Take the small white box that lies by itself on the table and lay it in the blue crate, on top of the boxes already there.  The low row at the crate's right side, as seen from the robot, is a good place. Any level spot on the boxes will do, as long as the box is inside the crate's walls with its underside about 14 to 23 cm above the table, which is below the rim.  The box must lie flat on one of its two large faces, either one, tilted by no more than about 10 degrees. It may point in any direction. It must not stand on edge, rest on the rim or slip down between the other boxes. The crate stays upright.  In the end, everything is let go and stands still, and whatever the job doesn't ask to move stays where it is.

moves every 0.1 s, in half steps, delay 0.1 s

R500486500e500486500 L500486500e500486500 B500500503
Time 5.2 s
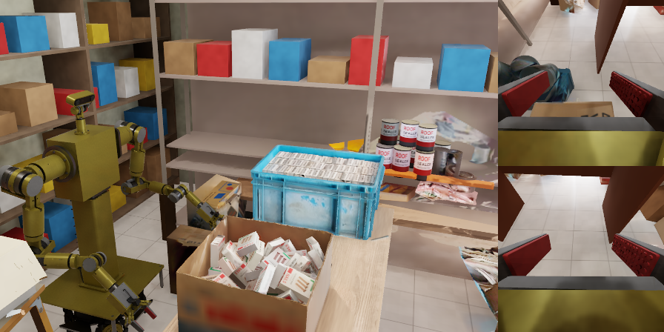C521 R400812610571565472466497406085e264758655 L468815816572566479469503405085e333758864 E500521

R497474497e497472499 L499472492e499472498
R495466498e497468499 L499464492e501468497
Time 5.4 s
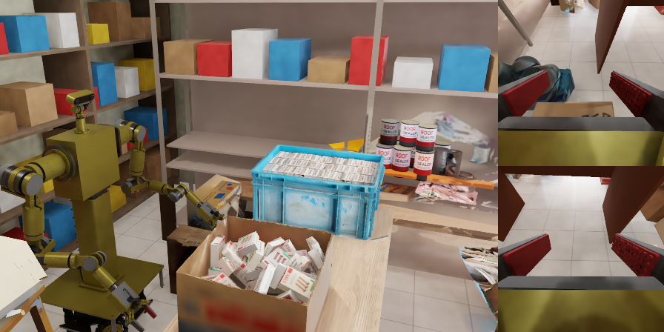C521 R400811610571565473466497406085e264757655 L468813817572566479469503405085e333757864 E500521

R495468498e497468499 L499466492e499468498
R495466498e498464501 L497464492e499466498
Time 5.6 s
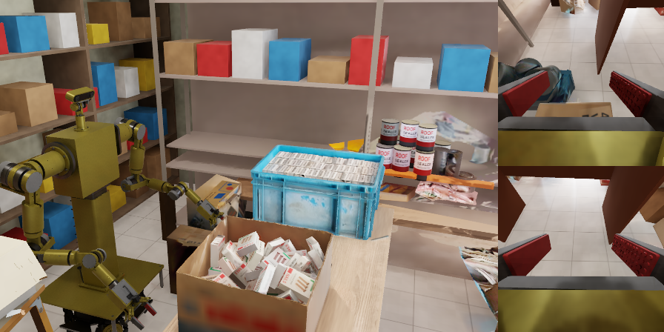C521 R401806610571565473466497406085e264753655 L468809817572566479469503405085e333753864 E500521

R497466497e498464501 L497464491e499466498
R497466499e499464498 L499466490e501466497
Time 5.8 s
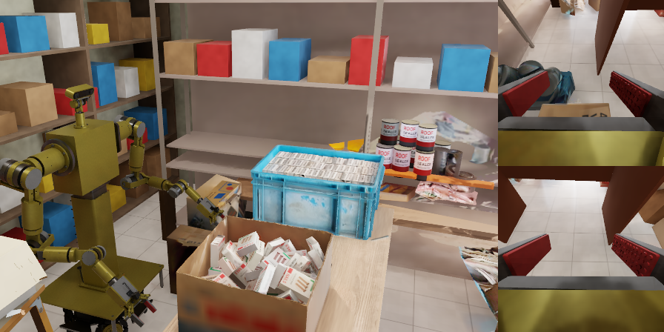C521 R401804610571565473466497406085e264750655 L468806817572566479469503405085e333750864 E500521

R496466499e497464499 L499466492e501466497
R495466498e497464499 L499464492e499464498
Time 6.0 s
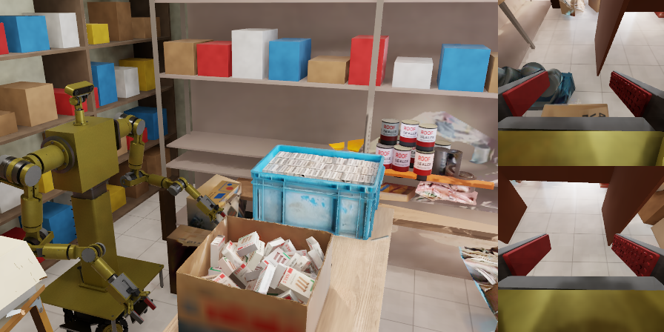C521 R401800611571565473466497406085e264747655 L468803817572566479469503405085e333747864 E500521

R495468498e498464501 L499464490e499464498
R497466497e498466501 L499466492e499466498
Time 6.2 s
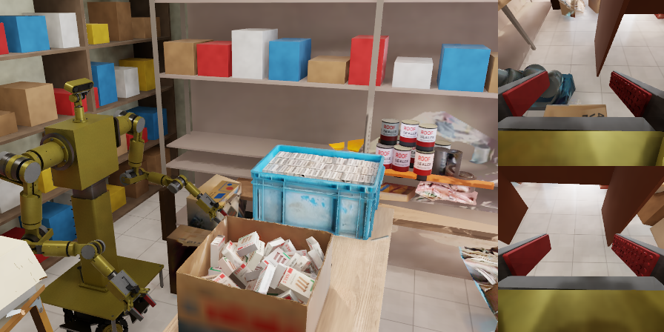C521 R401797611571565473466497406085e264743655 L468799817572566479469503405085e333743864 E500521

R497466497e497466499 L497466492e499466498
R495468498e497464499 L497464492e499466498
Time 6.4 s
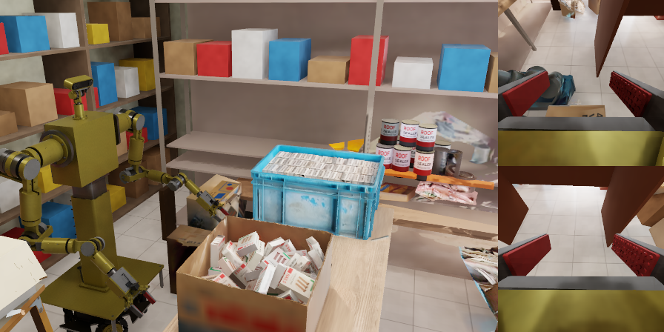C521 R401793611571565473466497406085e264740655 L468796817572566479469503405085e333740864 E500521

R495466498e497464499 L499464490e501464497
R495466498e497464499 L499466490e501466497
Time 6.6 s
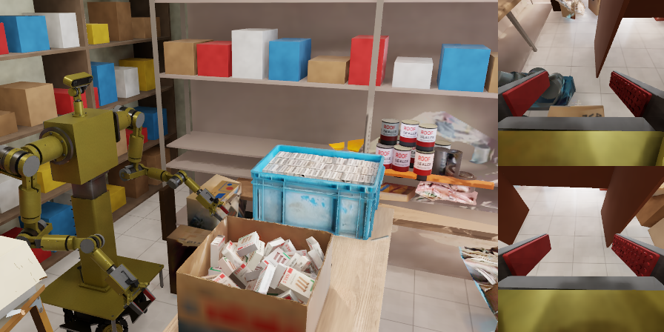C521 R401789611571565473466497406085e264735655 L467792817572566479469503405085e333736864 E500521

R495466498e498464501 L499464492e499466498
R497466497e498464501 L499464492e499466496
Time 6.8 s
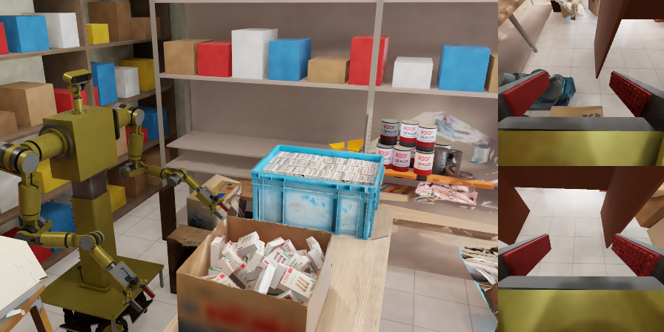C521 R401785611571565473466497406085e264732655 L467788817572566479470503405085e333732864 E500521

R497466497e499464498 L497466492e499466498
R495468498e497464499 L497466491e499466498
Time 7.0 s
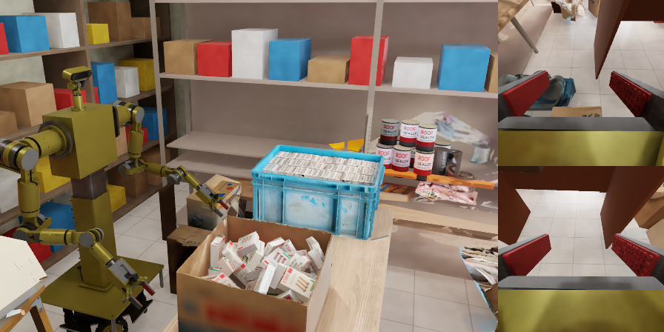C521 R401782611571565473466497406085e264728655 L467785817572566479470503405085e333729864 E500521

R495468498e498464501 L499464492e501466497
R497466497e498464501 L499464492e501464497
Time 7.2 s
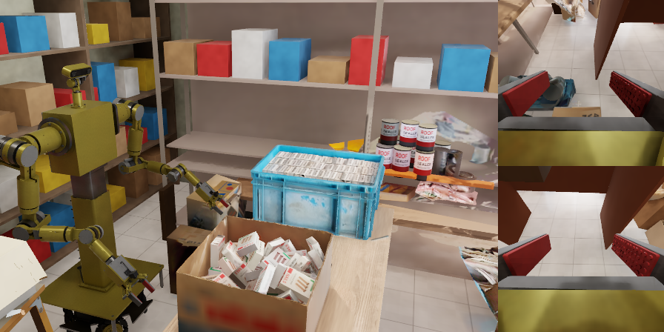C521 R401778611571565473466497406085e264725655 L467781817572566479470503405085e333725864 E500521

R497466497e497464499 L499464492e499464498
R495466498e497464499 L499466492e499466498
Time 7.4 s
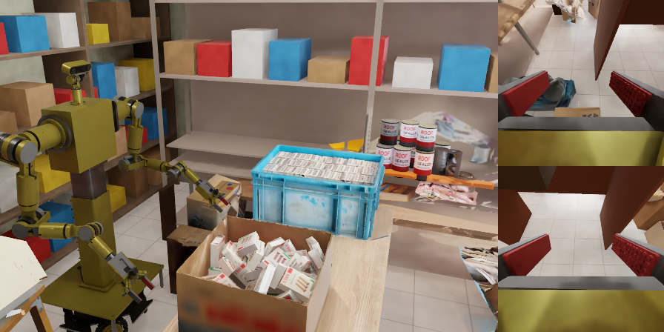C521 R401775611571565473466497406085e264721655 L467778817572566479470503405085e333722864 E500521

R495466498e497466499 L497466491e499466498
R496466499e497466499 L499464490e499466498
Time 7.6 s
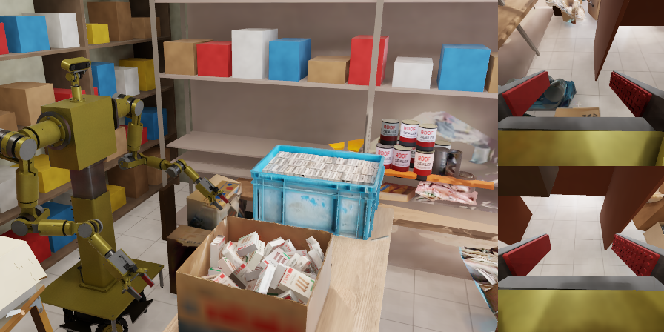C521 R401771611571565473466497406085e264718655 L467774817572566479470503405085e333718864 E500521

R497466497e497464499 L499464492e501464496
R497466497e498464501 L499464492e499464496
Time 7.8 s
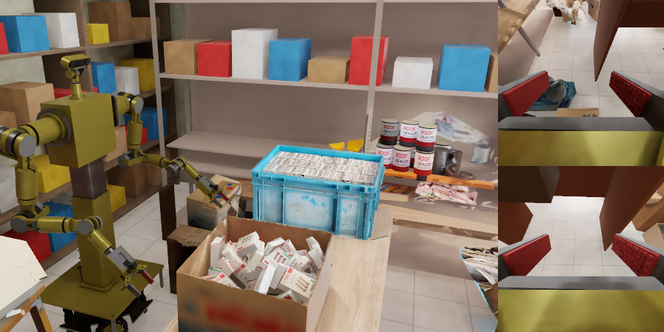C521 R401768611571565473466497406085e264714655 L467771817572566479470503405085e333715864 E500521

R495466498e498464501 L499466490e499466498
R495468498e497466499 L497466492e499466498
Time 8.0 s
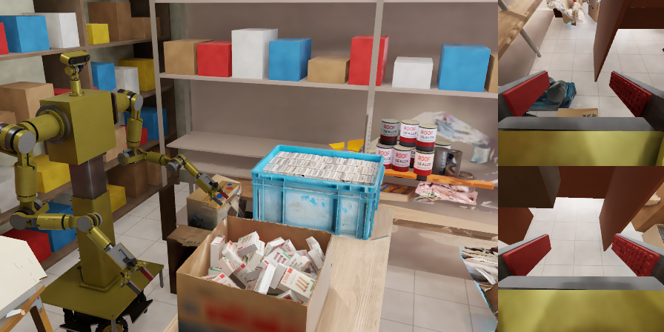C521 R401764611571565473466497406085e264711655 L467767817572566479470503405085e333711864 E500521

R497468497e497464499 L497464492e499466498
R497466497e497464499 L499464490e501464497
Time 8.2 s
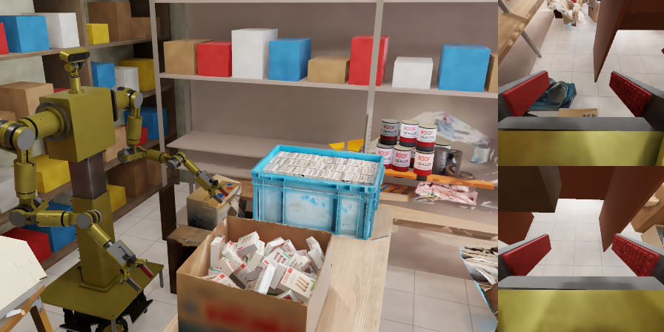C521 R401761611571565473466497406085e264707655 L467764817572566479470503405085e333708864 E500521

R495466498e497464499 L499464490e501464497
R495466498e498466501 L499466492e499466498
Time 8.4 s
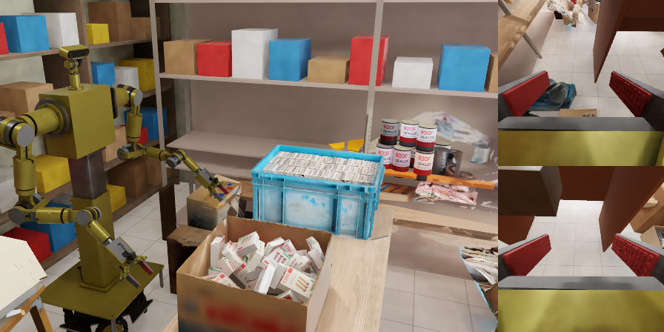C521 R401757611571565473466497406085e264704655 L467760817572566479470503405085e333704864 E500521

R497466497e498466501 L499466492e499466498
R497466497e497464499 L499464492e499466498
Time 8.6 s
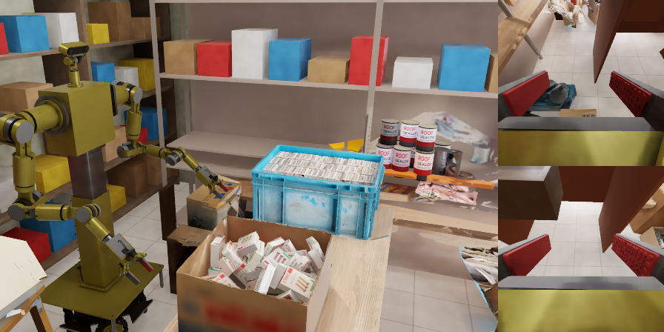C521 R401755611571565473466497406085e264701655 L467758817572566479470503405085e333701864 E500521

R495466498e497464499 L497464492e499464498
R495466498e497464499 L497466492e499464498
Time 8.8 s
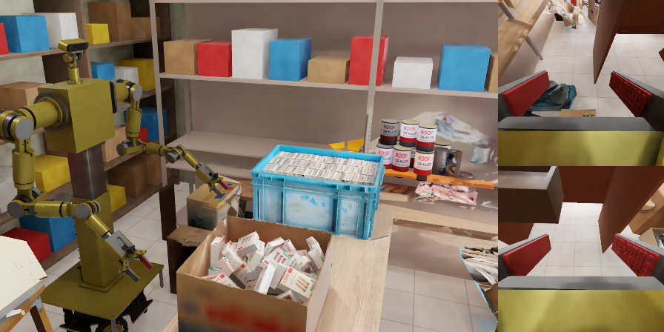C521 R401750611571565473466497406085e264697655 L467753817572566479470503405085e333697864 E500521

R495466498e497464499 L499466490e499466498
R495466498e498466501 L499464490e501466497
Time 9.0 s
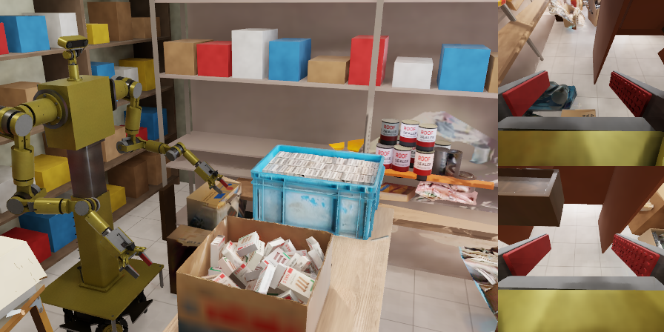C521 R401747611571565473466497406085e264693655 L467750817572566479470503405085e333694864 E500521

R497466497e498466501 L499464492e499466498
R497468497e499464498 L499464492e499464498
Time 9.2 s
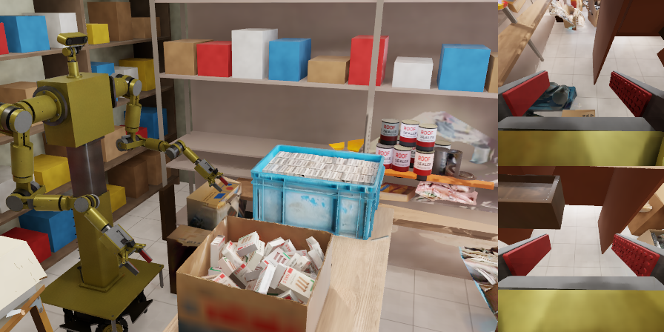C521 R401744611571565473466497406085e264691655 L467747817572566479470503405085e333691864 E500521

R495468498e497464499 L499466492e499464498
R495466498e497464499 L497466492e499466498
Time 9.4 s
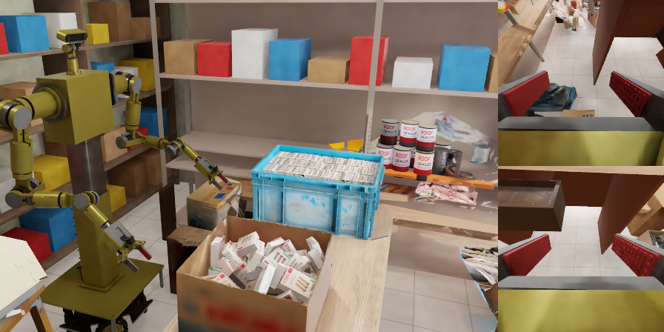C521 R401740611571565473466497406085e264686655 L467743817572566479470503405085e333687864 E500521

R497466497e497466499 L497466491e499466498
R497466497e498464501 L499464490e499466498
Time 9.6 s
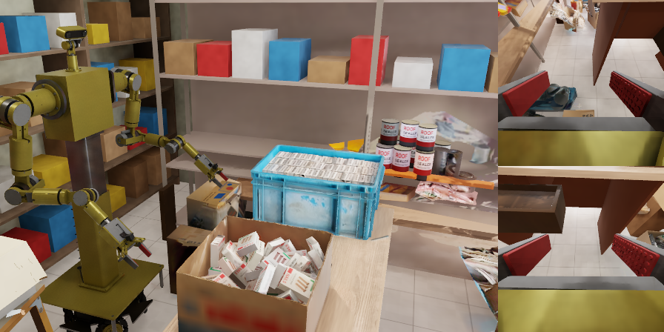C521 R401737611571565473466497406085e264683655 L467739817572566479470503405085e333683864 E500521

R495466498e498464501 L499464492e501464497
R496466499e497464499 L499464492e499464496
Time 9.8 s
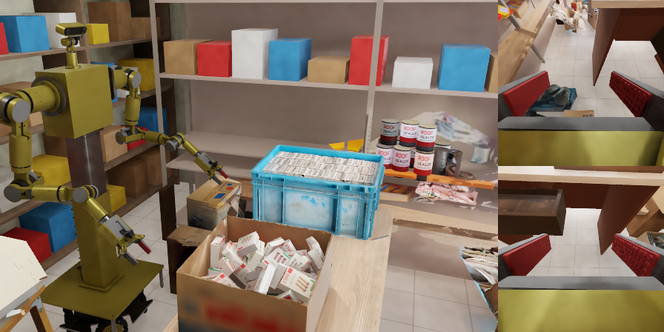C521 R401733611571565473466497406085e264679655 L467736817572566479470503405085e333680864 E500521

R496468499e497464499 L499464492e499466496
R497466497e497466499 L499466490e499466498
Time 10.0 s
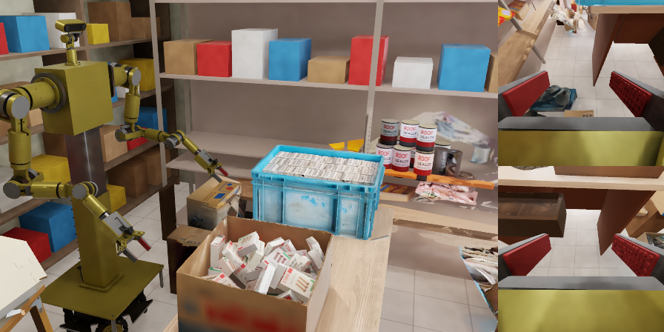C521 R401729611571565473466497406085e264676655 L467732817572566479470503405085e333676864 E500521

R497466497e497466499 L497466492e499466498
R495466498e498464501 L497464492e499464498
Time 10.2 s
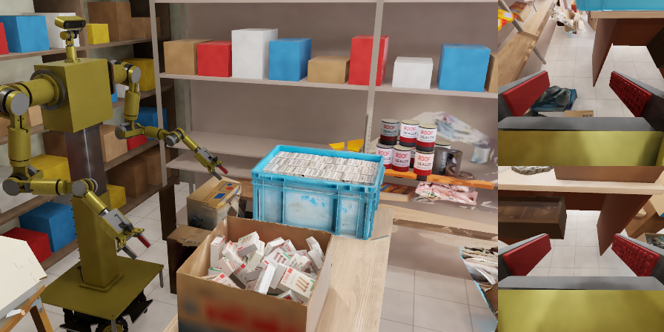C521 R401727611571565473466497406085e264673655 L467730817572566479470503405085e333673864 E500521

R495468498e498464501 L499464490e501464497
R497466497e497464499 L499466490e501466497
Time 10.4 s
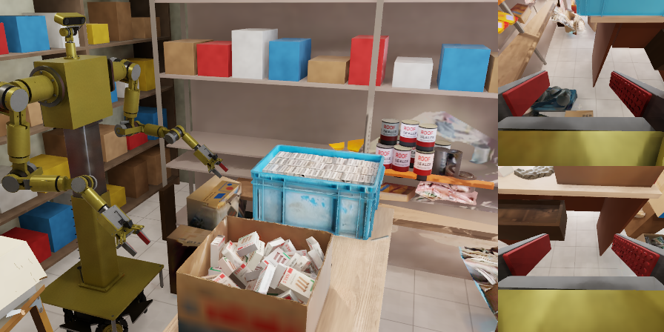C521 R401723611571565473466497406085e264670655 L467726817572566479470503405085e333670864 E500521

R497466497e497466499 L499466492e499466498
R495476498e497474499 L499474492e499476498
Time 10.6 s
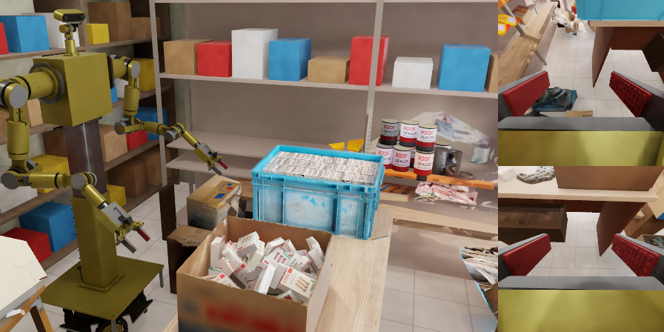C521 R401719611571565473466497406085e264666655 L467722817572566479470503405085e333666864 E500521

R495492498e497488499 L497488492e499488498
R495500498e498494501 L497498492e499496498
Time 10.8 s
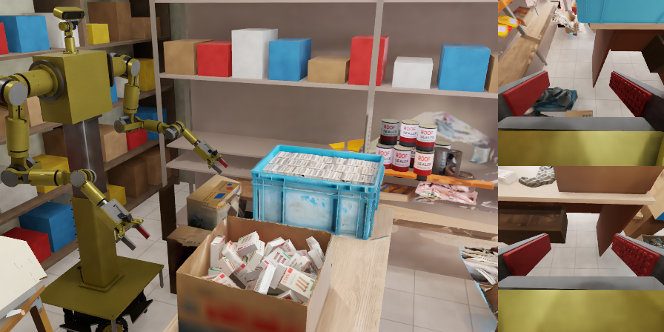C521 R401718610571565473466497406085e264665655 L467720817572566479470503405085e333665864 E500521

R497500497e498494501 L499500490e499496498
R497502497e498494501 L499500492e501496497
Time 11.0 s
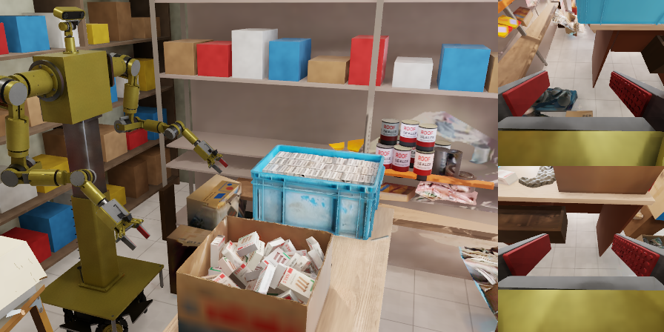C521 R401718611571565473466497406085e264665655 L467720817572566479470503405085e333665864 E500521

R495502498e497494499 L499500492e499496496
R496500499 L498500494
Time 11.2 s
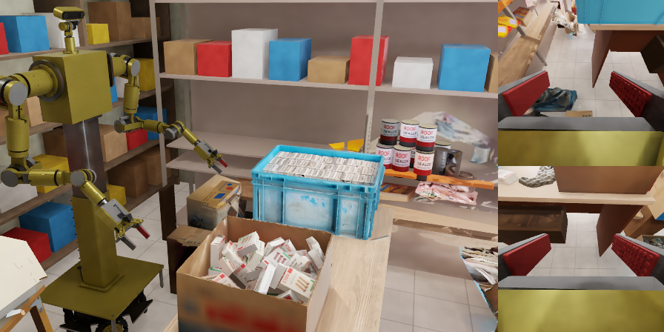C521 R400718610571565473466497406085e264665655 L467720817572566479470502405085e333665864 E500521

hold
hold
hold
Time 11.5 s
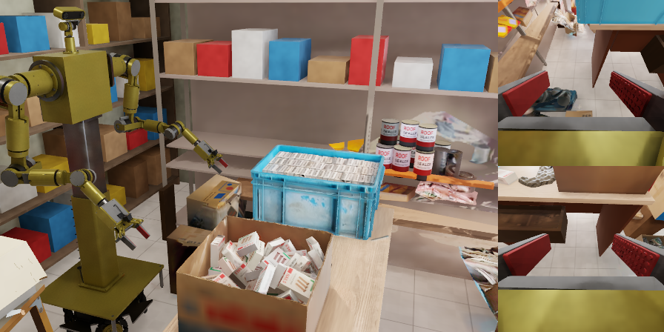C521 R400718610571565473466497406085e264665655 L467720817572566479470502405085e333665865 E500521

L497482499506510504500
L496466499511520509500
L497442499519534513500
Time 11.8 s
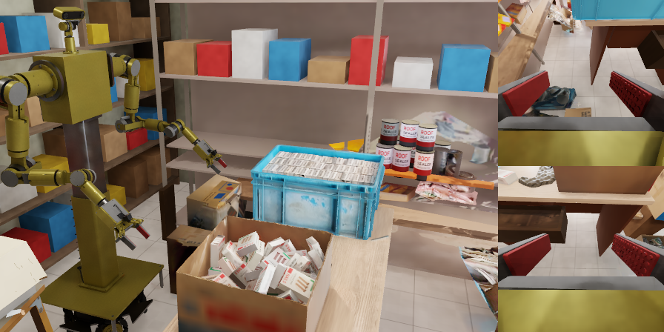C521 R400718610571565473466497406085e264665655 L466719816568569477464503407085e337664868 E500521

L494428502527544516500
L496420501529546516500
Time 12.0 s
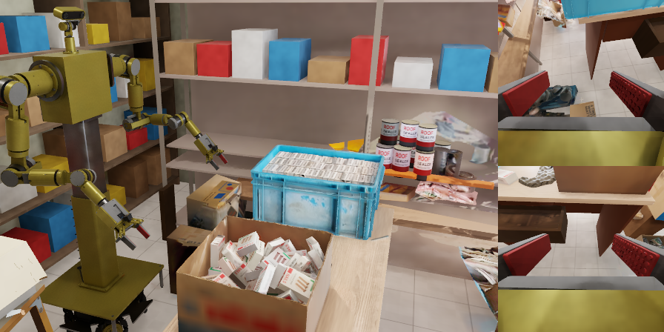C521 R401717611571565473466497406085e265665655 L464711816557577473447510416085e351659878 E500521

L496418501527546516500
L499416503527544516500
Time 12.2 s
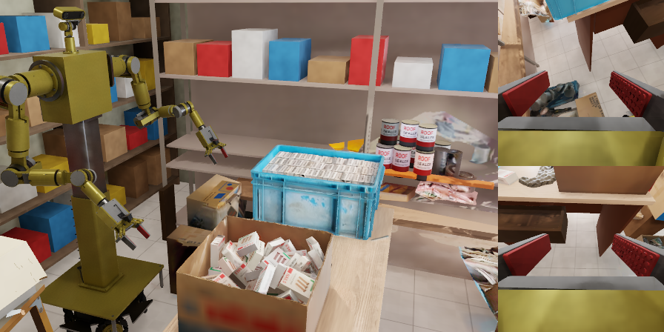C521 R401717611571565473466497406085e265665655 L463703816546584472432513428085e365652884 E500521

L501414504527544516500
L501414497527546516500
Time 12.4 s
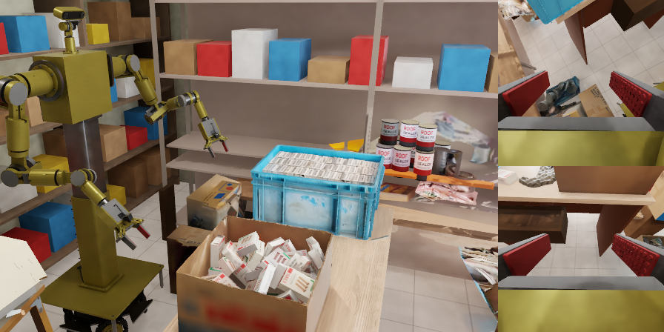C521 R401717611571565473466497406085e265665654 L462694816536590473420515442085e378643886 E500521

L501416502527544516500
L500416500527544516500
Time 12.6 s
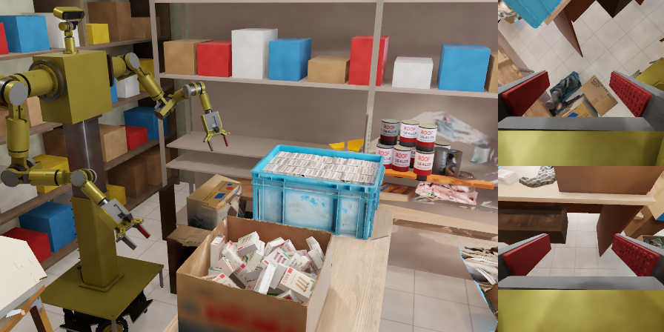C521 R401717611571565473466497406085e265665654 L461686816525594478410514459085e390633884 E500521

L496418501527546518500
L497416499525544517500
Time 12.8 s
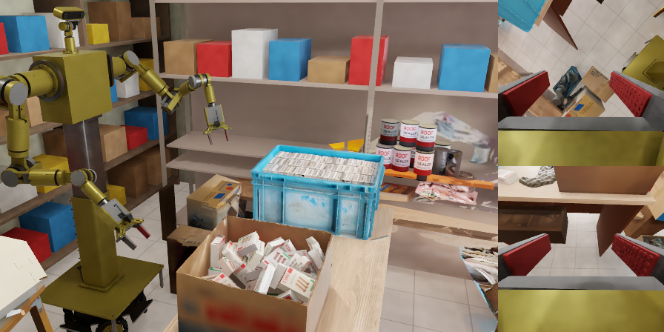C521 R401717611571565473466497406085e265665654 L460679817514598485403511477085e399623879 E500521

L497416497525544517500
L497434497522534514500
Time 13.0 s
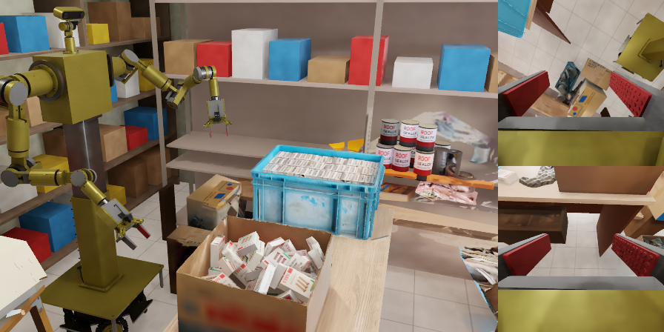C521 R401717611571565473466497406085e265665654 L459670818505600493400505495085e406613873 E500521

L499450496516524509500
L499476498508512504500
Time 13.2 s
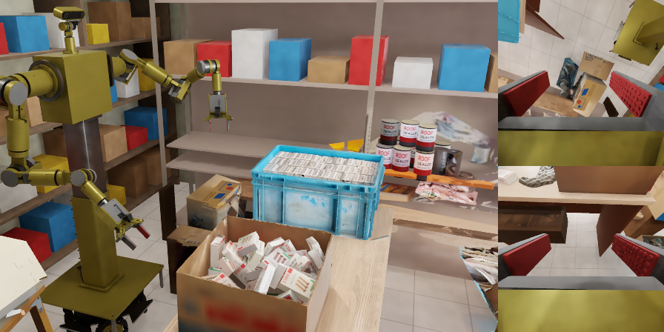C521 R400717610571565473466497406085e264665655 L459665817501600500400501505085e410607868 E500521

L501494497
hold
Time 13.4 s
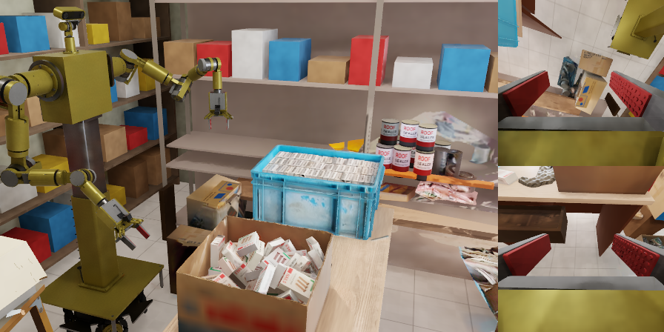C521 R400717610571565472466497406085e264665655 L459664816501600500400501507085e411605866 E500521

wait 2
B505499495
B510498490
B515497486
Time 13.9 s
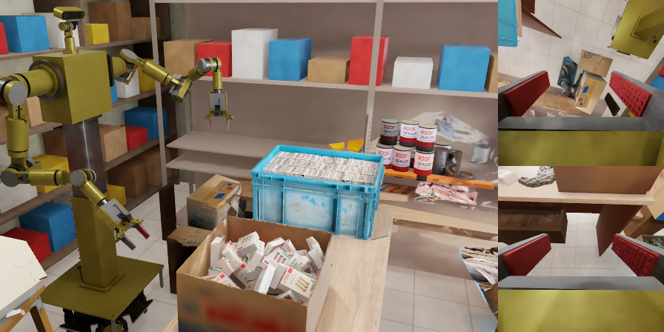C521 R400717610571565472466497406085e264665655 L460664816501600500400501506085e411605866 E500521

B518497484
B519496482
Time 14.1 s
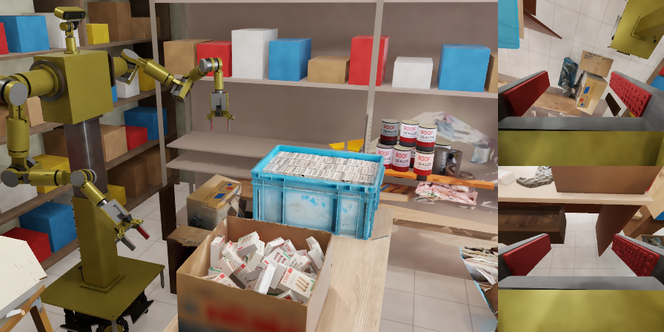C521 R400717608570565471465497407085e265665654 L463664812501600500400501508085e415605863 E500521

B519496481
B519496481
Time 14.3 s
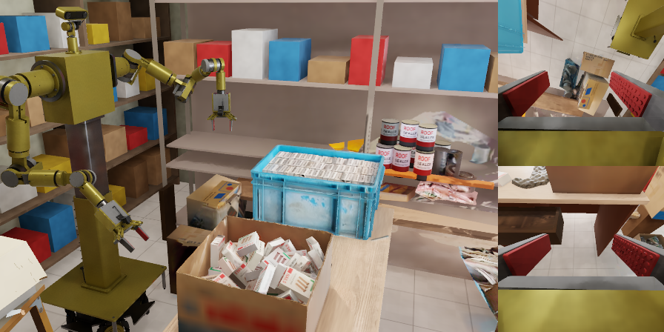C521 R400717605570565470463497407085e265665654 L465664809501600500400501509085e418605861 E500521

B519496481
B519496481
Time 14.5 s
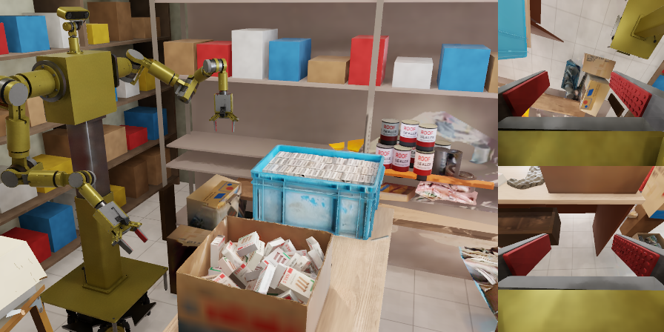C521 R399717602569565469462497408085e266665653 L468664805501600500401501511085e422605857 E500521

B519496481
B519495481
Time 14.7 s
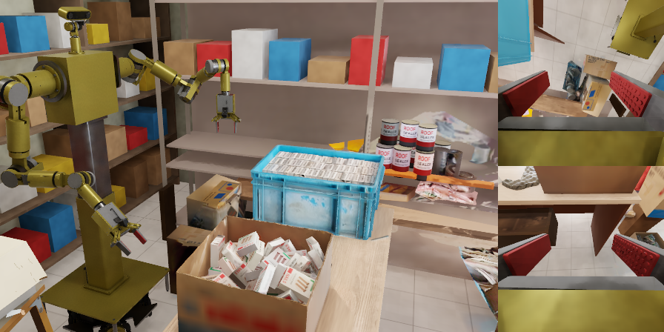C521 R399717599569565468459497409085e266665652 L472664800501600500401501513085e427605853 E500521

B519495481
B518495482
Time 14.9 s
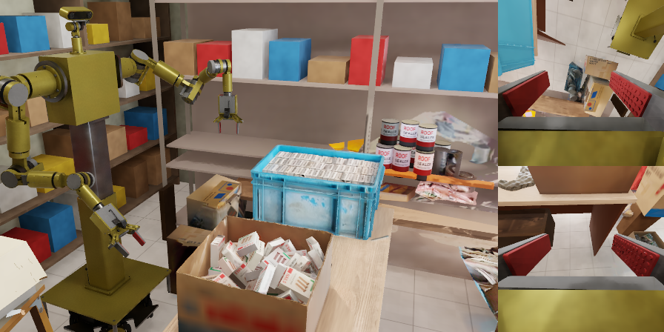C521 R398717595568565466458497409085e266665651 L475664795501600500401501515085e431605849 E500521

B519496481
B519496482
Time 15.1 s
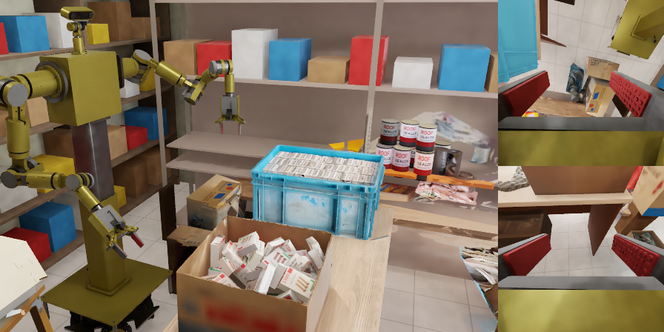C521 R397717593568565466457497410085e266665651 L477664792501600500401501516085e433605846 E500521

B519496481
B519496481
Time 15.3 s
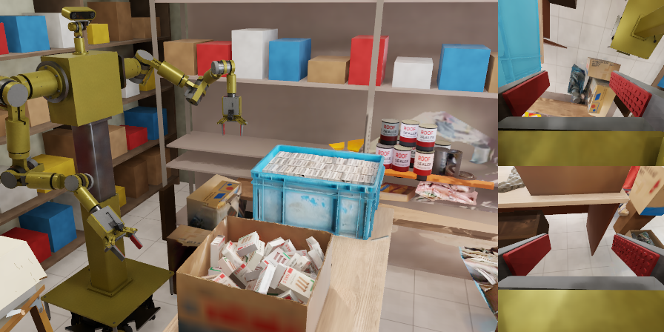C521 R396717590567565464455497411085e267665650 L479664788501600500402501518085e437605843 E500521

B519496481
B519496481
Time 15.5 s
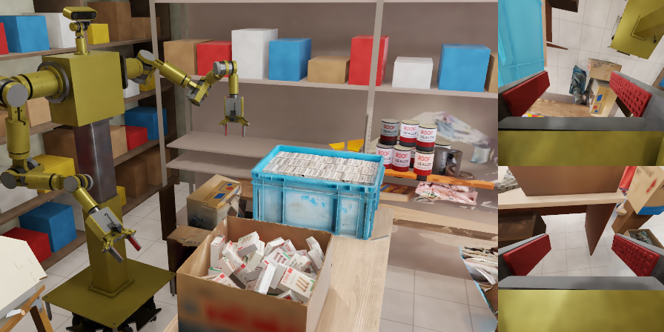C521 R395717587566565463453497412085e267665649 L483664782501600500402501520085e442605838 E500521

B519496481
B519496481
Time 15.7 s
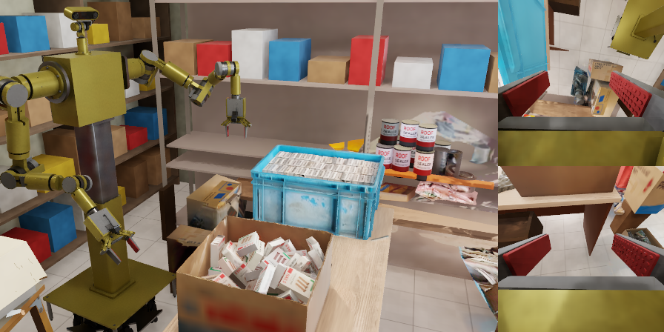C521 R394717584566565462451497413085e267665649 L485664777501600500402501522085e445605834 E500521

B519496481
B519496481
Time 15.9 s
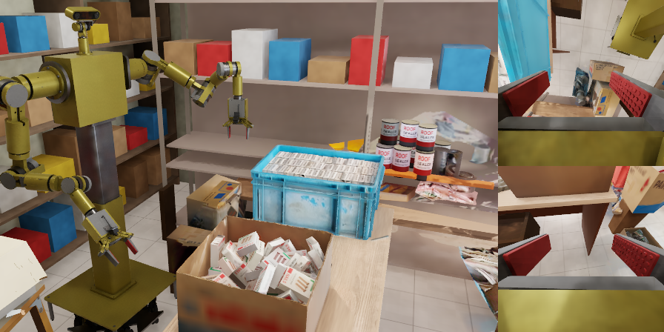C521 R394717581565565461450497413085e267665648 L487664774501600500403501523085e448605831 E500521

B519496482
B519496482
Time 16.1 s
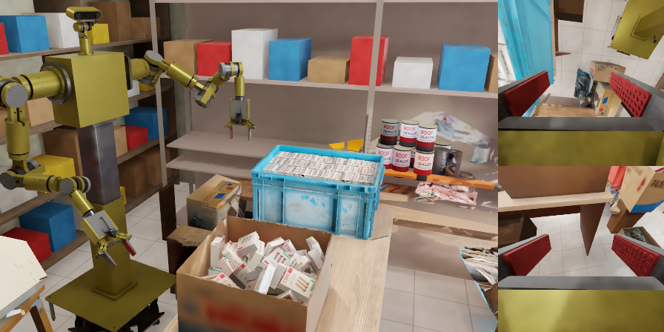C521 R393717578564565460449497414085e267665648 L490664769501600500403501525085e451605828 E500521

B519496482
B519496481
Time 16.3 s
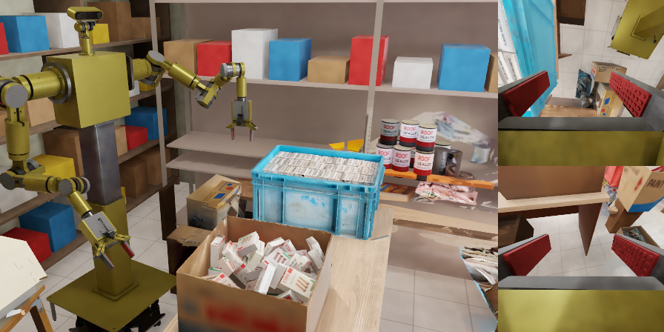C521 R392717576564565458447497415085e268665647 L492664765501600500404501527085e455605824 E500521

B519496481
B519496481
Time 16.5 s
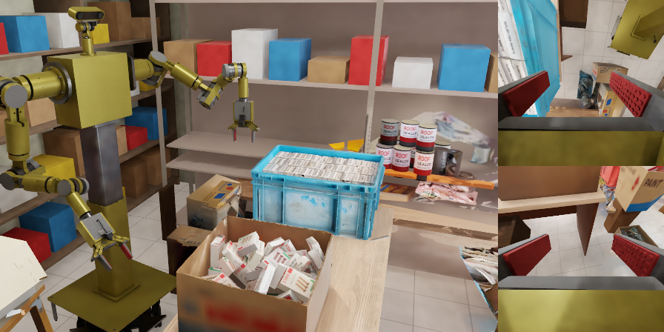C521 R390717572563565457445497416085e268665646 L495664759501600500404501529085e459605819 E500521

B519496481
B519496481
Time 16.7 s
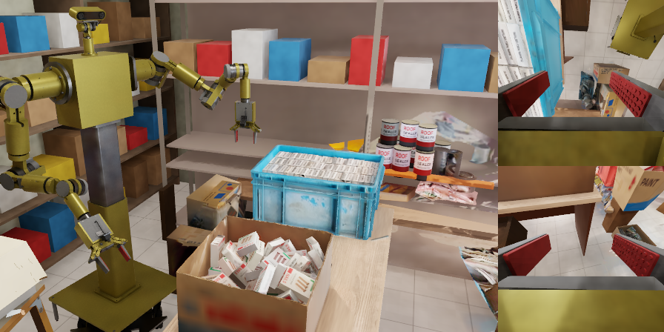C521 R389717569562565456444497417085e268665646 L497664754501600500405501531085e462605814 E500521

B519496481
B519496481
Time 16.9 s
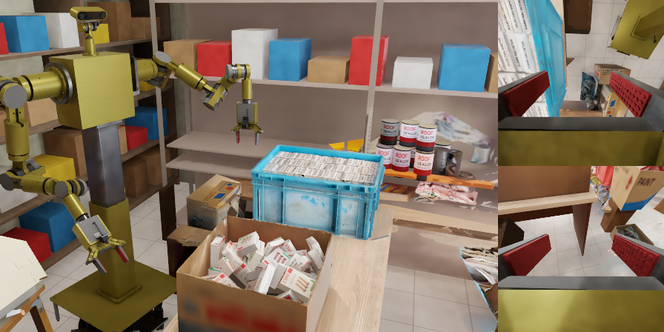C521 R388717567561565455443497418085e268665645 L498664750501600500405501532085e464605811 E500521

B519496481
B519496481
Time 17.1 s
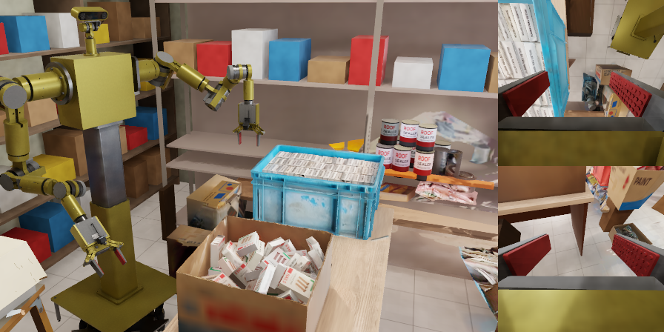C521 R387717564560565454441497419085e268665644 L500664746501600500406501534085e467605807 E500521

B519496481
B519496481
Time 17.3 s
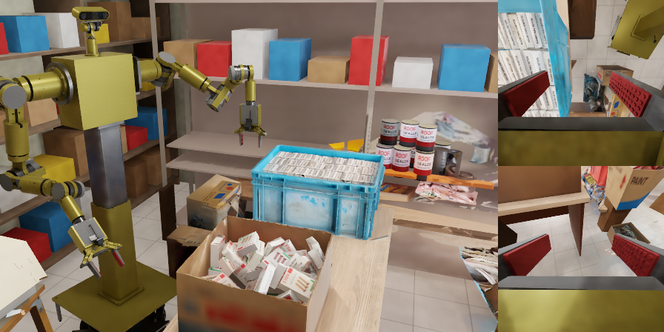C521 R385717561559565453439497420085e268665644 L503664739501600500407501536085e471605802 E500521

B519496481
B519496481
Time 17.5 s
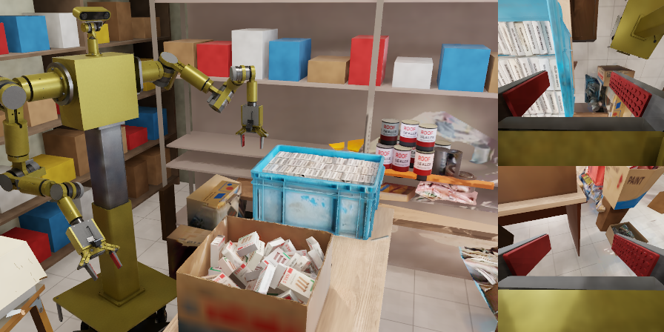C521 R384717559559565452438497421085e268665643 L504664736501600500407501537085e473605798 E500521

B519496481
B519496482
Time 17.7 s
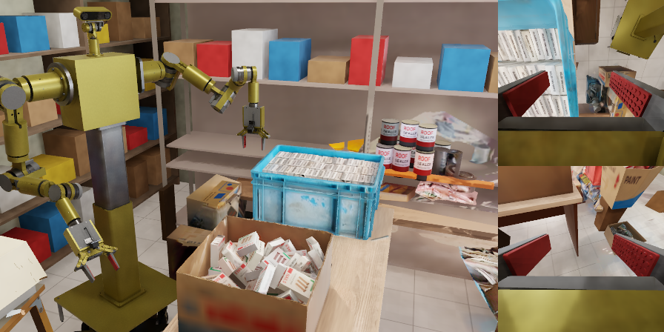C521 R382717555558565451437497423085e268665642 L506664730501600499408501539085e477605793 E500521

B519496482
B519496482
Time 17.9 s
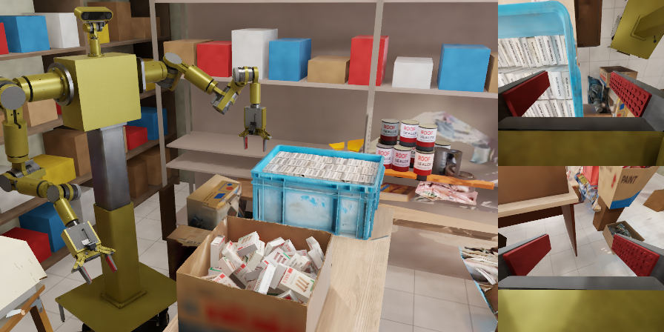C521 R381717553557565450435497424085e269665642 L508664725501600499409501541085e480605789 E500521

B519496481
B519496481
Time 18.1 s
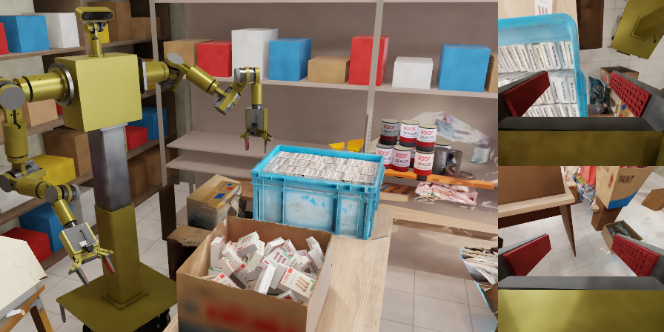C521 R379717551556565449434497425085e269665641 L509664721501600499409501542085e482605785 E500521

B519496481
B519497481
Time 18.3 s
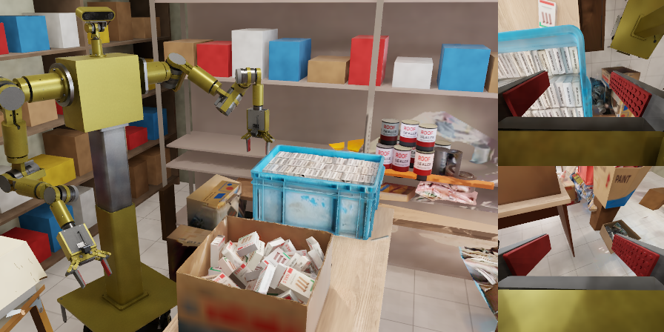C521 R378717548555565448433497426085e269665640 L510664716501600499410501544085e484605781 E500521

B519497481
B519497481
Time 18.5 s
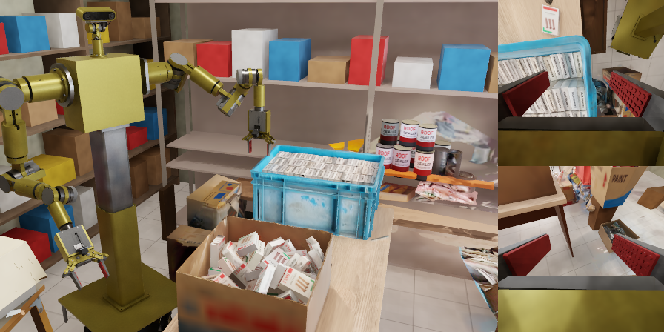C521 R376717545554565447432497427085e269665640 L512664711501600499411501545085e487605776 E500521

B519496481
B519496481
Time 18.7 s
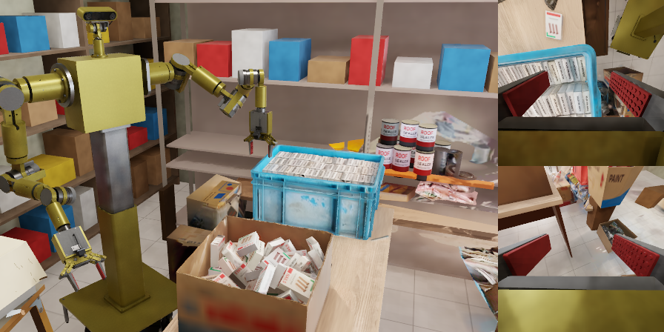C521 R374717543553565446430497428085e269665639 L513664706501600499412501547085e489605772 E500521

B519496481
B519496482
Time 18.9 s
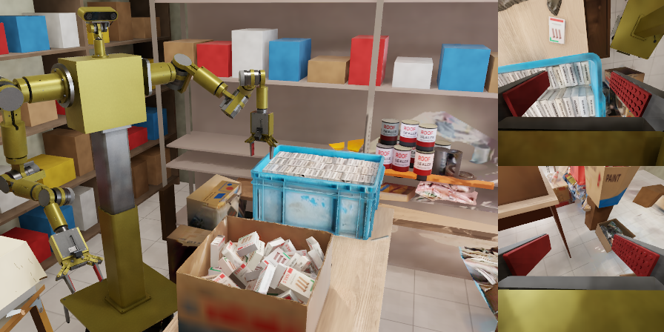C521 R372717540552565445429497430085e269665638 L514664700501600499413501549085e492605766 E500521

B519496481
B519496482
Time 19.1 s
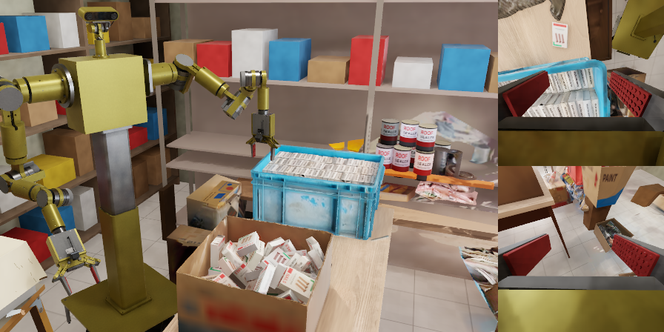C521 R371717538551565444428497431085e269665638 L515664696501600499413501550085e494605762 E500521

B519496481
B519497481
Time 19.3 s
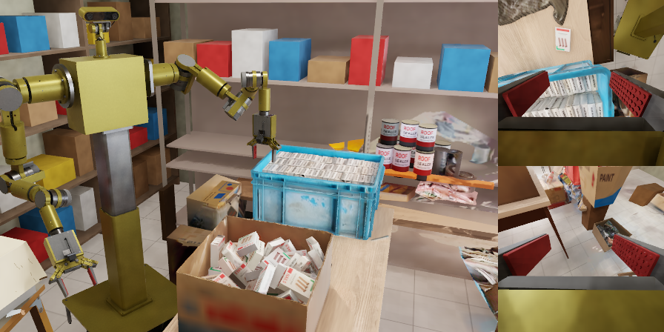C521 R369717535550565443427497432085e269665637 L516664691501600499414501552085e496605757 E500521

B519497481
B519497481
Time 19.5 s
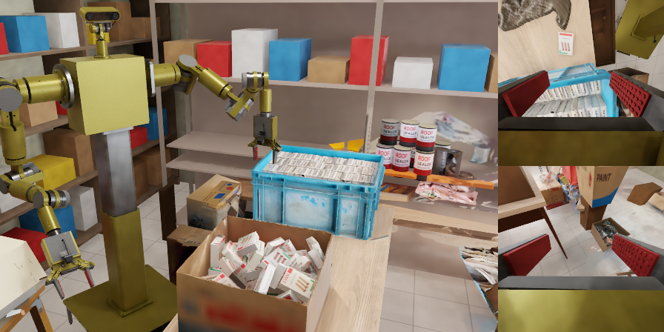C521 R367717532549565442425497434085e269665636 L517664684501600499416501553085e499605752 E500521

B519496481
B519496481
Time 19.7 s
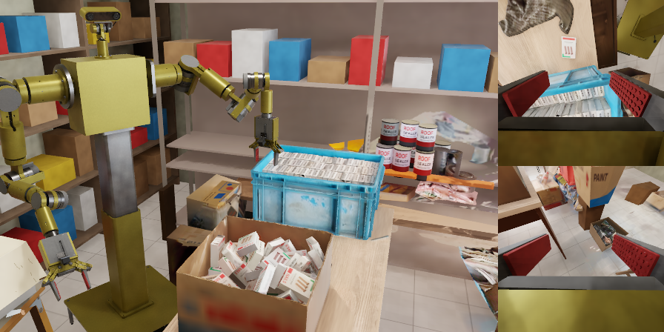C521 R365717530548565441424497435085e269665636 L518664679501600499416501555085e501605747 E500521

B519496481
B519496481
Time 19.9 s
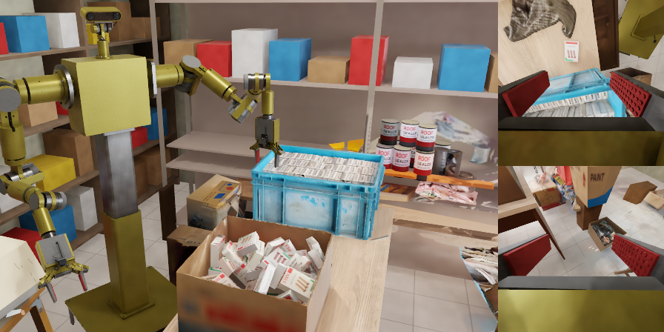C521 R363717527547565440423497437085e269665635 L519664674501600499418501557085e503605742 E500521

B519497481
B519497481
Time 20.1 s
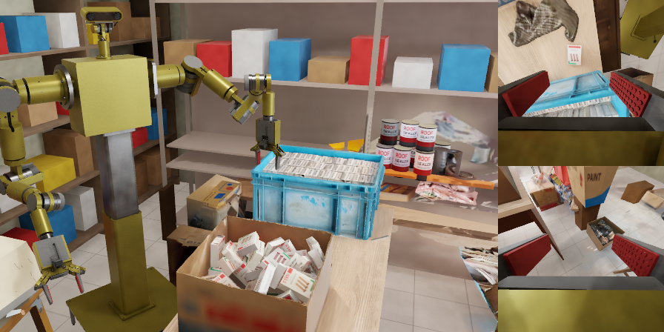C521 R361717525546565439422497438085e269665634 L519664669501600499419501558085e504605737 E500521

B519497481
B519496481
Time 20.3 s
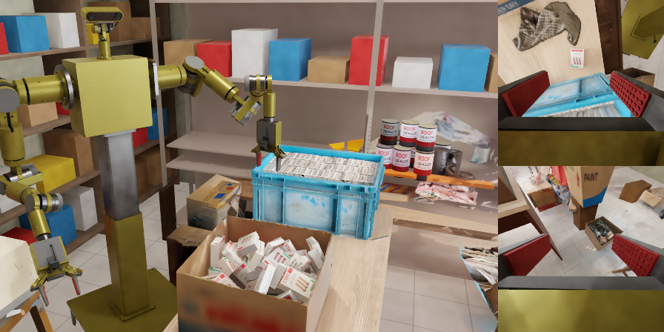C521 R359717523545565439421497439085e269665634 L520664665501600499419501559085e506605733 E500521

B519496482
B515497487
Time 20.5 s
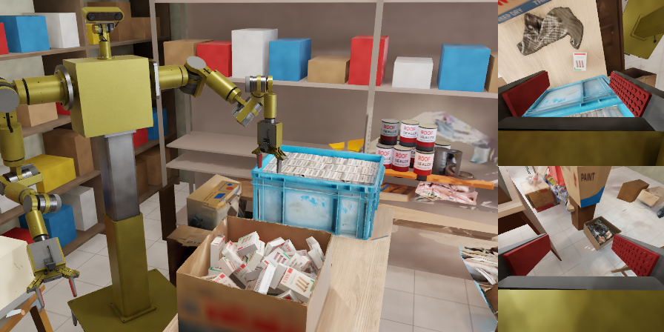C521 R357717521544565438420497441085e269665633 L520664660501600499420501561085e507605728 E500521

B510498492
B505500495
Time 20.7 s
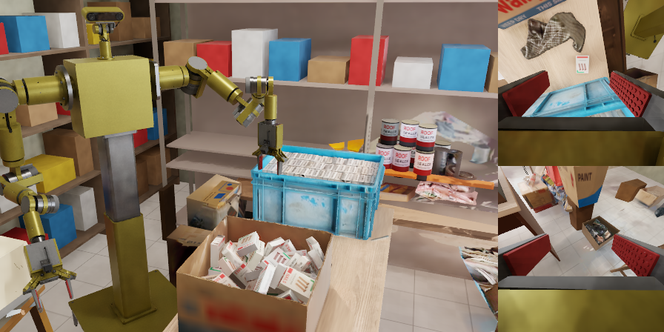C521 R356717519543565437419497442085e268665633 L521664655501600499421501562085e509605724 E500521

hold
hold
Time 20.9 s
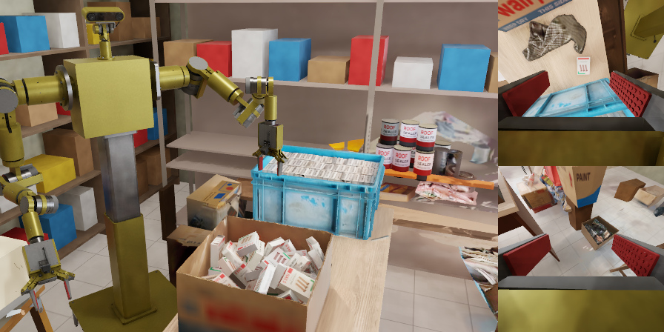C521 R355717519542565437418497442085e268665633 L521664654501600499422501562085e509605723 E500521

hold
hold
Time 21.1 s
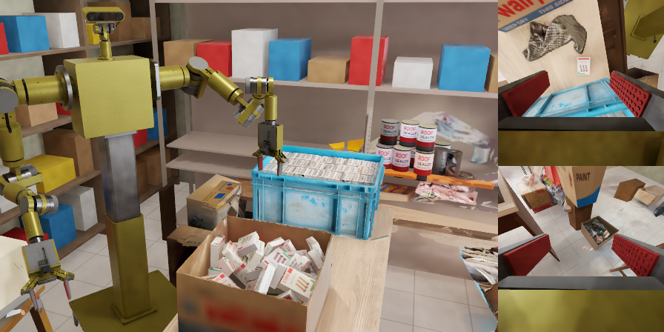C521 R355717519542565437418497442085e268665633 L521664654501600499422501562085e509606723 E500521

L502524504
L501550508
L503582517
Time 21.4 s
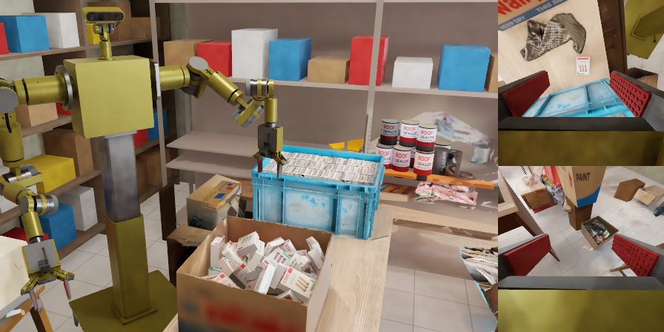C521 R354717519542565437418497442085e268665633 L520669655500600500421501562085e509609724 E500521

L505608521
L503618527
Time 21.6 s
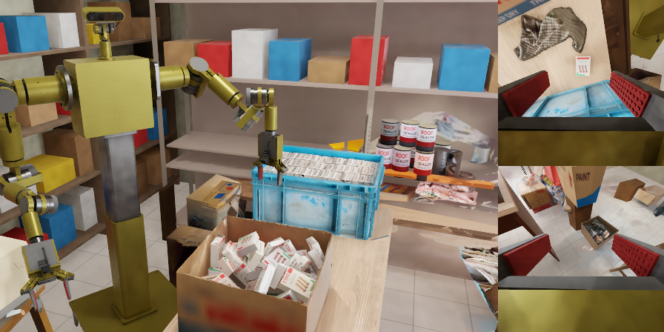C521 R354717519542565437418497442085e268665633 L521680656501600500421501562085e508614728 E500521

L503618527502498501500
L502618524
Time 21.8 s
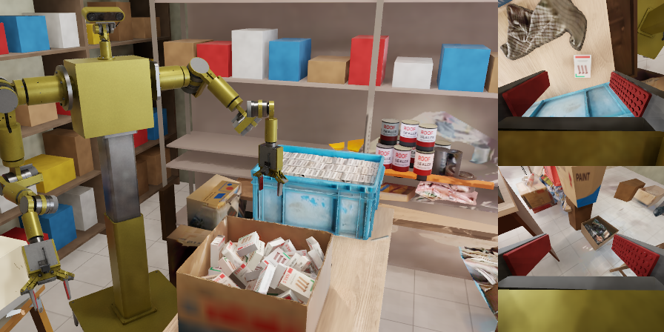C521 R354717519542565437418497442085e268665633 L521690658501600499421501562085e507618730 E500521

L502618524
L502614524
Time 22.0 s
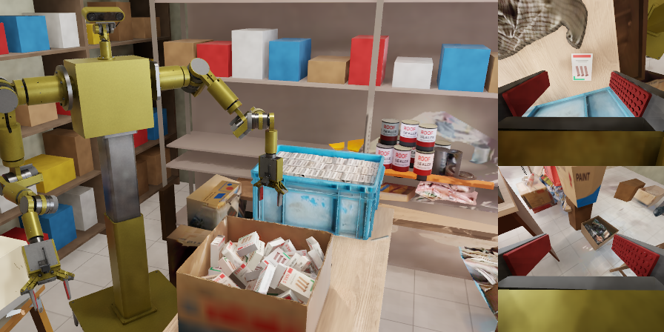C521 R354717519542565437418497442085e268665633 L522705660501600499421501562085e505625734 E500521

L501616526
L500582520
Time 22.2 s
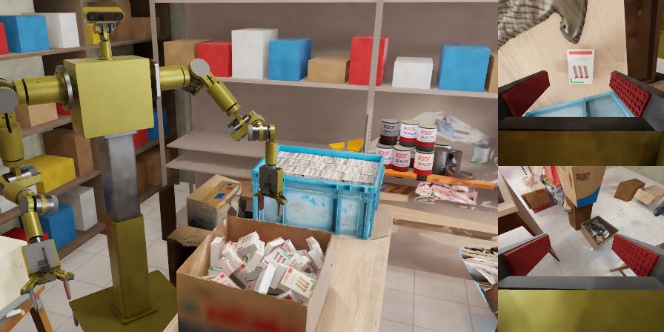C521 R354717519542565437418497442085e268665633 L523714662501600499421501561085e503628736 E500521

L501550513
L501522506
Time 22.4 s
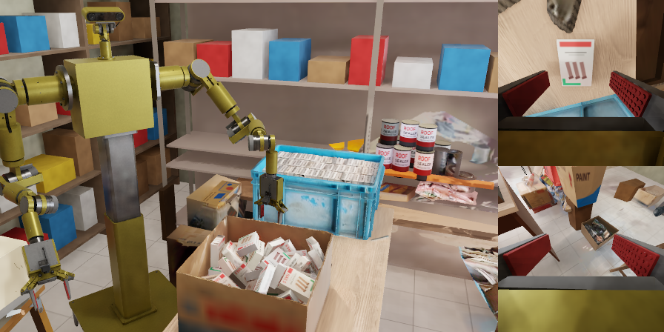C521 R355717519542565437418497442085e268665633 L523724665501600500421500561085e502631737 E500521

L500506503
L500500500
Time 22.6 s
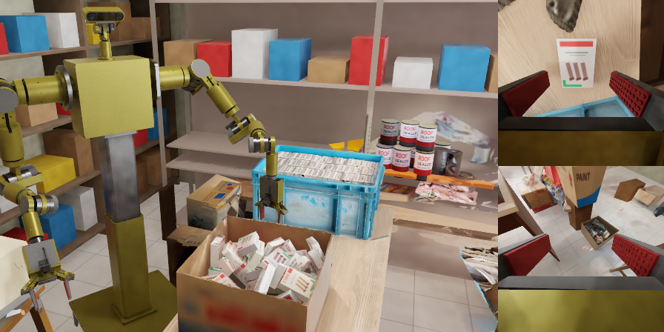C521 R355717519542565437418497442085e268665633 L523724665501600500421500561085e502631737 E500521

hold
hold
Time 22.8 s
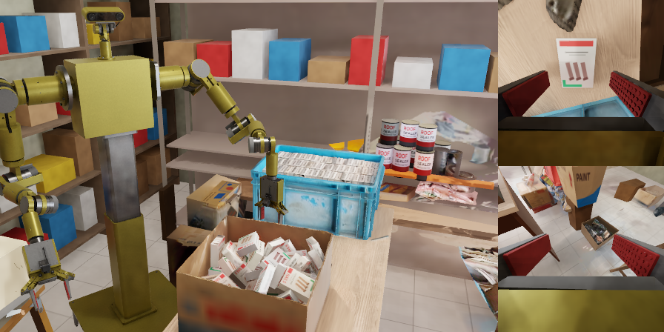C521 R355717519542565437418497442085e268665633 L523724665501600500421500561085e501631737 E500521

L500508497
L499516492
L499522492
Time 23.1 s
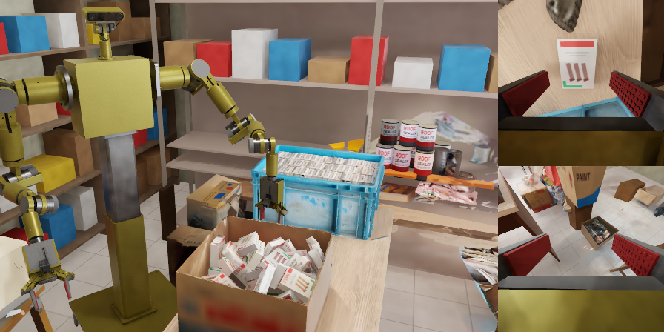C521 R355717519542565437418497442085e268665633 L523725665501600500421500561085e501632737 E500521

L499524492500498500500
L499528494
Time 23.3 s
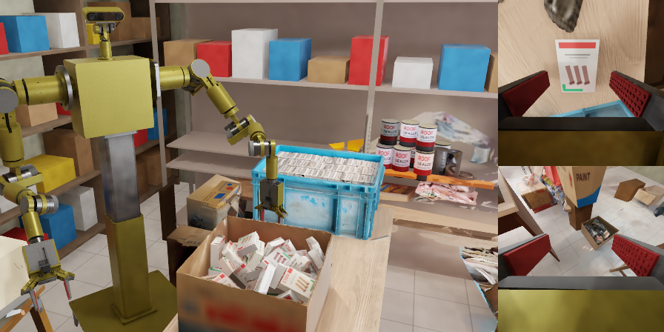C521 R355717519542565437418497442085e268665633 L523729664501600500420500561085e500632735 E500521

L500530497
L498528499
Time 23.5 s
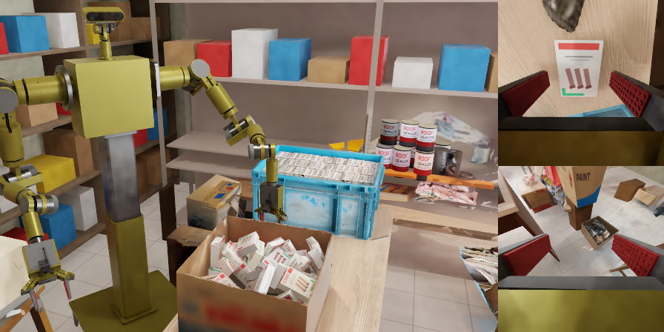C521 R355717519542565437418497442085e268665633 L523731663501600500420501560085e499633735 E500521

L498526499
L499518502
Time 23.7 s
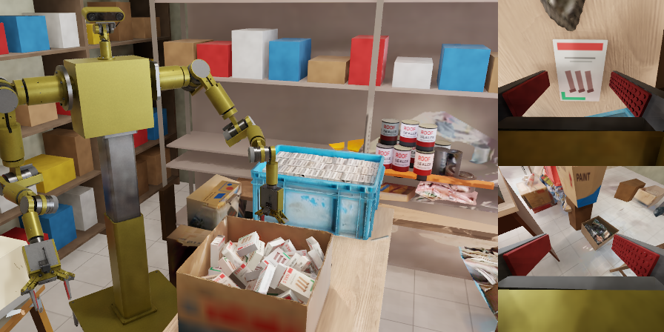C521 R355717519542565437418497442085e268665633 L523735663501600500420501560085e498633734 E500521

L499514502
L500510500
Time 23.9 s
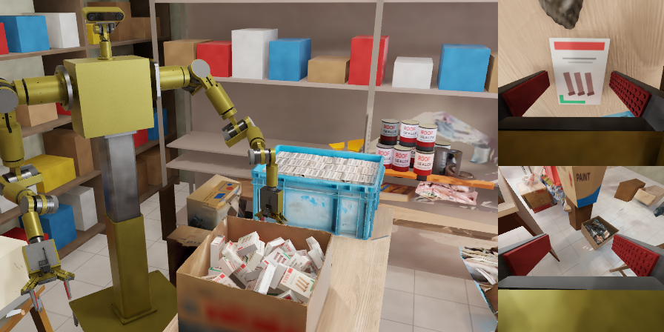C521 R355717519542565437418497442085e268665633 L523736663501600500420501560085e498634733 E500521

L500504500
L500500500500500500460
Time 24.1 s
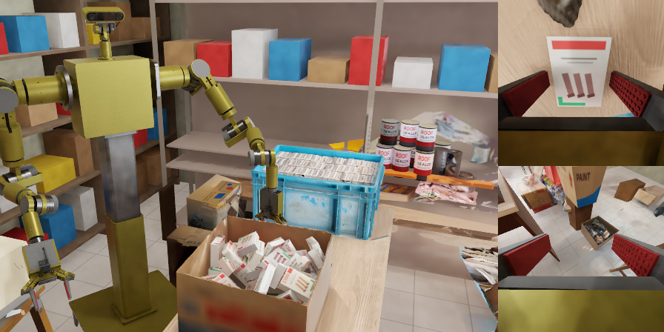C521 R355717519542565437418497442085e268665633 L523737663501600500420500560085e497634733 E500521

L498498499500500500460
L500498500500500500460
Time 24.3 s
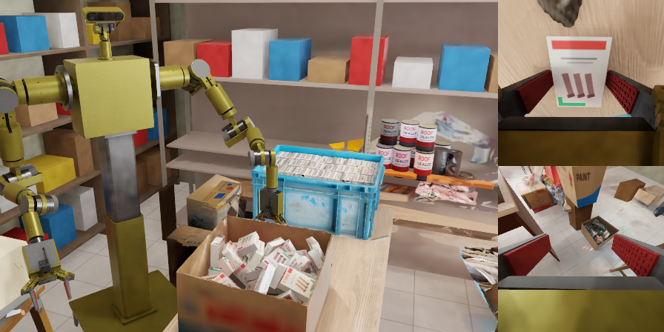C521 R355717519542565437418497442085e268665633 L523737663501600500420501560064e497634733 E500521

L500500500500500500460
L500500500500500500460
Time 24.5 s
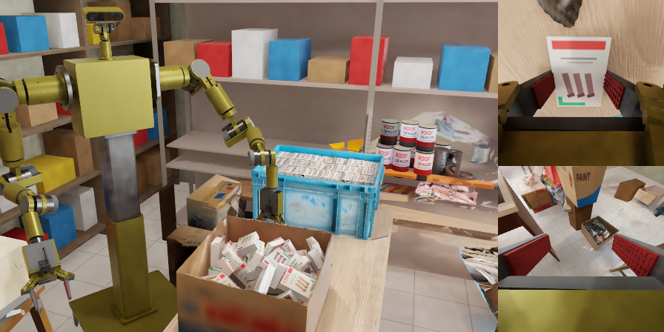C521 R355717519542565437418497442085e268665633 L523737663501600500420501560064e497634733 E500521

L500500500500500500460
L498478499
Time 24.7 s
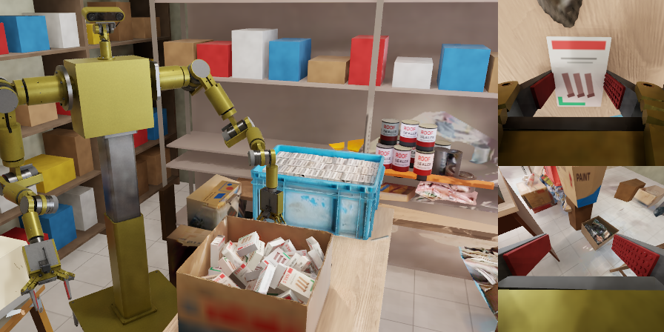C521 R355717519542565437418497442085e268665633 L523737663501600500420501560064e497634733 E500521

L498458499
L501420496
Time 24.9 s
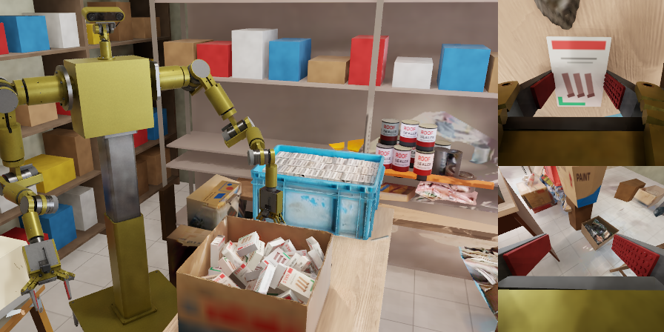C521 R355717519542565437418497442085e268665633 L522734663500600500421500561063e498633734 E500521

L500388493
L503378490
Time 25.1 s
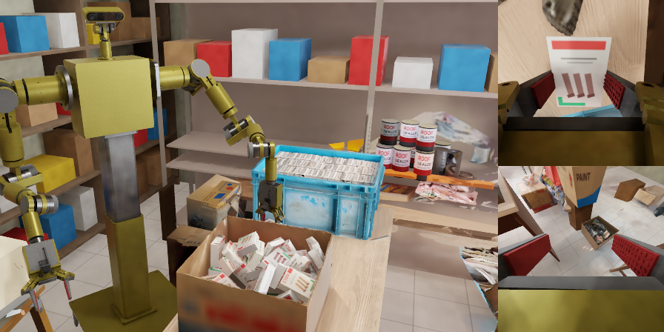C521 R355717519542565437418497442085e268665633 L522725663500600501421500561063e500632734 E500521

L502378491
L500378490
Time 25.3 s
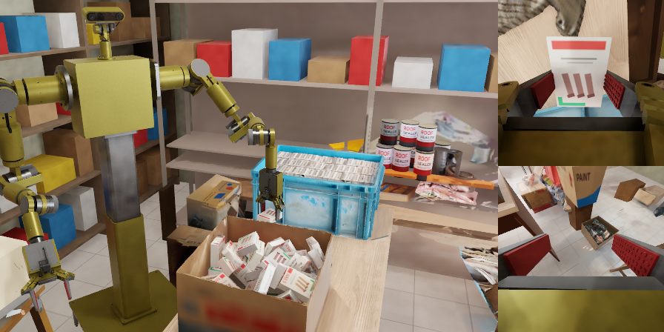C521 R355717519542565437418497442085e268665633 L522709662500600501421500561063e503627734 E500521

L500378490
L503376492
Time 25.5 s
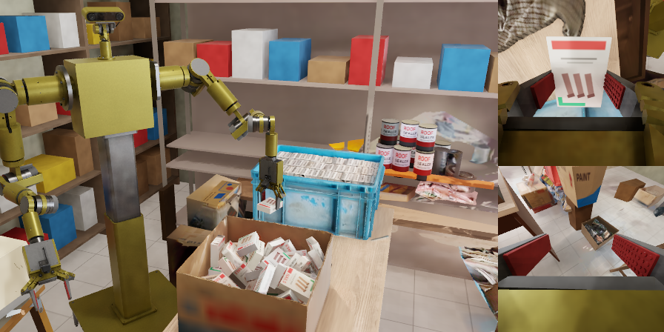C521 R355717519542565437418497442085e268665633 L522699662500600501421500561063e505624733 E500521

L504378495
L514384518
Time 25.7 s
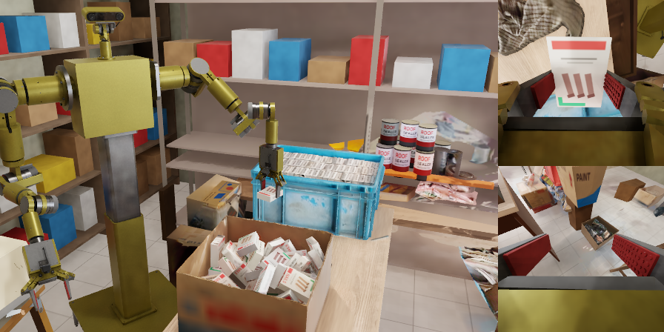C521 R355717519542565437418497442085e268665633 L522683661500600501421500561063e508618731 E500521

L523390539
L536420569
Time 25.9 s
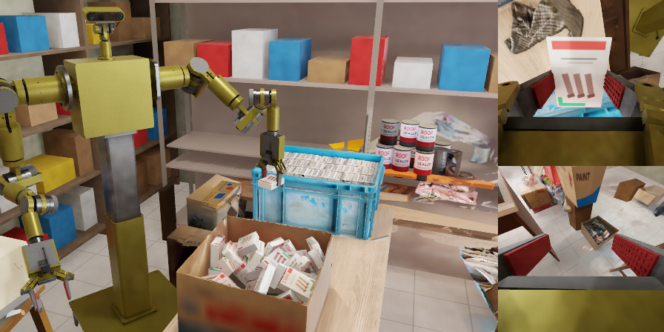C521 R354717519542565437418497443085e268665633 L523674664500600501421500561063e510615732 E500521

L545446590
L551472607
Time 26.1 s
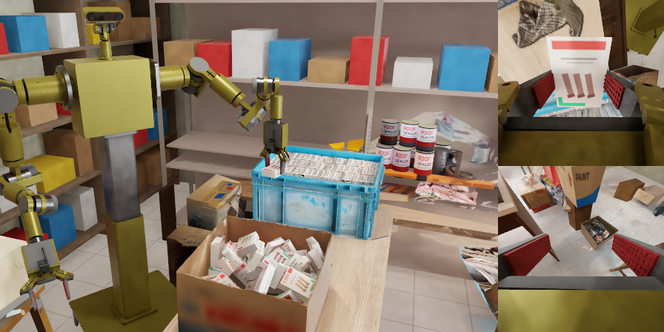C521 R354717519542565437418497443085e268665633 L529664674500600500421500561063e513611739 E500521

L553492608
L550500611
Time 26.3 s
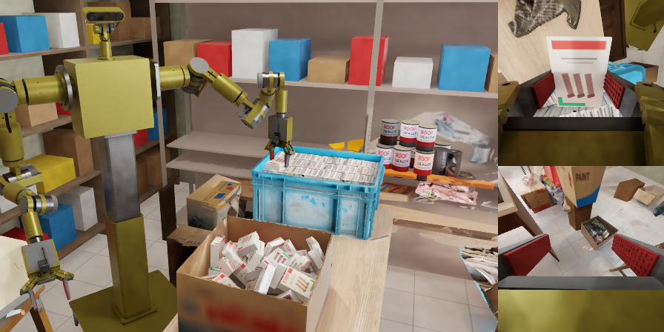C521 R354717519542565437418497443085e268665633 L534663686500600499421501561063e515611749 E500521

L552502615
L552502615
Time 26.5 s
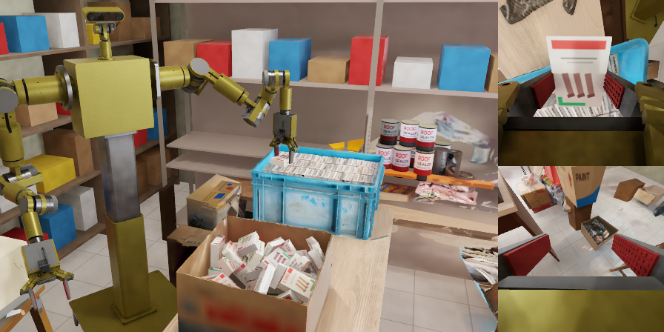C521 R354717519542565437418497443085e268665633 L540663698500600500421500561063e516611759 E500521

L551502614
L547516611
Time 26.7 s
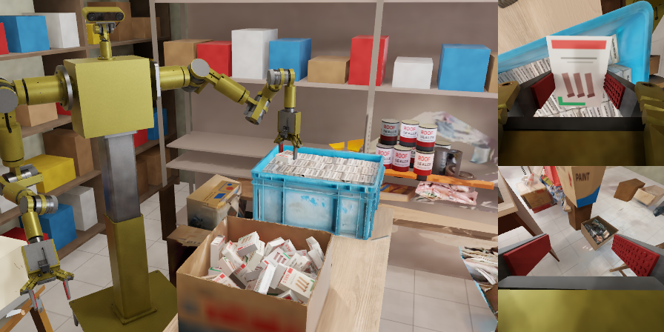C521 R354717519542565437418497443085e268665633 L545663710500600500421500561063e515610770 E500521

L550528611
L540548591
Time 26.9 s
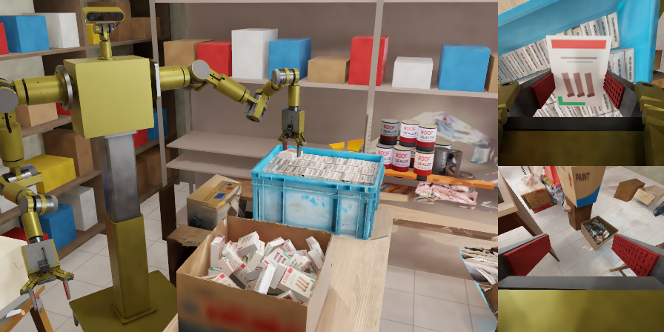C521 R354717519542565437418497443085e268665633 L551666721501600499421501562063e514610779 E500521

L529562576
L517562552
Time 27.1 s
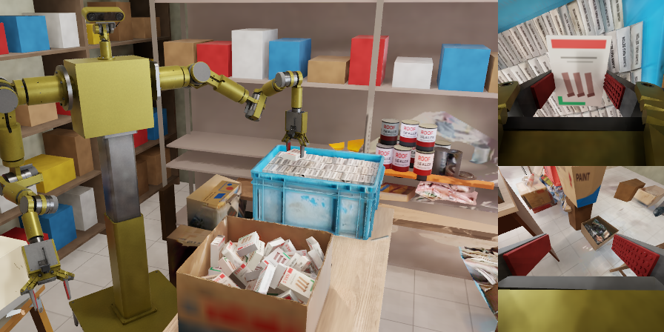C521 R355717519542565437418497442085e268665633 L554672730501600499421501561063e511612785 E500521

L509556532
L504538515
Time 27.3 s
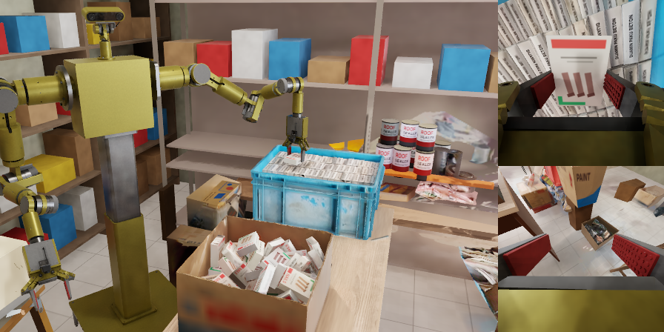C521 R355717519542565437418497442085e268665633 L555677733501600500421501561063e509614787 E500521

L501524508
L500512503
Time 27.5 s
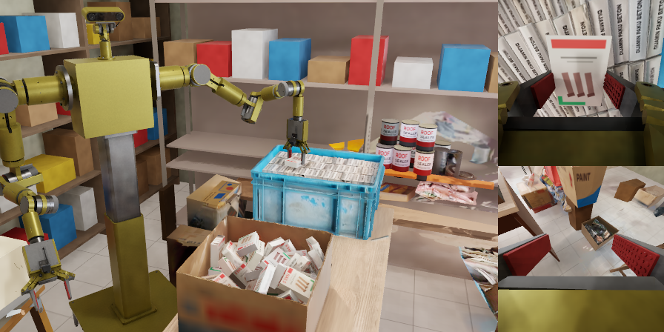C521 R355717519542565437418497442085e268665633 L556680735501600500420501561063e508615788 E500521

hold
hold
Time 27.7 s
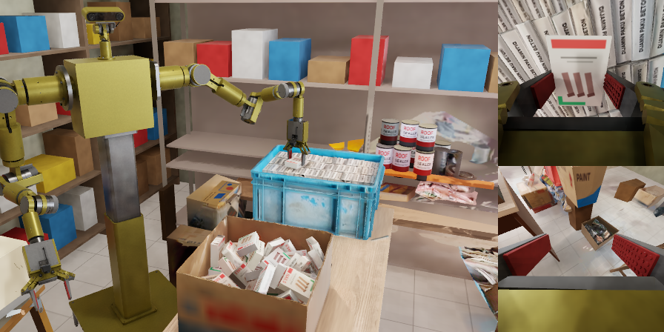C521 R355717519542565437418497442085e268665633 L556681735501600500420500561063e508615788 E500521

hold
L500506500
L500512500
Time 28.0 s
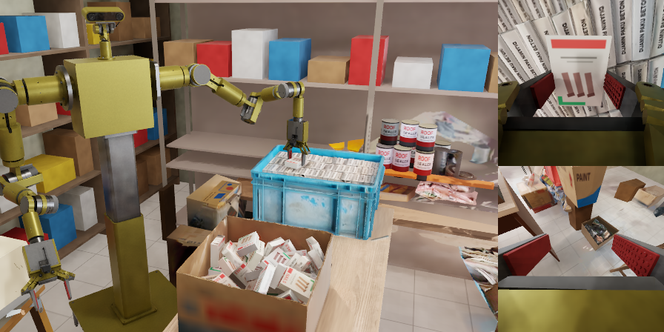C521 R355717519542565437418497442085e268665633 L556681735501600500420501560064e508616788 E500521

L499510502
L499508502
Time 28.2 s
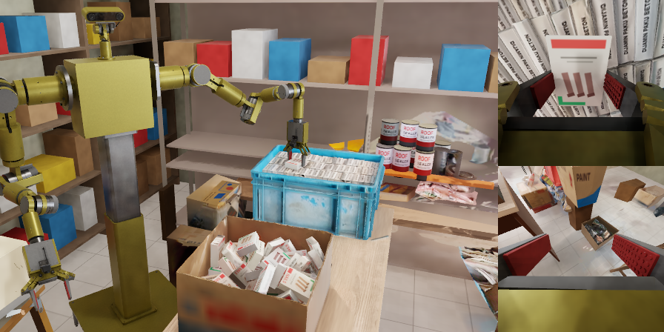C521 R355717519542565437418497442085e268665633 L556683735501600500420500560064e507616788 E500521

L500504500502500501520
L500498500500500500520
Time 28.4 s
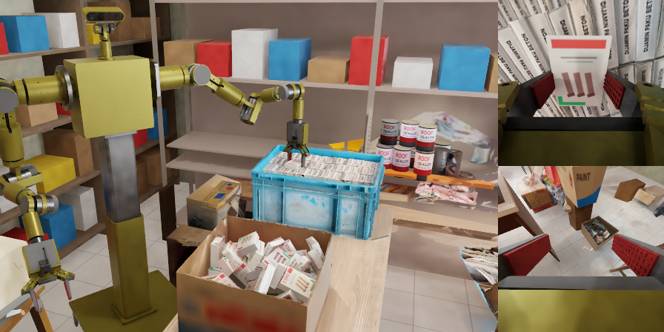C521 R355717519542565437418497442085e268665633 L555684735500600501420500560064e507616788 E500521

L501496498500500500519
L500494500500500500509
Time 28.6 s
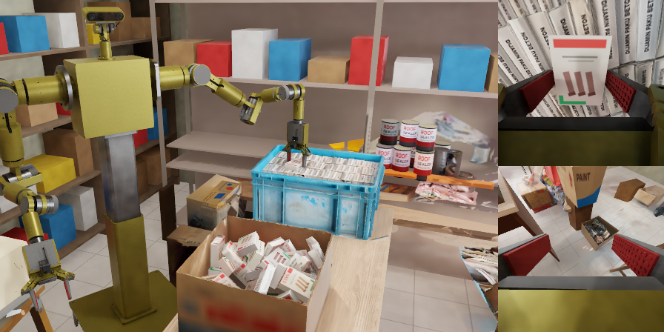C521 R355717519542565437418497442085e268665633 L556683735500600501420500560077e507616788 E500521

L500470500
L500448500
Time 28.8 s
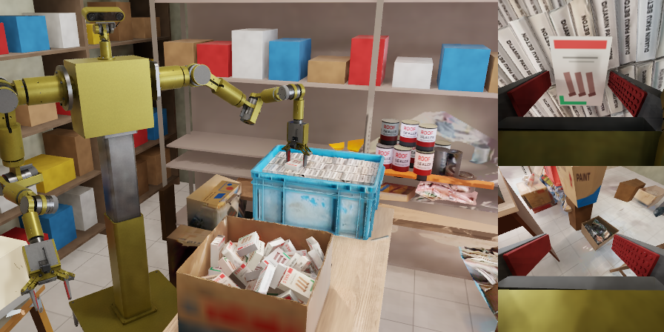C521 R355717519542565437418497442085e268665633 L555682735500600500420500560082e508616788 E500521

L502426497
L501410498
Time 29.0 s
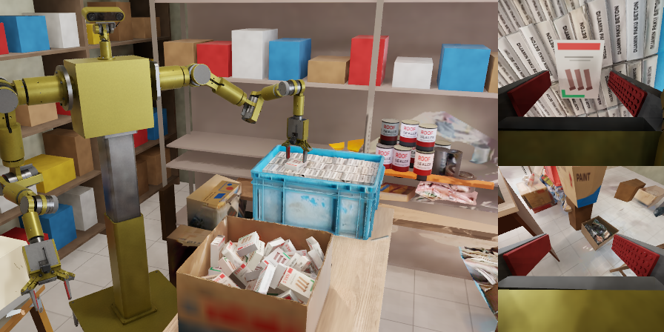C521 R355717519542565437418497442085e268665633 L555674735500600500420500560082e510612787 E500521

L504422498
L504440498
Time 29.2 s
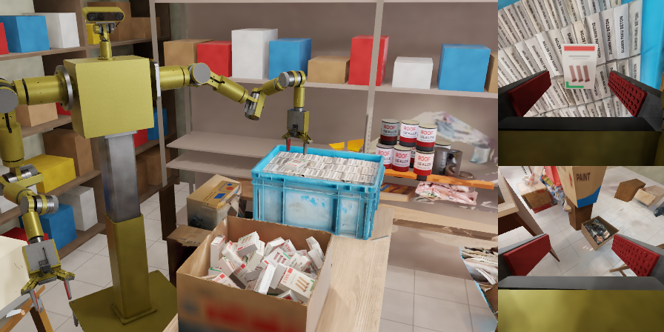C521 R355717519542565437418497442085e268665633 L555665734500600500421500561082e511608787 E500521

L501470498
L501492498
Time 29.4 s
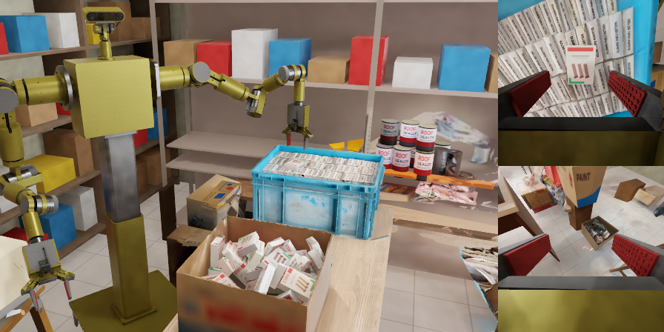C521 R355717519542565437418497442085e268665633 L556661734501600500421501561082e512606786 E500521

hold
hold
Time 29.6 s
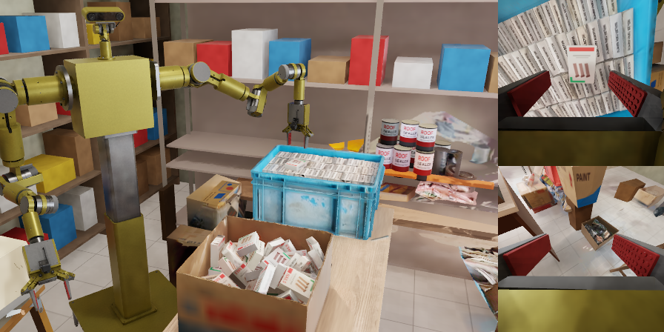C521 R355717519542565437418497442085e268665633 L556661734501600500421501561082e513606786 E500521

hold
hold
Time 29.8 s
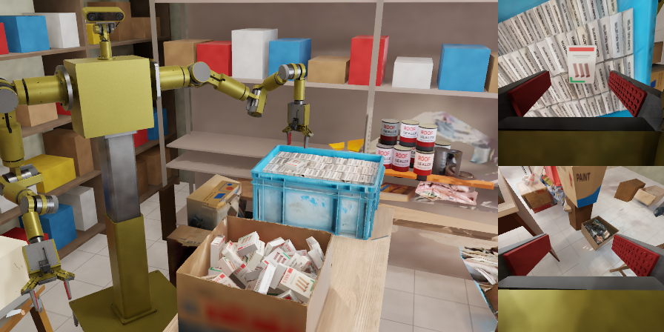C521 R355717519542565437418497442085e268665633 L556661734501600500421501561082e513606786 E500521

hold
hold
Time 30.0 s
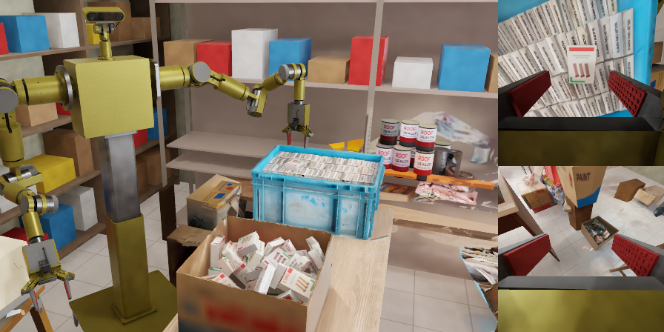C521 R355717519542565437418497442085e268665633 L556661734501600500421501561082e513606786 E500521

hold
hold
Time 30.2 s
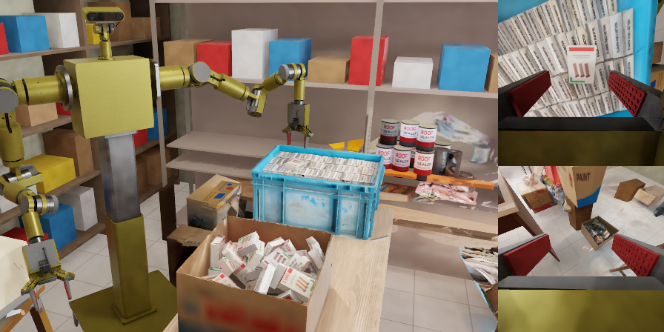C521 R355717519542565437418497442085e268665633 L556661734501600500421501561082e513606786 E500521

hold
hold
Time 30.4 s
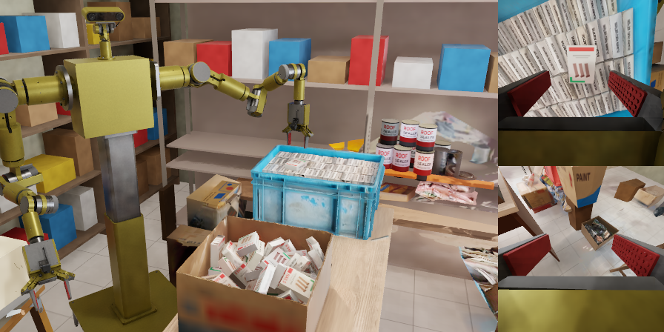C521 R355717519542565437418497442085e268665633 L556661734501600500421501561082e513606786 E500521

hold
hold
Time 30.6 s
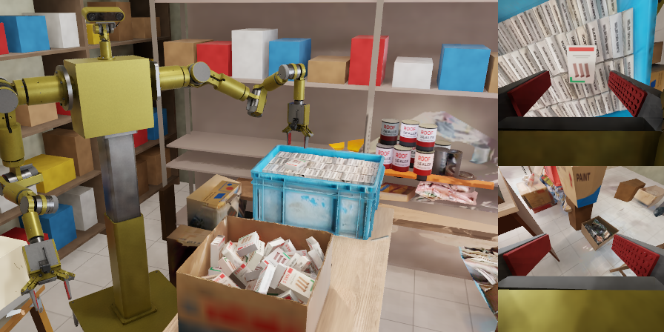C521 R355717519542565437418497442085e268665633 L556661734501600500421501561082e513606786 E500521

done
